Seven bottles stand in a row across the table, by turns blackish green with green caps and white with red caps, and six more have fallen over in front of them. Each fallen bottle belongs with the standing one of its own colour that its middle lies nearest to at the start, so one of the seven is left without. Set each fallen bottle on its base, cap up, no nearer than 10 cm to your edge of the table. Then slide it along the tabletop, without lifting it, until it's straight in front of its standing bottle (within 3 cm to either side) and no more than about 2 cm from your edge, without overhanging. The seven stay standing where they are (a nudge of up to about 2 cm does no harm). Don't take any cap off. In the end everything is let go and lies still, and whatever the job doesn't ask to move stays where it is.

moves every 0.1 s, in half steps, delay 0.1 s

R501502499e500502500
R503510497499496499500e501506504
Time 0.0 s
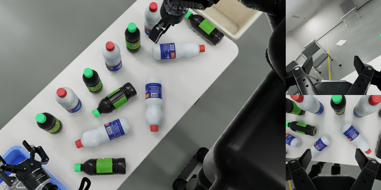C574 R517729363483598496435486425088e563627336 L393745273432502573440442445087e493689216

R506520495500492497500e501512510
R506530489499488496500e502520514
R509538486499486496500e502526520
R511546485497482497500e504532523
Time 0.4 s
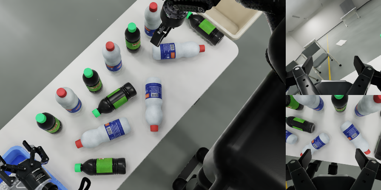C574 R518734362486599495440487421088e564629338 L393745273432502573440442445087e493689216

R512552484497480497500e506538527
R511554482497478497500e507542529
R511558482497476497500e510546529
R508560482497476500500e512552529
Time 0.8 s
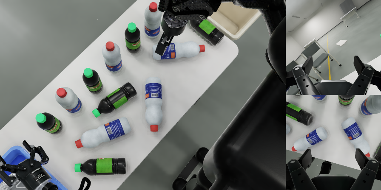C574 R521743359489599493451489413088e565635342 L393745273432502573440442445087e493689216

R507560483499476501500e517554528
R506558486501476504500e520556528
R505558490501478507500e524556527
R506558492501478507500e527560524
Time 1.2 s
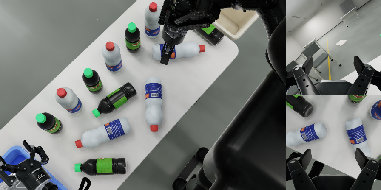C574 R522756356490599492471489405088e568647348 L393745273432502573440442445087e493689216

R503554497502480509500e530560522
R503550503504482510500e532558517
R505548509506484510500e535558515
R508546515508486509500e538556512
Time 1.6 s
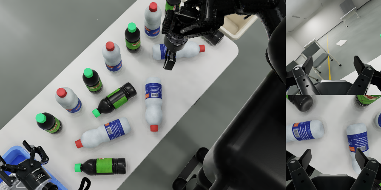C574 R523767357485599494487492401088e574659352 L393745273432502573440442445087e493689216

R509542519509488510500e539554508
R511538525509488510500e541550507
R515534529511490509500e540546502
R518530532512494508500e538542501
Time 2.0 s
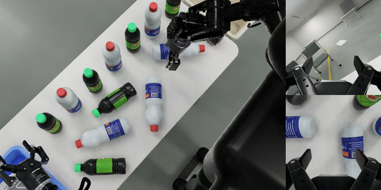C574 R524774361479598499498498400088e581668354 L393745273432502573440442445087e493689216

R521528532512494505500e537536499
R522524534512494505500e536534498
R522520534511496503500e534528496
R524516533511498503500e529524496
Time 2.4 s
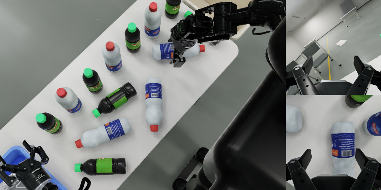C574 R529780369475596508504509401088e589676354 L393745273432502573440442445087e493689216

R521514527510498502500e526518496
R520510522507498502500e521514497
R515508516504500502500e516510497
R509504513e509506498
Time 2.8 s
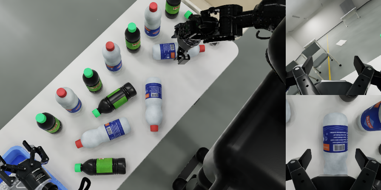C574 R532782374473595513506516401088e593680353 L393745273432502573440442445087e493689216

R502502506e504502499
hold
hold
hold
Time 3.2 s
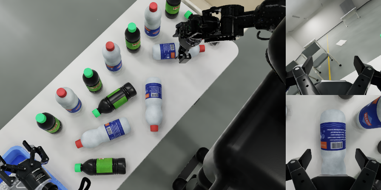C574 R533783375473595514506516402088e594681353 L393745273432502573440442445087e493689216

hold
R500510503
R500522503
R501542504501500501500
R502558506
R505558506
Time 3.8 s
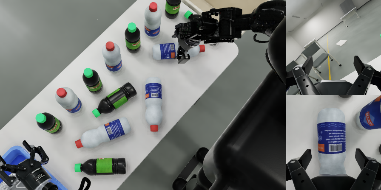C574 R532787376471595515505517402088e593684352 L393745273432502573440442445087e493689216

R501552504
R501534504500500500492
R500520500500498500492
R501508501500498500460
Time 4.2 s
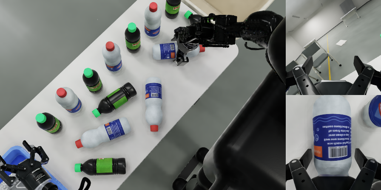C574 R533797378471595515506517402084e588691348 L393745273432502573440442445087e493689216

R501506499500500500460
R501504499500500500460
R501504499500500500460
R501496499500500500460
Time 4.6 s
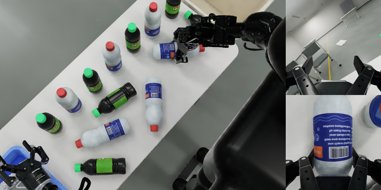C574 R533797378471595514506517402067e588691348 L393745273432502573440442445087e493689216

R501490499499502499460
R503456497499506501490
R497424500497508505490
R490436495486530518490
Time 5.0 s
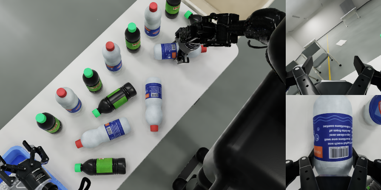C574 R534795376472595514504516401067e590689349 L393745273432502573440442445087e493689216

R488464487477550528490
R498486477471556528490
R500492479469558525490
R495490483467558526490
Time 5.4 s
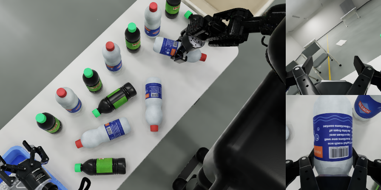C574 R532786373459591510468496405067e601687350 L393745273432502573440442445087e493689216

R495490483466556525490
R499492487466556522490
R496490490466558522490
R496488493465556521490
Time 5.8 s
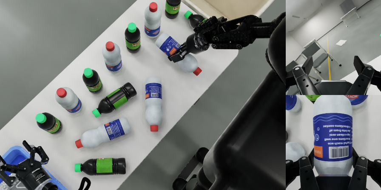C574 R532784369448585507436466431067e609691347 L393745273432502573440442445087e493689216

R496486493463556522490
R496484496463556522490
R499484496460554522490
R500482497459552523490
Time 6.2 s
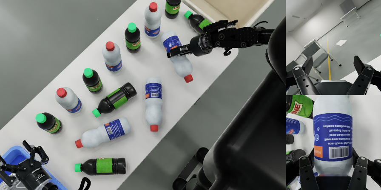C574 R531783367440579508423445468067e615694343 L393745273432502573440442445087e493689216

R499482499460552525490
R499482499459550526490
R499482496457548527490
R500478500457548527490
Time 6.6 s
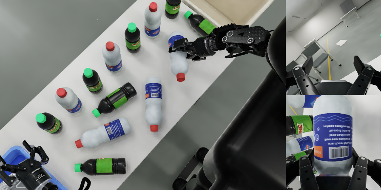C574 R532779367429570511433429522067e621697338 L393745273432502573440442445087e493689216

R500478500457548527490
R501478501459548532490
R504478502459548532490
R505478503458546534490
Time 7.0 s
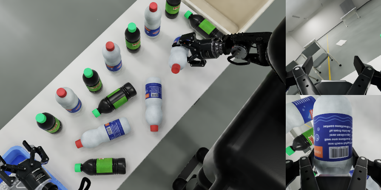C574 R533776367422560516459430559067e625700332 L393745273432502573440442445087e493689216

R505476506460546536490
R509478508460546536490
R509478508461546537490
R511478509462546539490
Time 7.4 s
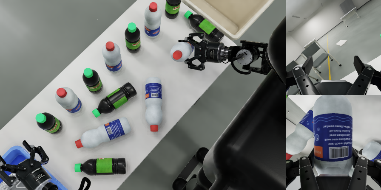C574 R535772369416546530504451587067e629704323 L393745273432502573440442445087e493689216

R512478508462546542490
R516480509465546542490
R516484509465546542490
R514498509471538537490
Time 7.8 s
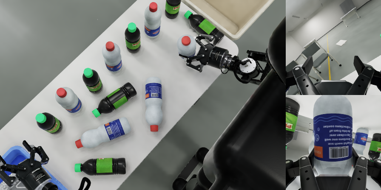C574 R539769371419533548544482588067e630709313 L393745273432502573440442445087e493689216

R512510508480532531490
R505516506491516516490
R497516500
R493502504
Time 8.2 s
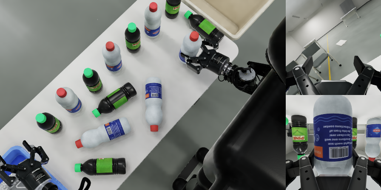C574 R542772372423528558560502580067e627713306 L393745273432502573440442445087e493689216

R492494500
R492490500
R493490501
R493490501
R493490501
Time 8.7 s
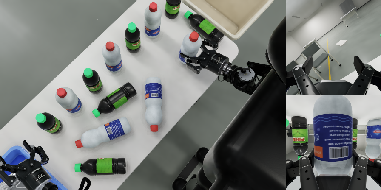C574 R542774372423528558561501580067e626714307 L393745273432502573440442445087e493689216

R493494501
R496496501
hold
hold
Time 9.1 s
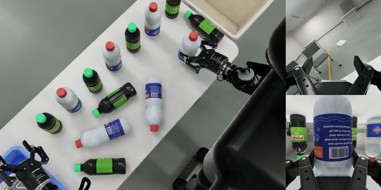C574 R541773372423526558560502580067e626714307 L393745273432502573440442445087e493689216

hold
R501508499499500499490
R503516497497500497490
R503524497
R503526497497500497490
R501520499
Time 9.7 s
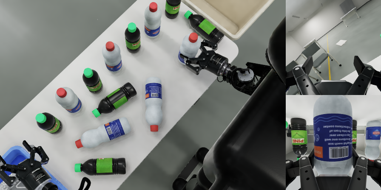C574 R542776372423528557560502580067e625715307 L393745273432502573440442445087e493689216

R500512500
R500506500500500500514
R500502500500500500506
hold
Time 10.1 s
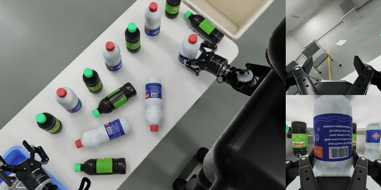C574 R542778372423529557560502580071e624715307 L393745273432502573440442445087e493689216

R503506497
R503506497497500497460
R504506496497500497460
R504506496499500499460
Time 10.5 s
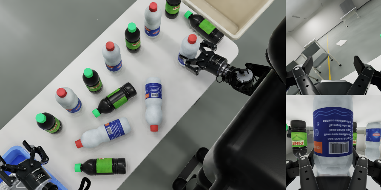C574 R541777372423528557560502580067e624715307 L393745273432502573440442445087e493689216

R506506498499500499460
R509502495499500499460
R512500492
R521500481
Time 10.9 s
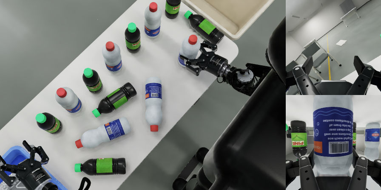C574 R542777371423529557560502580067e625715306 L393745273432502573440442445087e493689216

R530500473
R536500468
R539500465
R539500465
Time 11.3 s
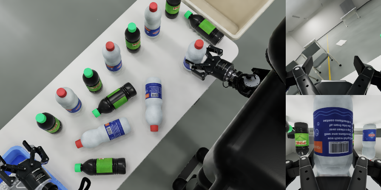C574 R548777366423529557560502580067e629713303 L393745273432502573440442445087e493689216

R539500465
R539500465
R537500464
R533500468
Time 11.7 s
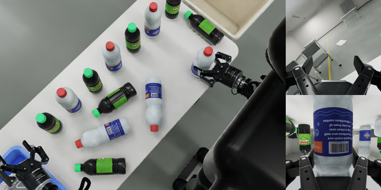C574 R555777360423529557560502580067e634711299 L393745273432502573440442445087e493689216

R530500473
R519500483
R512500489
R503500495
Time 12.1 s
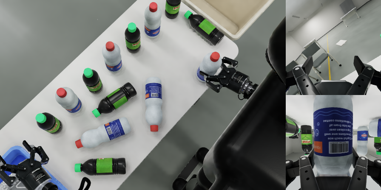C574 R560777355423529557560502580067e637708296 L393745273432502573440442445087e493689216

hold
hold
hold
R500498497500500500522 L507502507496506501500
R500498497500500500522 L516506515490512504500
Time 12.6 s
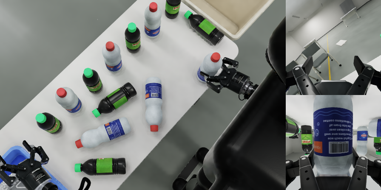C574 R561777354423529557560502580068e637708296 L394746273432502573440441446087e493688216

R506496495500500500519 L540514536477530507500
R512492492500500500505 L558522550467542511500
R535480477 L572524557462550515500
R555468462 L579524558459556517500
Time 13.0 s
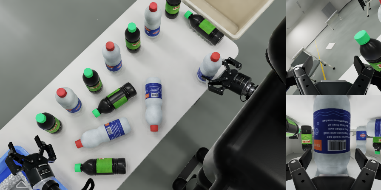C574 R563776352423529557560502580087e639706295 L404750282451514586434430474087e491687213

R564464451 L584522559461558519500
R563458447 L584518559463556522500
R543470461 L589520558465556523500
R524482479 L592520555466558525500
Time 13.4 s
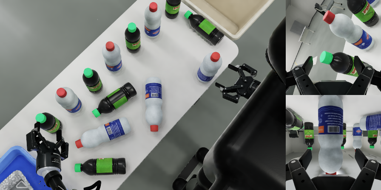C574 R574769342423530557560502580087e647697289 L423756294486536592444420522087e488682211

R507488493 L595520552469558528500
R503494500e499500484 L593520551471558528500
R500496503e497502484 L596520551474560531500
L593518551477558534500
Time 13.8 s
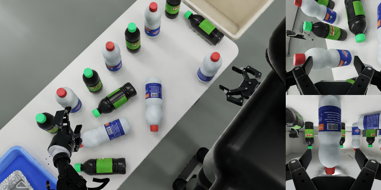C574 R576768340423530556559502580087e649695287 L442762302512555583472422556087e484679212

L598516550481558536500
L598516547482560537500
L597514545486560539500
L595510547491560541500
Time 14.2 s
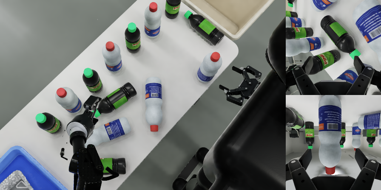C574 R576767341423529557560502580087e648695286 L464768311528575560526434570087e482676218

L597510542493558541500
L598508541498558540500
Re495504486 L600508540502560538500
Re495504486 L600506537505560541500
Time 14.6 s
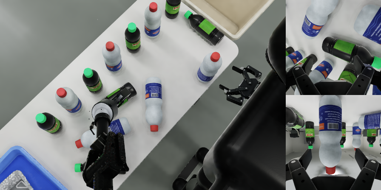C574 R576767341423529557560502580087e648695286 L483772318525586544571453552087e481676224

L600506534509560540500
L603508531512560538500
L588524526511548530500
L577536523510538523500
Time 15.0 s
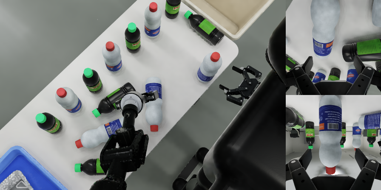C574 R576767341423529557560502580087e648695285 L502775323517590540596476514087e482678232

L545536511505518512500
L524530503
L506516500
Re496502490 L504506499
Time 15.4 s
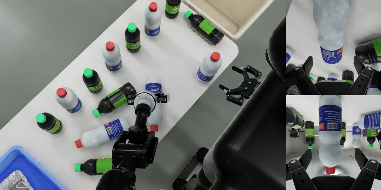C574 R576767341423529557560502580087e648695284 L509781325515590541599483502087e486681237

Re496502490
hold
hold
hold
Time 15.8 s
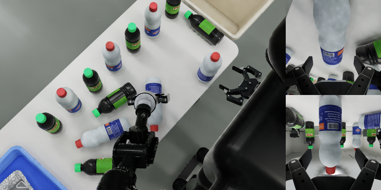C574 R576767341423529557560502580087e647695283 L509781325515590541599483502087e487682237

L504512499
L506524500
L511544498
L514558498
L517558498
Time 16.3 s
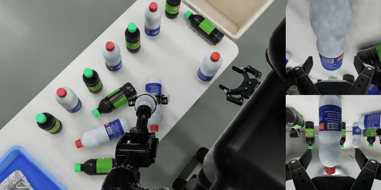C574 R576767341423529557560502580087e647695283 L510787325514590541599483502087e490685239

L516550499
L511534501501502499491
L510520499500500500491
L504508502500500500460
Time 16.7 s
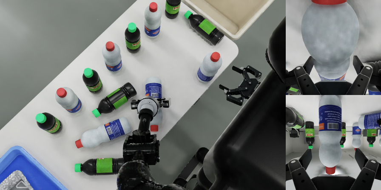C574 R576767341423529557560502580087e647695283 L512796325515590541599483501084e498690242

L503504500500500500460
L499504499500500500460
L499504499500500500460
L499496499499500501460
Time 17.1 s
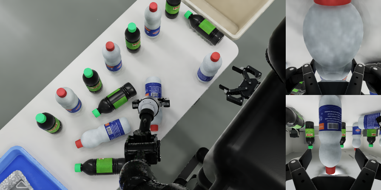C574 R576767341423529557560502580087e647695283 L513797325516589542598482501067e499690243

L499490496
L497460497499498499490
L496430504
L498422515505478482490
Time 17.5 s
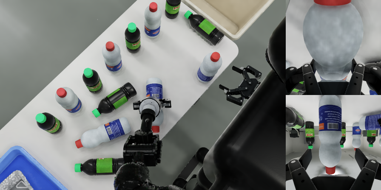C574 R576767341423529557560502580087e647695283 L514793323516590540598482502067e495689240

L499432517505456463490
L504452510503450455490
L511464506504450453490e514520450
L511468509501450453490e521524454
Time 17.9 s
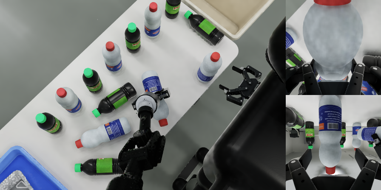C574 R576767341423529557560502580087e647695283 L514781327524585547589462525067e491687233

L514472506501450451490
L515474508501452451490
L511474509500452452490
L511474512500452452490
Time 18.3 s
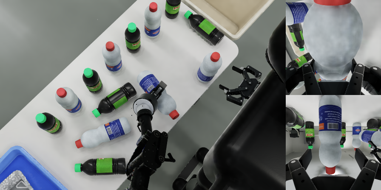C574 R576767341423529557560502580087e647695283 L516775328532574559551434555067e496692224

L512472513501452451490
L513476512500454449490
L511476512499454448490
L509478513499454448490
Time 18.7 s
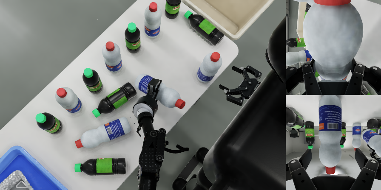C574 R576767341423529557560502580087e647695283 L516771330534563570503425566067e502696220

L508478515499454448490
L505482512497456449490e523510496
L504482513497458449490e517508498
L495482512497458449490
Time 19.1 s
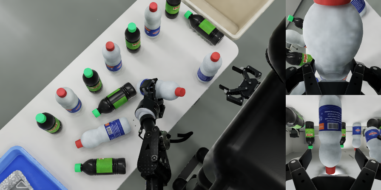C574 R576767341423529557560502580087e647695283 L516769331530554579454436561067e509698218

L492484512497456446490
L495490510497456446490
L492494509496458447490
L485498508497458446490e507504507
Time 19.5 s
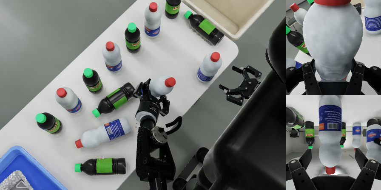C574 R576767341423529557560502580087e647695283 L514768332522547586417463542067e514700218

L483500507499458448490e501502507
L470514505498464459490
L468522507499468466490
L490520506501484483490
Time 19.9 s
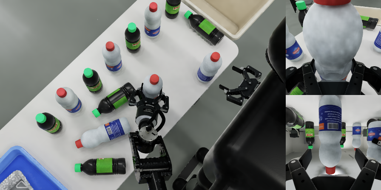C574 R576767341423529557560502580087e647695283 L509771332512543589401496516067e516701220

L502514509e482496510
L504502510e478494506
L490494509
L488488511
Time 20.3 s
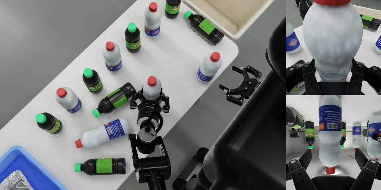C574 R576767341423529557560502580087e647695283 L510775332511543589401502512067e515701221

L495488510
L498488510
L498488510
L497490508
L497492505
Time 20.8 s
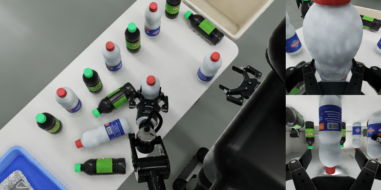C574 R576767341423529557560502580087e647695283 L509775332510543590401500511067e515701222

L500496503
hold
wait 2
L500508497
L500516497501500501490
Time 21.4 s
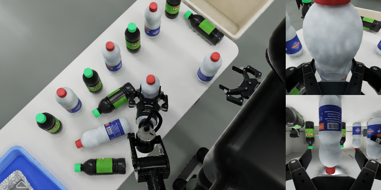C574 R576767341423529557560502580087e647695283 L509774333510542590401500511067e515701222

L500522497
L503524497499502501490e485496510
L503518500e481494509
L494510500
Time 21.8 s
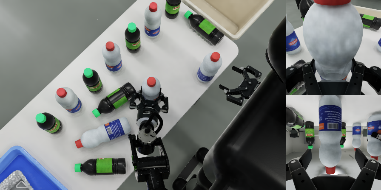C574 R576767341423529557560502580087e647695283 L509778332511542590401500512067e514701223

L492504500500498503514
L501504499500500500506
L503504497
L503508495e483494499
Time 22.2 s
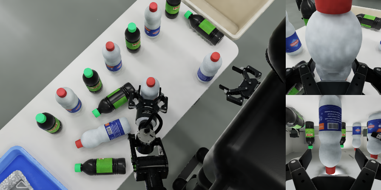C574 R576767341423529557560502580087e647695283 L508778333510541591401499512073e513700224

L502508493497500500460e480492499
L496508490497500503460
L499508490497498503460
L500508492497498500460
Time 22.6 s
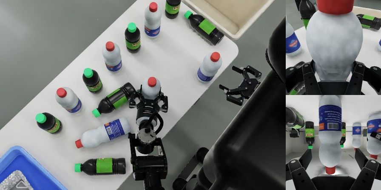C574 R576767341423529557560502580087e647695283 L509778333511541591401499512067e511700224

L505504490497500500460
L508502488e481492490
L517502480e483492483
L523502474
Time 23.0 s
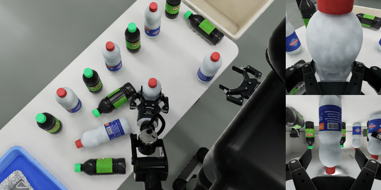C574 R576767341423529557560502580087e647695283 L510778332510541590401498512067e510699222

L530502471
L539502468
L540504467
L540504467
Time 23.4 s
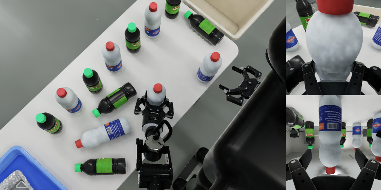C574 R576767341423529557560502580087e647695283 L514778327510542590401498512067e511699218

L540504467
L542504466e496494474
L542502466e494494476
L539502465
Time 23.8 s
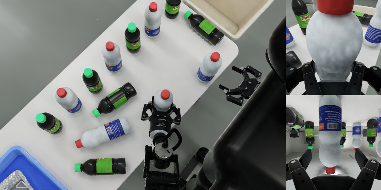C574 R576767341423529557560502580087e647695283 L520778322509542590401497512067e512699213

L534504469
L536504474
L528502480
L522502486
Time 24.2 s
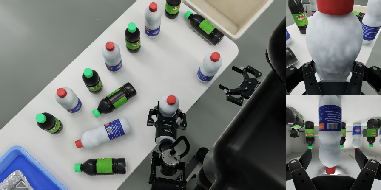C574 R576767341423529557560502580087e647695283 L525778317509542590401497512067e514699208

L513504491
L513502494
L512502495
L512502495
L512502495
L512502495
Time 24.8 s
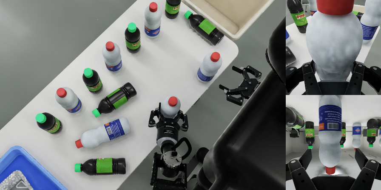C574 R576767341423529557560502580087e647695283 L526778316510542590401498512067e514698207

L507502496
L503502497
hold
hold
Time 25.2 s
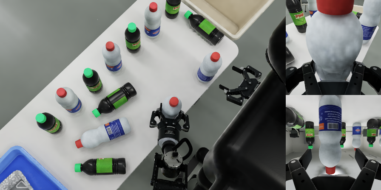C574 R576767341423529557560502580087e647695283 L527778316510542590401498512067e514698207

hold
L500502497500500500521
L500500497500500500521
L499496490500500500518
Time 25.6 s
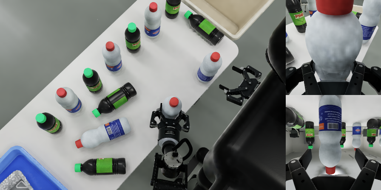C574 R576767341423529557560502580087e647695283 L528778315510542590401498512068e514698207

L497492484
L490478450
L485462420499502501500
L450478408490522525500
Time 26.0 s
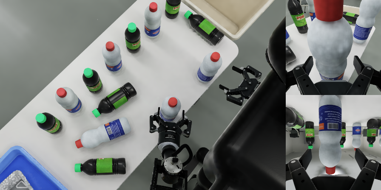C574 R576767341423529557560502580087e647695283 L527774310511541591401499513086e511695202

L417498413483540547500
L393504432481546557500
L393506443480548555500
L388504447476546554500
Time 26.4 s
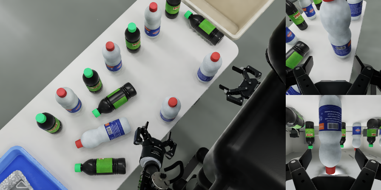C574 R576767341423529557560502580087e647695283 L516773294520554582410477536086e501685194

L383504446474544555500
L379500445471544555500
L377498440467542553500
L369494437466540552500
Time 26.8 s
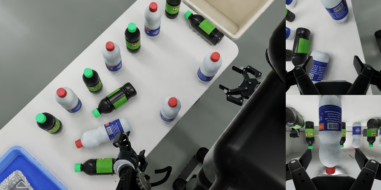C574 R576767341423529557560502580087e647695283 L495776281520576562441459569086e489675196

L369496432465538550500
L368498427463534549500
L373500426461530546500
L394514441467524538500
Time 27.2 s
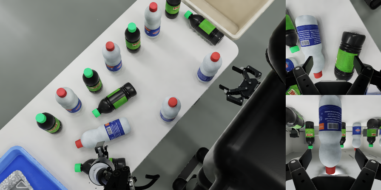C574 R576767341423529557560502580087e647695283 L471777265503594534478467592086e482666199

L417530461474518528500
L462534488488510513500
L492528509e495514531
L505516512e495506521
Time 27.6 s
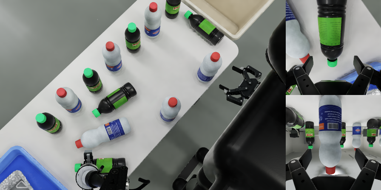C574 R576767341423529557560502580087e647695283 L454783255487598516495483598086e480668204

L496500514
L495496512
L497498508
L498498507
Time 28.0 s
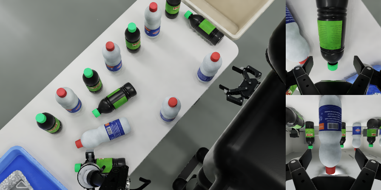C574 R576767341423529557560502580087e647695283 L455784256487598516496483598086e479668207

L498498507
L498498504
hold
hold
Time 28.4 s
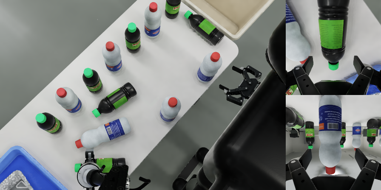C574 R576767341423529557560502580087e647695283 L454784256487598517496483598086e479669207

hold
L500512503
L500524506
L504546507
L507560507
L509562508
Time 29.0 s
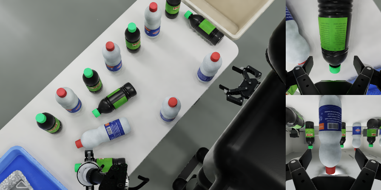C574 R576767341423529557560502580087e647695283 L453789258486598517496482598086e481672210

L509556508
L510538505499500499495
L511524501499500499495
L507512499499500499493
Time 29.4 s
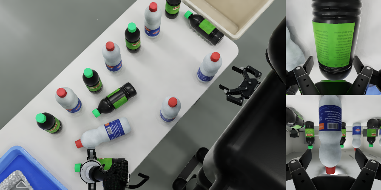C574 R576767341423529557560502580087e647695283 L453798260486598517496482598085e484679214

L504506496499500499493
L503504495499500499493
L503502495499500499493
L503502495500500500493
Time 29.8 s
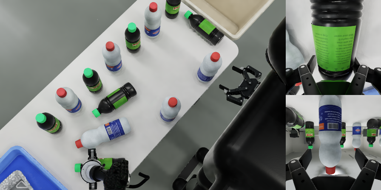C574 R576767341423529557560502580087e647695283 L454799260487598517496482598074e484680215

L502502496500500500493
L502502496500500500493
L501500499500500500493
L501500499500500500493
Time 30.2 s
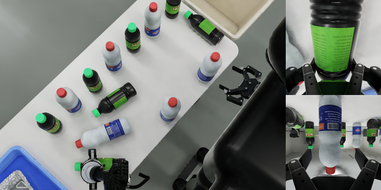C574 R576767341423529557560502580087e647695283 L454799260487598517496482598065e484680215

L501500499500500500493
L501500499500500500495
L500500500500500500495
L504492499497500497507
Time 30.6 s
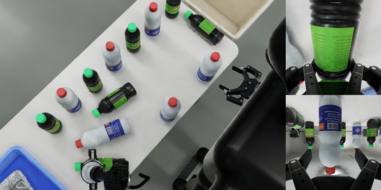C574 R576767341423529557560502580087e647695283 L454799259487598517496482598064e484679215

L507482499495500494500
L515456502492502488500
L522436507491502484500
L529430509491502481500
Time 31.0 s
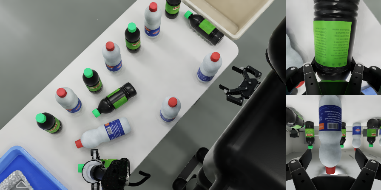C574 R576767341423529557560502580087e647695283 L459795258495599511495489599065e481675214

L533430510491502481500e464438511
L541440509490502482500e468442521
L537446515490504485500
L524462518496502490500
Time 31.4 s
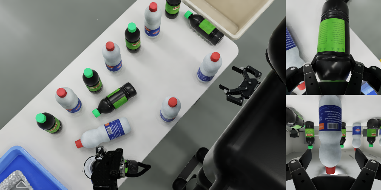C574 R576767341423529557560502580087e647695283 L469783257510599502495498600065e476665215

L515478511498500494500
L502490506e491482516
L498494507e492484515
L495494512
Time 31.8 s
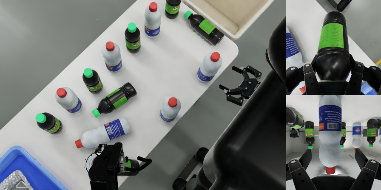C574 R576767341423529557560502580087e647695283 L473780257515599499495501600064e474662217

L497496511
L498496507
L498496507
L497498505
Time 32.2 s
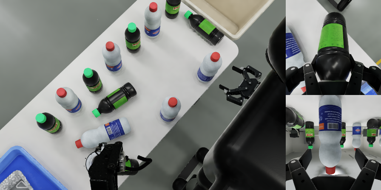C574 R576767341423529557560502580087e647695283 L473780258514599500495501600064e474661218

L497498503
hold
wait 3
L500502500500500500490
hold
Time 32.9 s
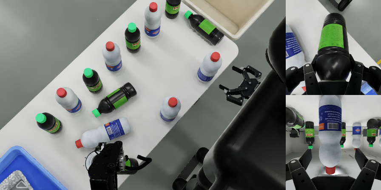C574 R576767341423529557560502580087e647695283 L472779259514599500495501600064e474661218

L500494500
L500486500e489472515
L484464506508508506490e486448505
L459442520517518517490
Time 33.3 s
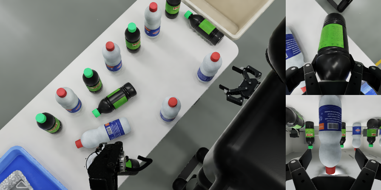C574 R576767341423529557560502580087e647695283 L473779258515599500495501600063e473659219

L432454529528530529490
L421478520533540535490
L427488509531548534490
L435492496525550534490
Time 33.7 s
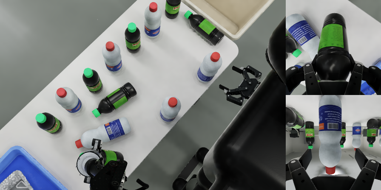C574 R576767341423529557560502580087e647695283 L460770266496598521525481595063e472651212

L444494488519552534490
L454494485515556535490
L464494481511558533490
L470492481508560530490
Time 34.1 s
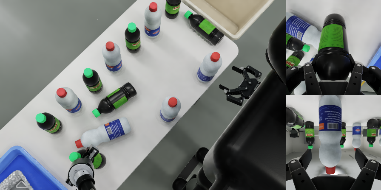C574 R576767341423529557560502580087e647695283 L449768266485591539566479572063e474652207

L476492479505560530490
L480492478503560530490
L490506482500552524490
L492518485499542520490
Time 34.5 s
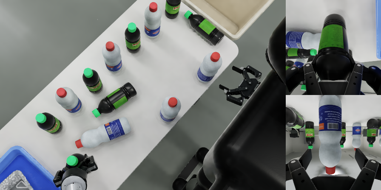C574 R576767341423529557560502580087e647695283 L446765263486586549591492540063e474654206

L499526493500522508490
L504530496
L506518500e509520492
L503506500e506508489
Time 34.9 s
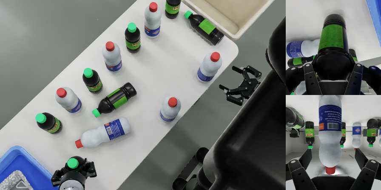C574 R576767341423529557560502580087e647695283 L444769261488585551597500523063e475660208

L499504493
L498502491
hold
hold
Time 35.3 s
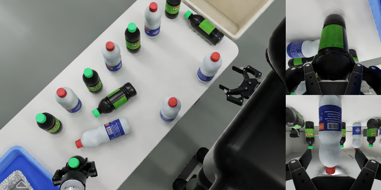C574 R576767341423529557560502580087e647695283 L445770261489585551597500523063e476662207

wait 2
L499504499503500500490
L499508499
L501516499507500499490
L504520502510500496490
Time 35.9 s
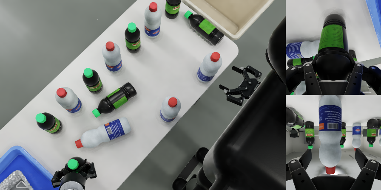C574 R576767341423529557560502580087e647695283 L444771261488584553597499523063e477664207

L506522498
L509522498
L503512503e513518494
L500506503e510512491
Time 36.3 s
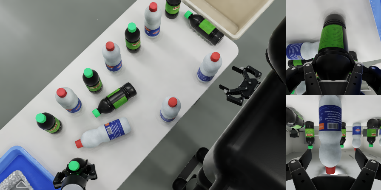C574 R576767341423529557560502580087e647695283 L444774261489583555597497523063e480670207

L503506495500500500514
L503506497500500500505
L503504500
L507506499
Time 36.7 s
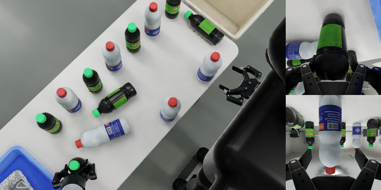C574 R576767341423529557560502580087e647695283 L444774261489582556597498523070e481672206

L506504498499500499460
L504502499499500499460
L504502499500500500460
L504502499500500500460
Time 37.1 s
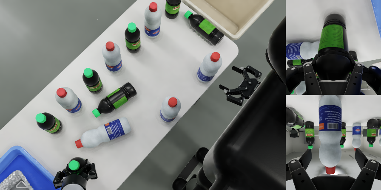C574 R576767341423529557560502580087e647695283 L444774261489582556597497523063e481672206

L507500496500500500460
L513498494e503490479
L528498486e503484470
L534498478
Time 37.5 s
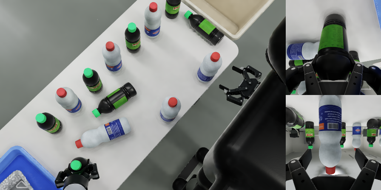C574 R576767341423529557560502580087e647695283 L446774261489582556597498522063e482671205

L541498474
L544498474
L545498473
L545498473
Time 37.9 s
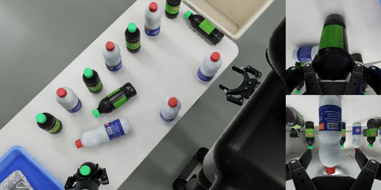C574 R576767341423529557560502580087e647695283 L455774256489582556597498523063e482668199

L547498474e515490463
L545498476e518492460
L540498473
L531498475
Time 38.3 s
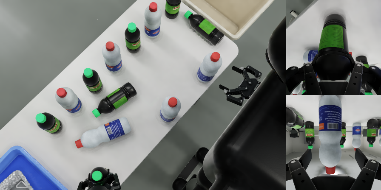C574 R576767341423529557560502580087e647695283 L464774252489582556597497523063e484666194

L522498486
L512498492
L504496496e511498482
Le509498484
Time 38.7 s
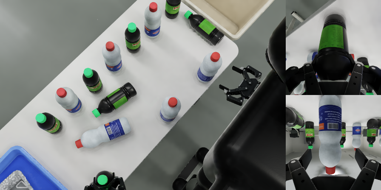C574 R576767341423529557560502580087e647695283 L468774250489582556597497523063e485666192

L499498496
L497498500
L496498501
L496496501
L496496501
L496498501
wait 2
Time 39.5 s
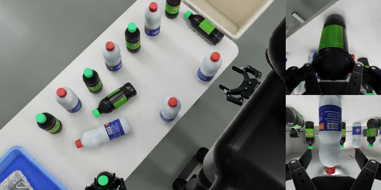C574 R576767341423529557560502580087e647695283 L469774249489582555597497523063e487666190

hold
hold
L501498501500500500524
L500498500500500500524
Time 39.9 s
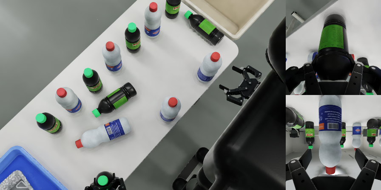C574 R576767341423529557560502580087e647695283 L468774249489582556597497523064e487666190

L502492493500500500521
L502488485499500499505
L509466462e511462464
L515446441e516442451
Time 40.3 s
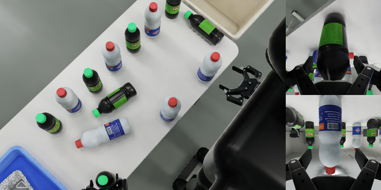C574 R576767341423529557560502580087e647695283 L468772249489582556597497523086e486664189

L498448489506482492500
L477448561516466485500
L461460610521454481500
L454476613521450479500
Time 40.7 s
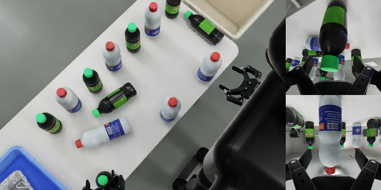C574 R576767341423529557560502580087e647695283 L466761251485578560593491535086e488657184

L467496607519448470500e505544517
L480514598512446462500e506552522
L500532578507446456500
L510536574505450455500
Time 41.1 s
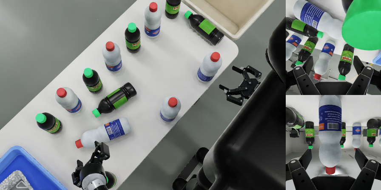C574 R576767341423529557560502580087e647695283 L455759271474575561568469567086e488664187

L517536568501452453500
L523536562500454452500
L534536547497456452500
L539538535494456452500
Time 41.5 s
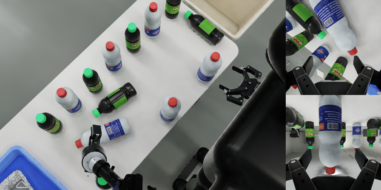C574 R576767341423529557560502580087e647695283 L456768282480584551519452586086e488675197

L547538523490456453500
L553538517487458453500
L546544518491466460500
L533550519492472470500e489512563
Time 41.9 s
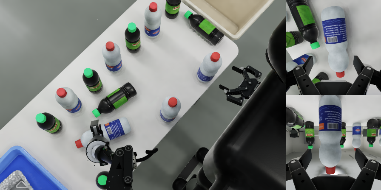C574 R576767341423529557560502580087e647695283 L464776285495592540474460588086e488681206

L519542515494486484500e484500552
L493518522500500500500
L495508512
L507506502
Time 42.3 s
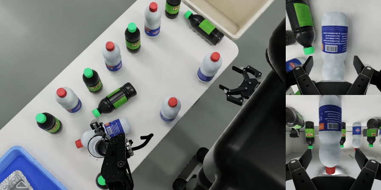C574 R576767341423529557560502580087e647695283 L467783288500593537462466586086e487683214

L506502500
L506502500
L506502500
L506502500
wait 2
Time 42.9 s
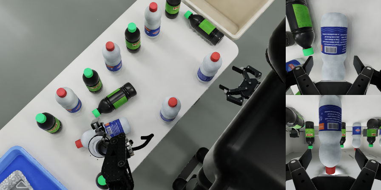C574 R576767341423529557560502580087e647695283 L467784288500593537463466586086e488683215

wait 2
L500510503
L498522507
L496540514
L496550520e509514546
L496550520e509512549
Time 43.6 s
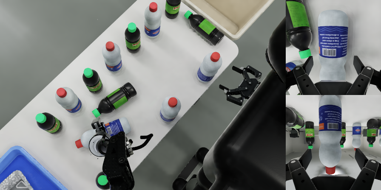C574 R576767341423529557560502580087e647695283 L467790289501593536463466587086e489685219

L490540522
L493526517501498501492
L501516510500498500492
L500506506500500500460
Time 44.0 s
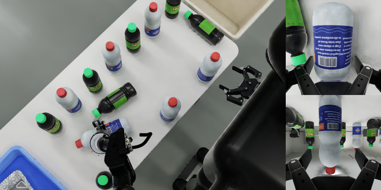C574 R576767341423529557560502580087e647695283 L466797292500593537462466586082e491688226

L498502504500500500460
L499500501500500500460
L499502499500500500460
L499496499500500500460
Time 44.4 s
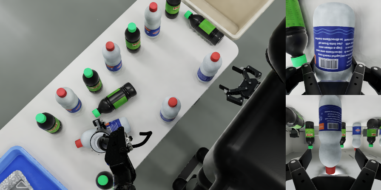C574 R576767341423529557560502580087e647695283 L466798293500593537463466586068e491688227

L499490499
L497456497e470472481
L492428497500502500490e453454472
L472432490493528507490
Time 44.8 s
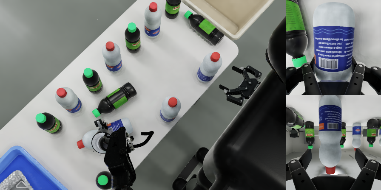C574 R576767341423529557560502580087e647695283 L468795292502593536462467587068e490686225

L457454476487552512490
L460474464481560509490
L458478462478558506490
L460482458476554506490e467444529
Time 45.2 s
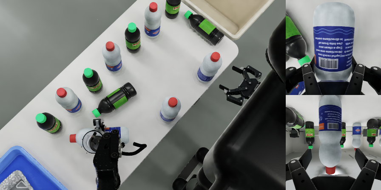C574 R576767341423529557560502580087e647695283 L465787285510597522498478597068e481675223

L460484458473554506490e471446539
L461490471474544504490
L467500481477534504490
L488514492489518502490
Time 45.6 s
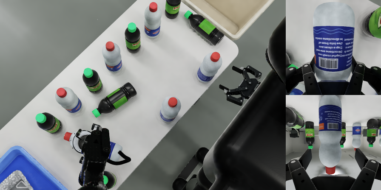C574 R576767341423529557560502580087e647695283 L460786276513599501530496595068e476668228

L495516507
L498510507e502498517
L500504500e499494511
L492494509
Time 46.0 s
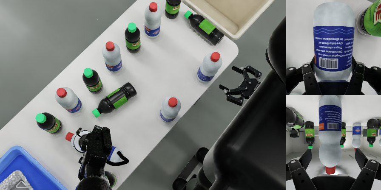C574 R576767341423529557560502580087e647695283 L459790274512599494538501593068e477669233

L491494511
L494496505
L494496505
L494498505
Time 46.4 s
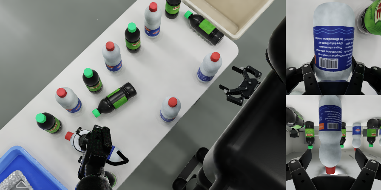C574 R576767341423529557560502580087e647695283 L459789274512599494538501593068e477669233

L497498503
hold
hold
hold
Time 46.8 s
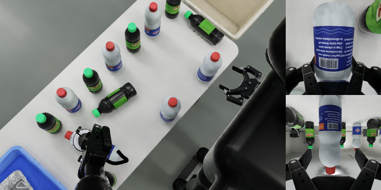C574 R576767341423529557560502580087e647695283 L459789275512599495538500593068e477669233

hold
L497512500
L497522500
L506534498
L513540496
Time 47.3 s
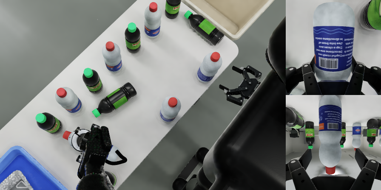C574 R576767341423529557560502580087e647695283 L457791275511599495537500593068e478670235

L510532496
L510520496
L509510498
L507506496
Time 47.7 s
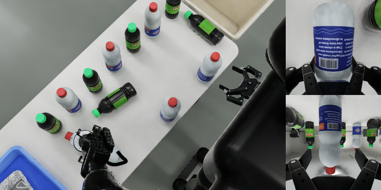C574 R576767341423529557560502580087e647695283 L457796275511599495537500593068e481674237

L506504498
L504504496
L506504498
L506504498
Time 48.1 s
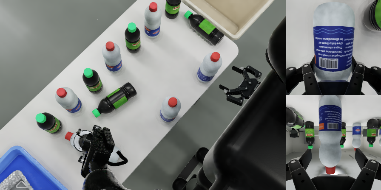C574 R576767341423529557560502580087e647695283 L458796275511599495537500593068e481674237

L506502498
L503502497
hold
hold
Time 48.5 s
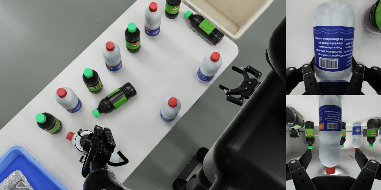C574 R576767341423529557560502580087e647695283 L459796275512599495538500593068e481674237

hold
hold
L499500501500500500520
L499498501500500500520
L500490500501500499517
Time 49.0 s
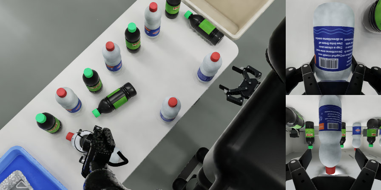C574 R576767341423529557560502580087e647695283 L458796275511599495537501593076e481674237

L503480500
L497444500
L497414503
L505412544520480495500
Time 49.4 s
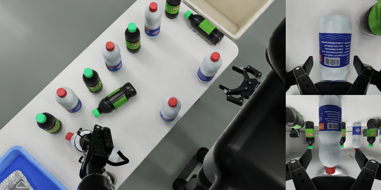C574 R576767341423529557560502580087e647695283 L460789275513599495538500593086e478669233

L518424580540460488500e478452463
L533456588545452484500e492482473
L535474587542450484500
L549496582540448478500
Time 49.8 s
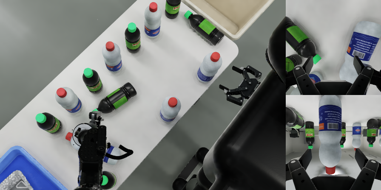C574 R576767341423529557560502580087e647695283 L464776292517595526509472596086e474663227

L554510573537448475500
L554520570533446474500
L556524568531446472500
L541540558522458480500
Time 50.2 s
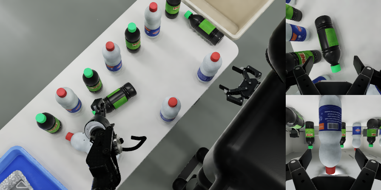C574 R576767341423529557560502580087e647695283 L471776309515580558468449580086e479672225

L526552547514472485500
L512540529506488492500
L509524516
L502512506
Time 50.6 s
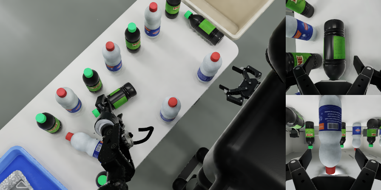C574 R576767341423529557560502580087e647695283 L474783317510574566451446568086e485682229

L505504503
L506502500
L504502502
L503502500
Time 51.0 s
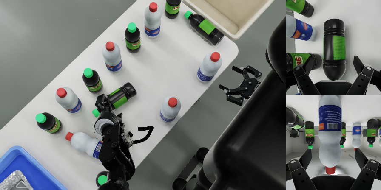C574 R576767341423529557560502580087e647695283 L474784317510574567451446568086e486682230

L504502499
L504500499
hold
hold
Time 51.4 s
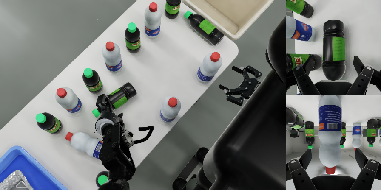C574 R576767341423529557560502580087e647695283 L475784318511574567451446568086e486682230

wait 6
L497508505
L494516508
L492528518
L490538525
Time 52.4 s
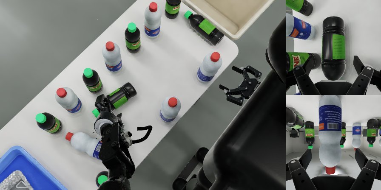C574 R576767341423529557560502580087e647695283 L473786318510574566451446568086e487683231

L491536526
L496530528
L497518521501502499487
L502508517501502499487
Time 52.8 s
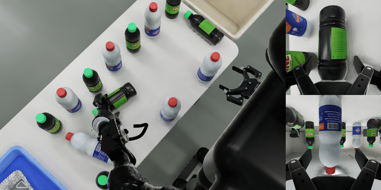C574 R576767341423529557560502580087e647695283 L471793321510574566450446568086e494687240

L501502510501500501460
L502500509501500501460
L502500506500502500460
L504500504500502500460
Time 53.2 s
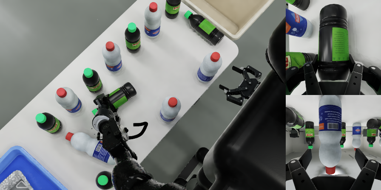C574 R576767341423529557560502580087e647695283 L470794323510574567451446568063e496688244

L503496503500500500460
L504492502
L501468501
L494446505
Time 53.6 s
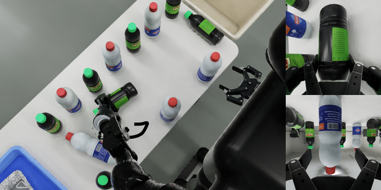C574 R576767341423529557560502580087e647695283 L472794322511574566451446569063e495687242

L503440495498488491490
L518442481491474481490
L545460463481466469490
L556474455475460463490
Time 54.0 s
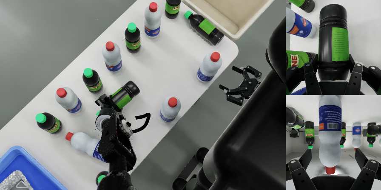C574 R576767341423529557560502580087e647695283 L476785318510578562437457564063e487683234

L564482446472458463490
L570486443472460463490
L563502447474468467490
L552512456477474475490
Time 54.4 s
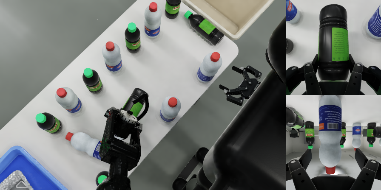C574 R576767341423529557560502580087e647695283 L489782305516586548413490548063e486682231

L528518483489486488490
L510520502
L500510508e498496513
L501502507e494492508
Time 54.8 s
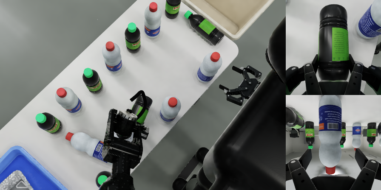C574 R576767341423529557560502580087e647695283 L494786301519588543408500540063e488684231

L495494512
L491494514
L495496510
L497496508
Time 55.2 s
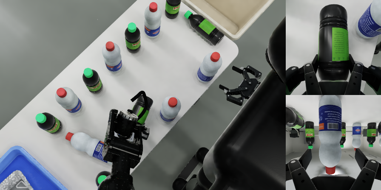C574 R576767341423529557560502580087e647695283 L495787300519588543408501540063e487683232

L498496507
L498498504
L498498504
hold
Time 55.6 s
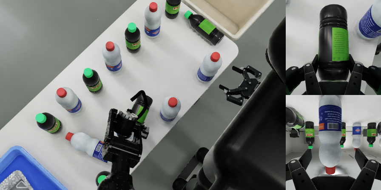C574 R576767341423529557560502580087e647695283 L494786301519588543408500540063e487683233

hold
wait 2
L501510501
L500522500
L503534497
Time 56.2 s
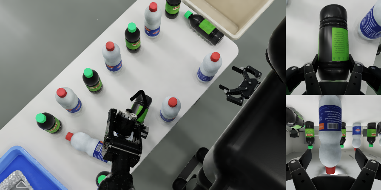C574 R576767341423529557560502580087e647695283 L494787302519588544408500540063e487683233

L506540495
L506530495
L504518496
L504508496
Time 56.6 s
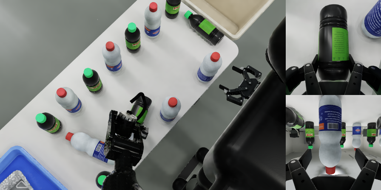C574 R576767341423529557560502580087e647695283 L494792302519588544408500540063e490685235

L504504496
L504504496
L503504495
L503504495
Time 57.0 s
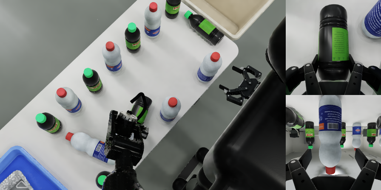C574 R576767341423529557560502580087e647695283 L494793302519588544408500540063e490686236

L500502497
hold
hold
L499500499500500500525
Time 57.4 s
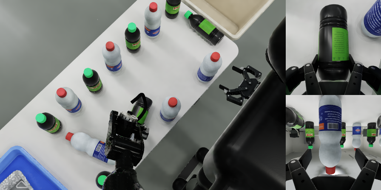C574 R576767341423529557560502580087e647695283 L494794302519588543408500540063e490686236

L499498499500500500525
L500488500500500500521
L499478499500500500505
L497438503504500499500
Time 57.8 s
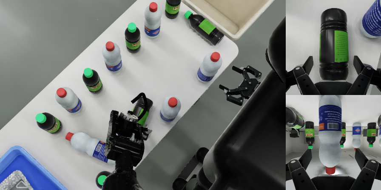C574 R576767341423529557560502580087e647695283 L495792302520588543409500540086e489685234

L496402504507502496500
L494432508525502489500
L495478512541500480500
L500514492537496481500e503504441
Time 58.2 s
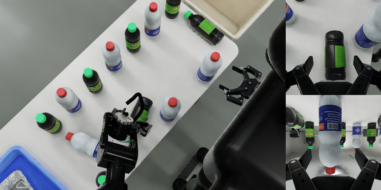C574 R576767341423529557560502580087e647695283 L496778306526579556409500542086e485681226

L498522486529496488500e510508457
L498514489517498493500
L499510487509498495500
L500504494
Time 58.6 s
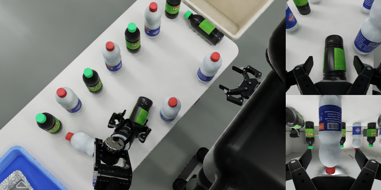C574 R576767341423529557560502580087e647695283 L496780306532564570409500541086e486682218

L499504493
L499502496
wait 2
L499514499
L499526499
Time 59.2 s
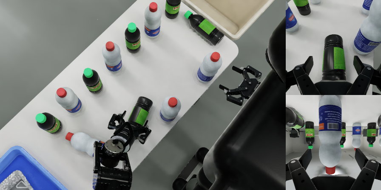C574 R576767341423529557560502580087e647695283 L496780305532563570409500541086e486682218

L504544499
L507560496
L509560498
L511552501
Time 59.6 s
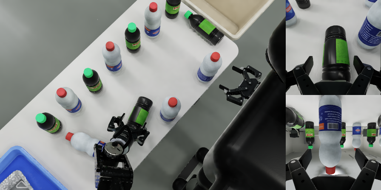C574 R576767341423529557560502580087e647695283 L494788305531563571409500541086e489686222

L510534502500500500487
L510520502499500499487
L505508503499502499460
L503504503500502500460
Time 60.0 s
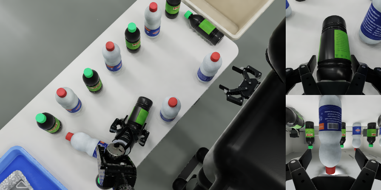C574 R576767341423529557560502580087e647695283 L496796304531564570409501540069e493690227

L501500504501500501460
L501500504501500501460
L503492503500500500460
L501484501
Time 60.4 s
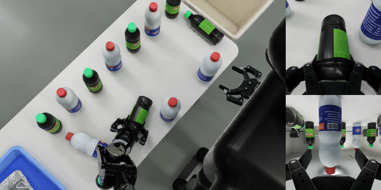C574 R576767341423529557560502580087e647695283 L496796304531564570409500541063e493689227

L500454503501504501490
L496428504501504504490e453456459
L483430507503526524490e447446477
L468444507503546543490
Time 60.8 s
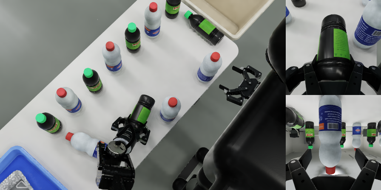C574 R576767341423529557560502580087e647695283 L497788304533566568411498546063e488685222

L465458515504552550490
L471468518504552550490
L476474518504552550490
L478476520504552550490
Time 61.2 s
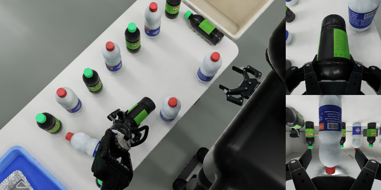C574 R576767341423529557560502580087e647695283 L491782303531577555439471574063e481677224

L482476522506552548490
L485476522507552547490
L490476522507554547490
L492478521507554547490
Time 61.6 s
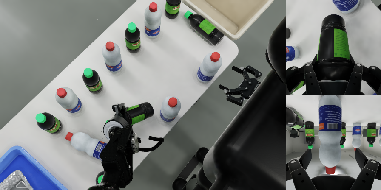C574 R576767341423529557560502580087e647695283 L488780305522586546485456589063e478672228

L494476524509554546490
L494476524509554546490
L497474524512552546490
L500474524514552546490
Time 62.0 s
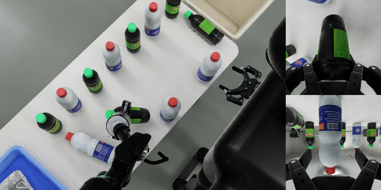C574 R576767341423529557560502580087e647695283 L486777306511590543530456585063e477668232

L505476520513554545490
L505476517513554545490
L505474517516554545490
L506476513517556543490e501502499
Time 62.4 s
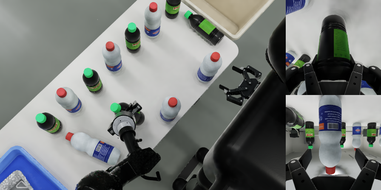C574 R576767341423529557560502580087e647695283 L486774308498588548572468561063e477667236

L508480509517556541490e500506492
L506486498515554541490
L506502495511546533490
L507508505513540526490e509524486
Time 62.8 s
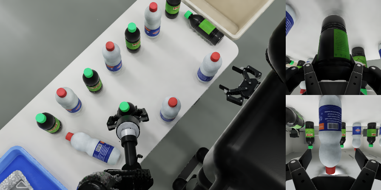C574 R576767341423529557560502580087e647695283 L488771308495581559597490523063e477667236

L505516506508522512490e511530477
L500526494
L499514496
L505502503
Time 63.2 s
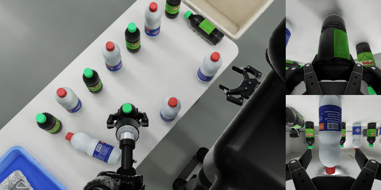C574 R576767341423529557560502580087e647695283 L488774308496578563600501505063e479672234

L507496507
L504494507
L502494506
L502494506
L502496506
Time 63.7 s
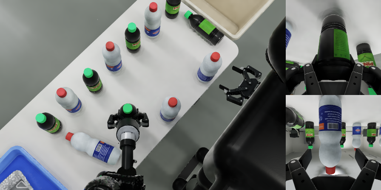C574 R576767341423529557560502580087e647695283 L488774308496578563600500505063e479672234

L503498503
hold
hold
hold
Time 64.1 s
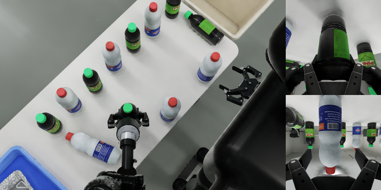C574 R576767341423529557560502580087e647695283 L488774309497577563600500505063e479672234

L500506500499498499490
L500512500
L501518499496500498490
L502522496
L501516499e507514483
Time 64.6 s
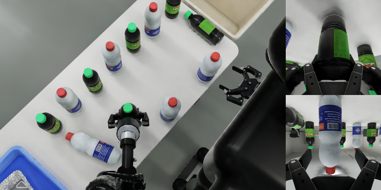C574 R576767341423529557560502580087e647695283 L488776309497578562600499506063e480674234

L500512497e504512480
L499510490497498500514
L496510490496498501505
L499504496
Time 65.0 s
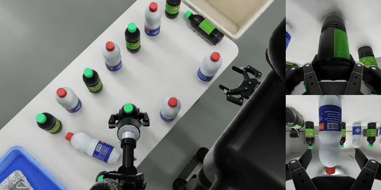C574 R576767341423529557560502580087e647695283 L489778309497578562600499506067e481676232

L499504496
L500504494497500500460e499504484
L499504493497500500460e500504482
L498506489499498499460
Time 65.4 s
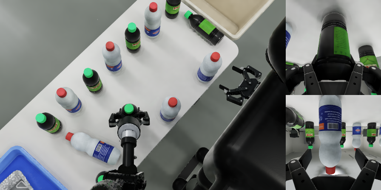C574 R576767341423529557560502580087e647695283 L489777310497578562600499506063e481676231

L500506494499500501460
L506502492499500501460
L508500488
L520500477
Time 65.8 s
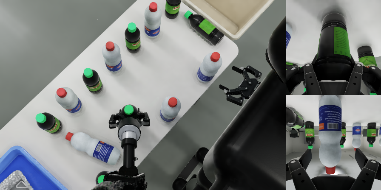C574 R576767341423529557560502580087e647695283 L489777309496578562600499507063e481676230

L529500472
L539500468e503506465
L540500467e505510461
L539502463
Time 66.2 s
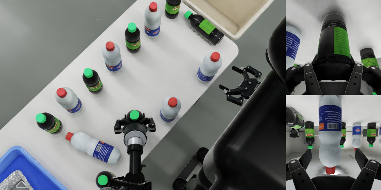C574 R576767341423529557560502580087e647695283 L494777304496579562600500506063e481676227

L536500465
L542500466
L542500466
L537500470e511510461
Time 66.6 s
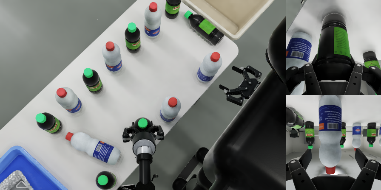C574 R576767341423529557560502580087e647695283 L502777296496579562600500507063e482678222

L533500474e512510457
L520500480
L509500489
L504498496
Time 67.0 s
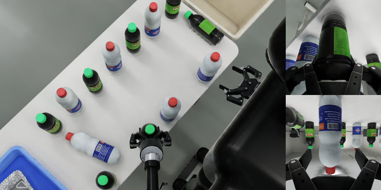C574 R576767341423529557560502580087e647695283 L507778292497579562600499507063e484680218

hold
hold
hold
hold
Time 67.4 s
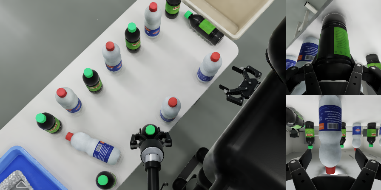C574 R576767341423529557560502580087e647695283 L508778291497579562600499507063e484680217

hold
hold
hold
hold
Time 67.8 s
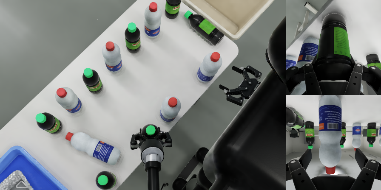C574 R576767341423529557560502580087e647695283 L508778291497579561600499506063e484680217

L499498501500500500524
L499498501500500500524
L498492494500500500521
L498488486500502500505
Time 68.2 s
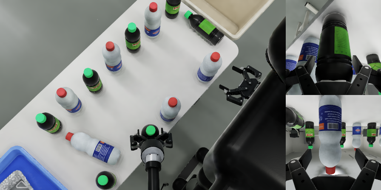C574 R576767341423529557560502580087e647695283 L508777291497579562600499506084e484679216

L498468462e493474450
L498450440e490458429
L463490407478498509500
L427530397462498518500
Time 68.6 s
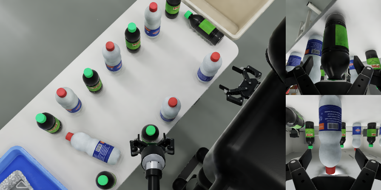C574 R576767341423529557560502580087e647695283 L509770286498578563600499504086e482675209

L386540435461488519500
L369538470464478516500
L365524508470464508500e489488518
L366518521474452501500e493500522
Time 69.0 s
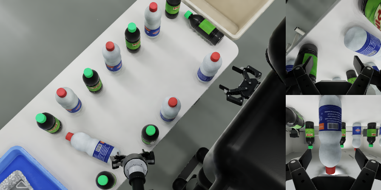C574 R576767341423529557560502580087e647695283 L490778271485591538599511512086e478666207

L381508526482444495500
L391500528486438491500
L405490534494436487500
L414486533498436486500
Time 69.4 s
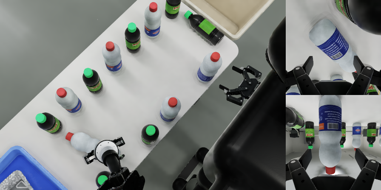C574 R576767341423529557560502580087e647695283 L461780275479597513583511555086e477667213

L425484527501436483500
L430484527502436482500
L446502521501446486500
L462518518502458490500
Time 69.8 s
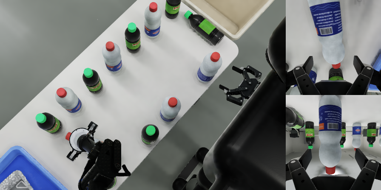C574 R576767341423529557560502580087e647695283 L446778279487599505550502587086e477669220

L488528511500480494500e503508543
L501528504e501500531
L500510508
L498500507
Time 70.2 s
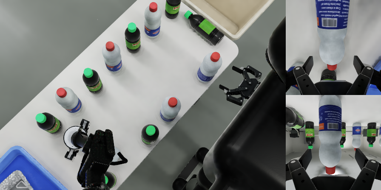C574 R576767341423529557560502580087e647695283 L443783280489599504538500592086e478671227

hold
hold
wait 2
L499512501
L497526500500502500500
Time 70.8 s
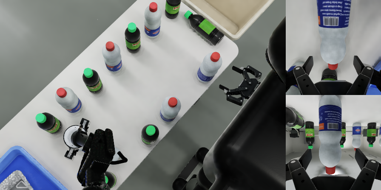C574 R576767341423529557560502580087e647695283 L443783281489599504538500592086e478671228

L500548500
L503564497
L507564499
L510558499
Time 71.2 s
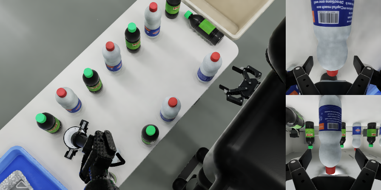C574 R576767341423529557560502580087e647695283 L441790281488599505539500592086e481676233

L510540499499502499495
L510524499499502499495
L506512498499500499493
L504506496500500500493
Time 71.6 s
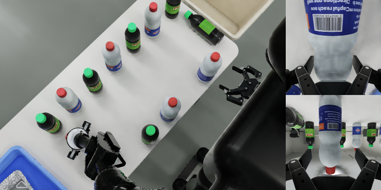C574 R576767341423529557560502580087e647695283 L442798282489599504539500592081e487682238

L504504496500500500493
L502502496499500499493
L499502496499500499493
L501500499500500500493
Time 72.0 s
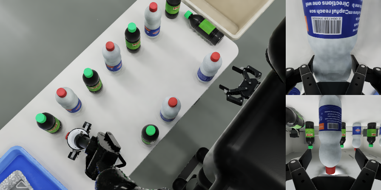C574 R576767341423529557560502580087e647695283 L442799281489599504539500592072e487682238

L501500499500500500493
L501500499500500500493
L499500499500500500495
L499500499500500500495
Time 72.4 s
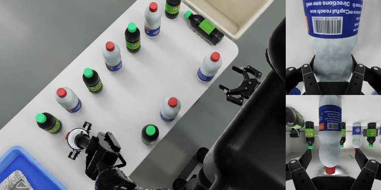C574 R576767341423529557560502580087e647695283 L442799281489599504539500592068e487682238

L503490497499500499507
L504482496
L512454495500500497500
L516430494499500496500
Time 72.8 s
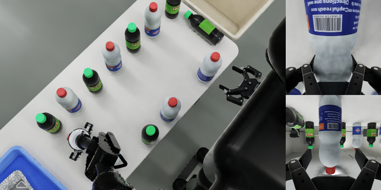C574 R576767341423529557560502580087e647695283 L444798280491600503540501592068e486681236

L523422487499500496500
L526422485499500496500
L541428480499500493500e465432467
L546432480499500496500e467430475
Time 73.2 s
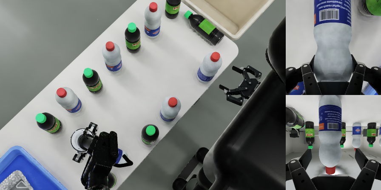C574 R576767341423529557560502580087e647695283 L453784277497600501540501592069e477670225

L543438483500500497500
L546446486500500497500
L535466485
L522480494500500497500
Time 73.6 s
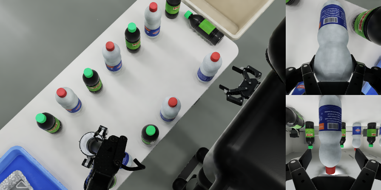C574 R576767341423529557560502580087e647695283 L463774272500600499539501592069e473660221

L506488500e492478509
L497494503e494484511
L494494508
L498494510
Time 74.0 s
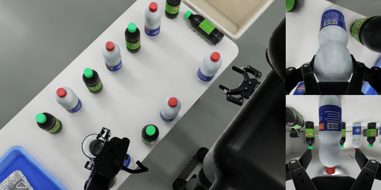C574 R576767341423529557560502580087e647695283 L465772270502600499539501592068e472657221

L498496507
L498496507
L500496506
L498498504
hold
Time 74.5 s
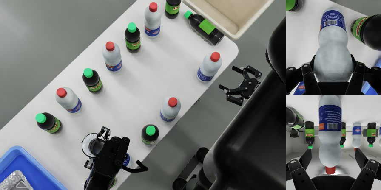C574 R576767341423529557560502580087e647695283 L465772271501600499539500592068e472656222

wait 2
L500500500501500501490
hold
L503496497
L503492497e493472519
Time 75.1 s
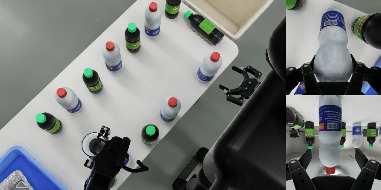C574 R576767341423529557560502580087e647695283 L465771272500600500539500592068e472656222

L500468506501506501490e489452518
L493440525508514506490
L496452547521532511490
L506478548526548514490
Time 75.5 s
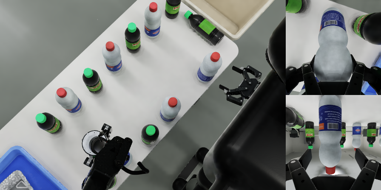C574 R576767341423529557560502580087e647695283 L466765274499600504547497588068e471649223

L517490549528554513490e499486493
L521492548526554511490e499490496
L520486549528556513490
L518482551529554514490
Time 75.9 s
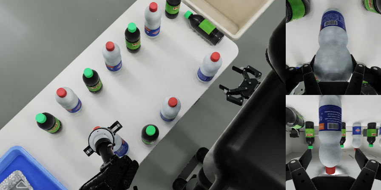C574 R576767341423529557560502580087e647695283 L469762285495597525579488561068e470647221

L524490533523554514490
L525488534522556515490
L526486533520556517490
L529486533522556518490
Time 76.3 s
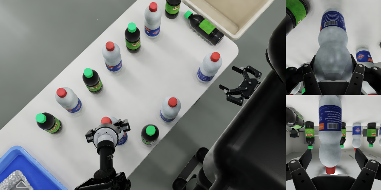C574 R576767341423529557560502580087e647695283 L474759293499591542597491521068e471648220

L525498528518548514490
L521512521513540512490
L514522509508522506490
L508522503503504500490
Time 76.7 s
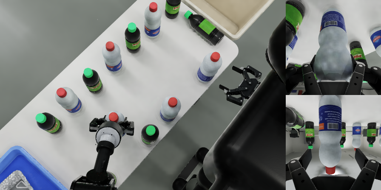C574 R576767341423529557560502580087e647695283 L478760298505586551599501489068e471651223

L504514499
L505502503
L504496504
L504496504
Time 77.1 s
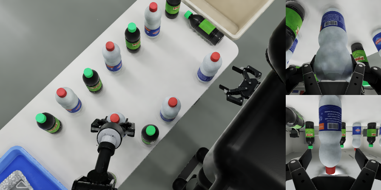C574 R576767341423529557560502580087e647695283 L479762298505586551599501489068e471653224

L504496504
L503496503
L503498503
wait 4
L500506503501500499490
L500512506504500499490
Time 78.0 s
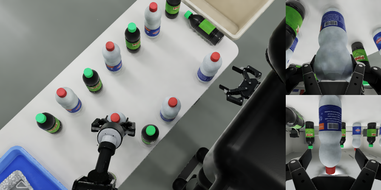C574 R576767341423529557560502580087e647695283 L479762298506585552599500489068e471653224

L502518506506500500490
L504524504
L504518502
L503510500
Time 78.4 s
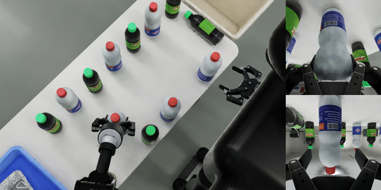C574 R576767341423529557560502580087e647695283 L479765300505584555599501489068e472658225

L500504500501500499514
L500504500501500499506
hold
L503508492
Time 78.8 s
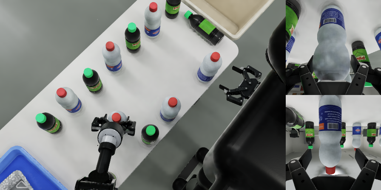C574 R576767341423529557560502580087e647695283 L479766301506583556599501489075e473659226

L502506490497500500460
L502506490497500500460
L500506492499500501460
L500504492499500501460
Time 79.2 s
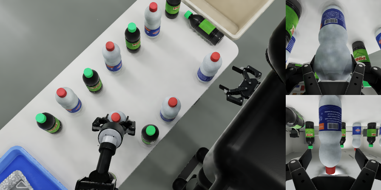C574 R576767341423529557560502580087e647695283 L479766301506583556599500489068e473659226

L501502486497500500460
L502498482
L509498468
L514498458
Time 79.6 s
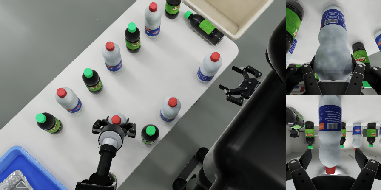C574 R576767341423529557560502580087e647695283 L480766298506583555599501489067e473658224

L516498451
L517498447e503498455
L517498444e506500452
L515498441
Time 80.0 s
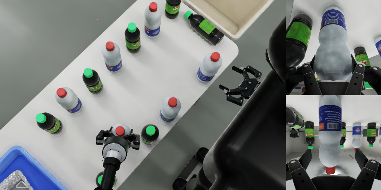C574 R576767341423529557560502580087e647695283 L483766289506583555599501488067e472657219

L513498446
L514498447
L514498453
L514498458e511502458
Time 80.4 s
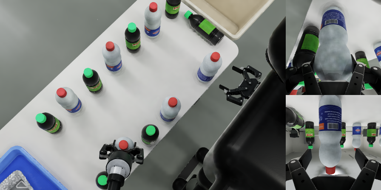C574 R576767341423529557560502580087e647695283 L487766277506584555599501488067e474657211

L509498474e512502462
L504498480
L502498493
hold
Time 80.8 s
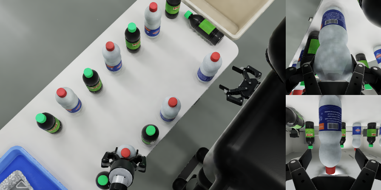C574 R576767341423529557560502580087e647695283 L488766271506584555599500489067e475656206

hold
hold
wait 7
R506508510502498493500 L500498503501500499520
R513514521502498487500 L499498501501500499520
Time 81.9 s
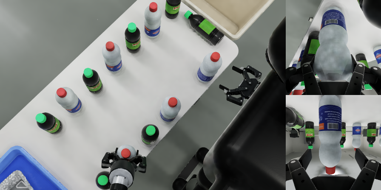C574 R576768341423530557560502580087e648695284 L488766271506583555599500489068e475656205

R529528554505494469500 L496494498501500501517
R541540579506490452500 L496492490
R539536607510492445500 L496474469e506472462
R533532615510494445500 L490460453e512456447
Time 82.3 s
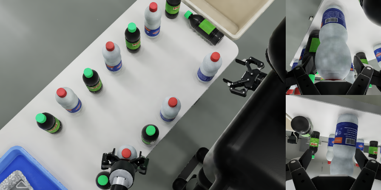C574 R583775352432549554555485582087e649694291 L489763271506583556599501488086e475655204

R504518625507500454500 L489446475498484494500
R481506629506508462500 L492434518499472487500
R452490626503512476500 L473438566502468493500
R439484621499516484500 L450454585500466500500
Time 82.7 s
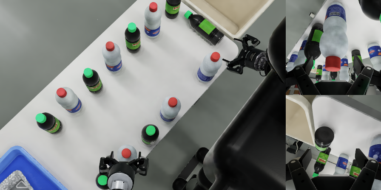C574 R584781376452567557549466580087e645697305 L487753270503583556600495501086e477646197

R424476613495520497500 L439464576500472506500
R413474604488522505500 L439474557500478508500
R401474593482522510500 L456484534498486507500
R397474589481522514500 L478490520498492504500
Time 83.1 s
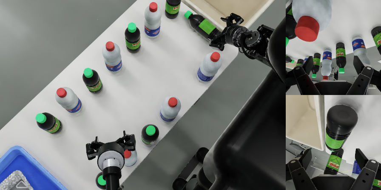C574 R571778397464573558559470575087e632704319 L475746283489583555598499521086e476644199

R418494568481518512500 L491496508
R445516549480514505500 L497498505
R475526523487506501500
R490520509
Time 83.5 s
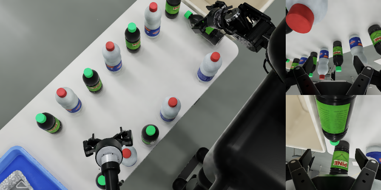C574 R557779410466579552569483571087e615707331 L473745285486583554597501524086e475644200

R503516500
R499506499
hold
hold
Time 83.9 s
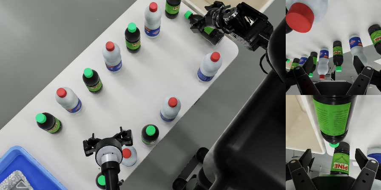C574 R557781410466579551569484571087e612707332 L473745285486583554597501524086e475644200

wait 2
R501512501
R503524503
R505548503
R505562506
R507562505
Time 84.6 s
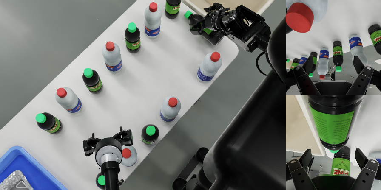C574 R557787411466578552569483571087e608708332 L473745285486583554597501524086e475644200

R505552506
R503534503500502500495
R503518500500502500495
R500506500500500500493
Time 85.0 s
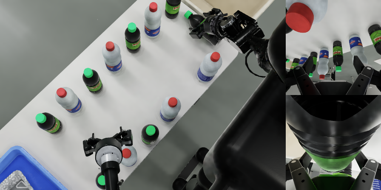C574 R559796412466579552569483570085e600708334 L473745285486583554597501524086e475644200

R500502500500500500493
R497500500500500500493
R500500500500500500493
R500500500500500500493
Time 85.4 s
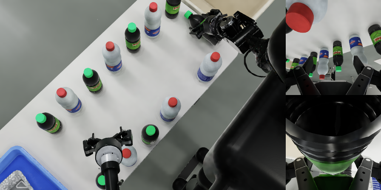C574 R558797412466579552569483570076e599708334 L473745285486583554597501524086e475644200

R500500500500500500493
R500500500500500500493
R500500500500500500493
R500500500500500500493
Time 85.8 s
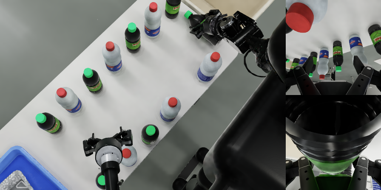C574 R558797412466578552569483570068e599708334 L473745285486583554597501524086e475644200

R500500500500500500493
R500500500500500500493
R500500500500500500495
R500500500500500500495
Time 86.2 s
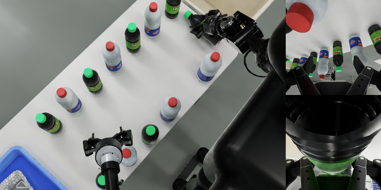C574 R558797412466578552569483570064e599708334 L473745285486583554597501524086e475644200

R503492497497500500507
R506482495494500500500
R515458490491500502500
R519438486488502505500
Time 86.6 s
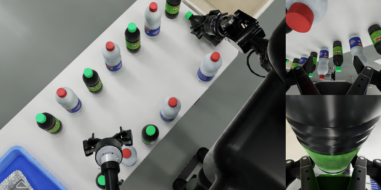C574 R559795410466581548569486571065e603708333 L473745285486583554597501524086e475644200

R530432479486502505500
R534434472486500505500
R539444471487500504500
R539454468489500502500
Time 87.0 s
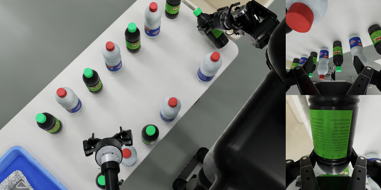C574 R565783404464585539570496571065e618705332 L473745285486583554597501524086e475644200

R528468478493500501500
R519480488496500501500e531472507
R507490496e518476511
R505494503
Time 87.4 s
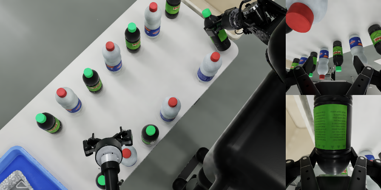C574 R570778399463587534570501571065e626701331 L473745285486583554597501524086e475644200

R501496504
R500496503
R500496503
R500496503
R500496503
R500498503
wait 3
R500500503500500500490
hold
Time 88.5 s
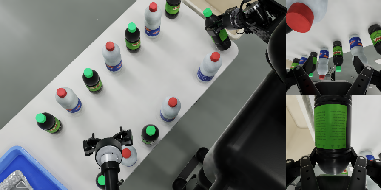C574 R570778399464587534570501572064e627700332 L473745285486583554597501524086e475644200

R500498500
R499496499
R499490499e510476515
R500484500e515470516
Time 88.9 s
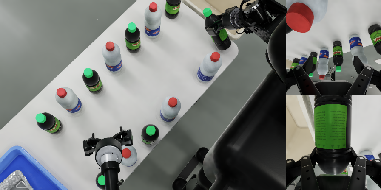C574 R570778400464587534570501572063e627700332 L473745285486583554597501524086e475644200

R498466510508500506490
R489452515513502515490
R486460520525506531490
R483474526534506544490e526514460
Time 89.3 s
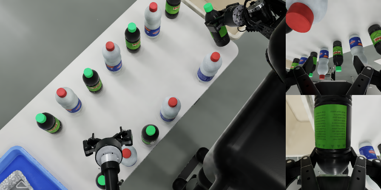C574 R568769402456580542571502571063e631696331 L473745285486583554597501524086e475644200

R498486507534506544490e523522450
R507484496536506540490
R517482483538506536490
R521482476538504531490
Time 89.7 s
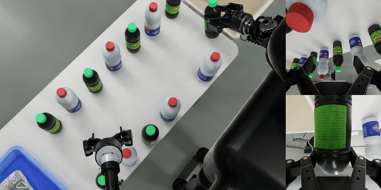C574 R566763405438547562572504569063e635700322 L473745285486583554597501524086e475644200

R523500474530504522490
R521512479522504515490
R511520488509502508490
R500522497
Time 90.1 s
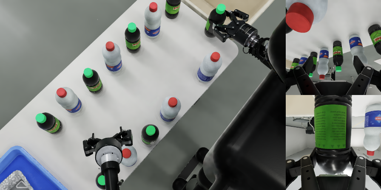C574 R571763401434525571573501568063e634706314 L473745285486583554597501524086e475644200

R493510501
R494504500
R496500498
R496498498
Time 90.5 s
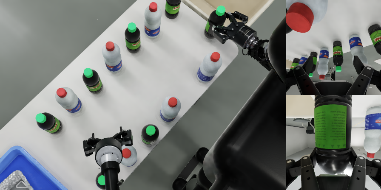C574 R571765401434525571573501568063e632708314 L473745285486583554597501524086e475644200

R496498498
R496500498
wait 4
R500506497
R500514497
R501522499
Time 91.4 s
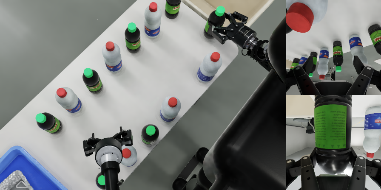C574 R570765401434524571573501568063e631708314 L473745285486583554597501524086e475644200

R501524499
R501518499
R500512500
R500504500500500500514
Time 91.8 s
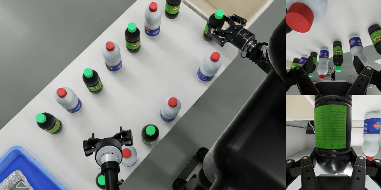C574 R571770400434524571573501568063e628710314 L473745285486583554597501524086e475644200

R500502500500500500505
hold
R503506497
R504506496497500500460
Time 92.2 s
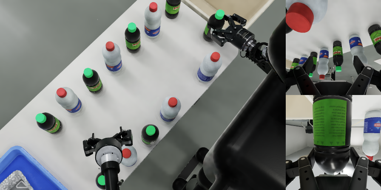C574 R570769401433523571573501568069e628710315 L473745285486583554597501524086e475644200

R504506496497500500460
R504506496499500499460
R504506496499500499460
R506502492499500499460
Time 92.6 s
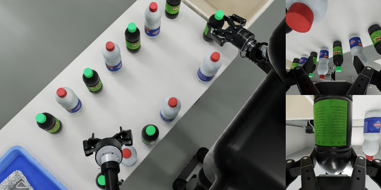C574 R570769400433523571573502568063e628710314 L473745285486583554597501524086e475644200

R509500489
R516500475
R523500466
R528500459
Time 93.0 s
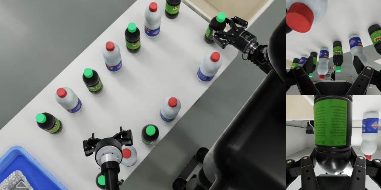C574 R572769397433524571573502568063e631709312 L473745285486583554597501524086e475644200

R529500458
R530502455
R530502455
R528502453
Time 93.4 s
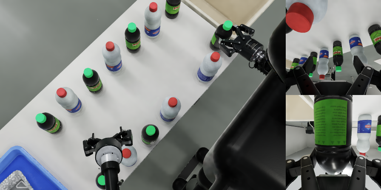C574 R578769388433524570573501569063e636707306 L473745285486583554597501524086e475644200

R528502453
R525502459
R522502464
R516502475
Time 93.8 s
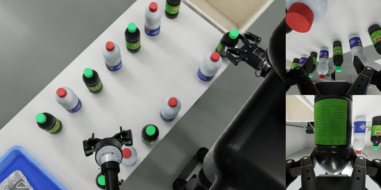C574 R582769381433524571573501569063e640705301 L473745285486583554597501524086e475644200

R509502486
R505502493
R502502496
hold
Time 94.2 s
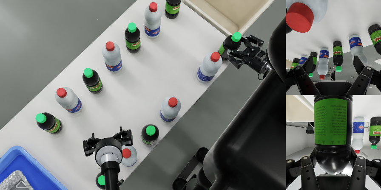C574 R584769378433524571573501568063e641704299 L473745285486583554597501524086e475644200

hold
hold
R500502497500500500526
R500502497500500500526
R508496491500500500522
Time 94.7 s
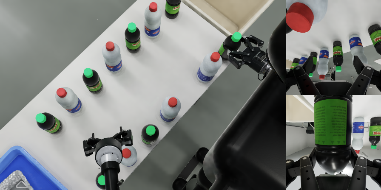C574 R585769377433524571573501568073e641704298 L473745285486583554597501524086e475644200

R512488487500500500506
R540474461
R566460439
R568492444
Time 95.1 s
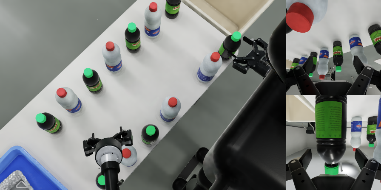C574 R590766371433524570573502568087e644701295 L473745285486583554597501524086e475644200

R556522464
R531526483e483522483
R513518494e482522486
R504504504
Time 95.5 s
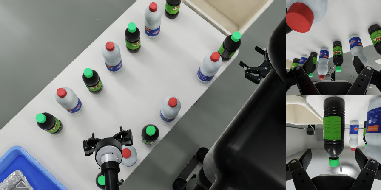C574 R599769363433525570573502569087e646699290 L473745285486583554597501524086e475644200

R502498506
R500494506
R500496506
R498496504
R498496504
R500496503
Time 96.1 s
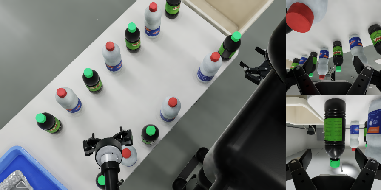C574 R599770364433525570573502568087e645700289 L473745285486583554597501524086e475644200

hold
hold
hold
hold
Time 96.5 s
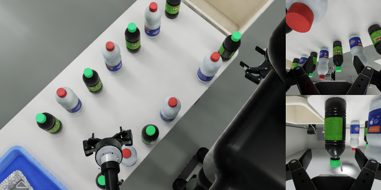C574 R599769364433525570573502568087e645700289 L473745285486583554597501524086e475644200

hold
hold
hold
hold
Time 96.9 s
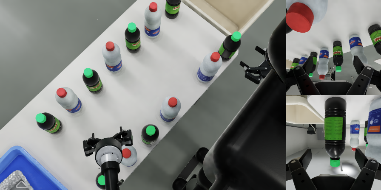C574 R599769364433524571573502568087e645700289 L473745285486583554597501524086e475644200

hold
hold
hold
hold
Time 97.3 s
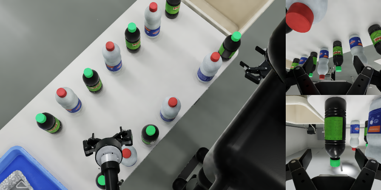C574 R599769364433524571573502568087e645700289 L473745285486583554597501524086e475644200

done
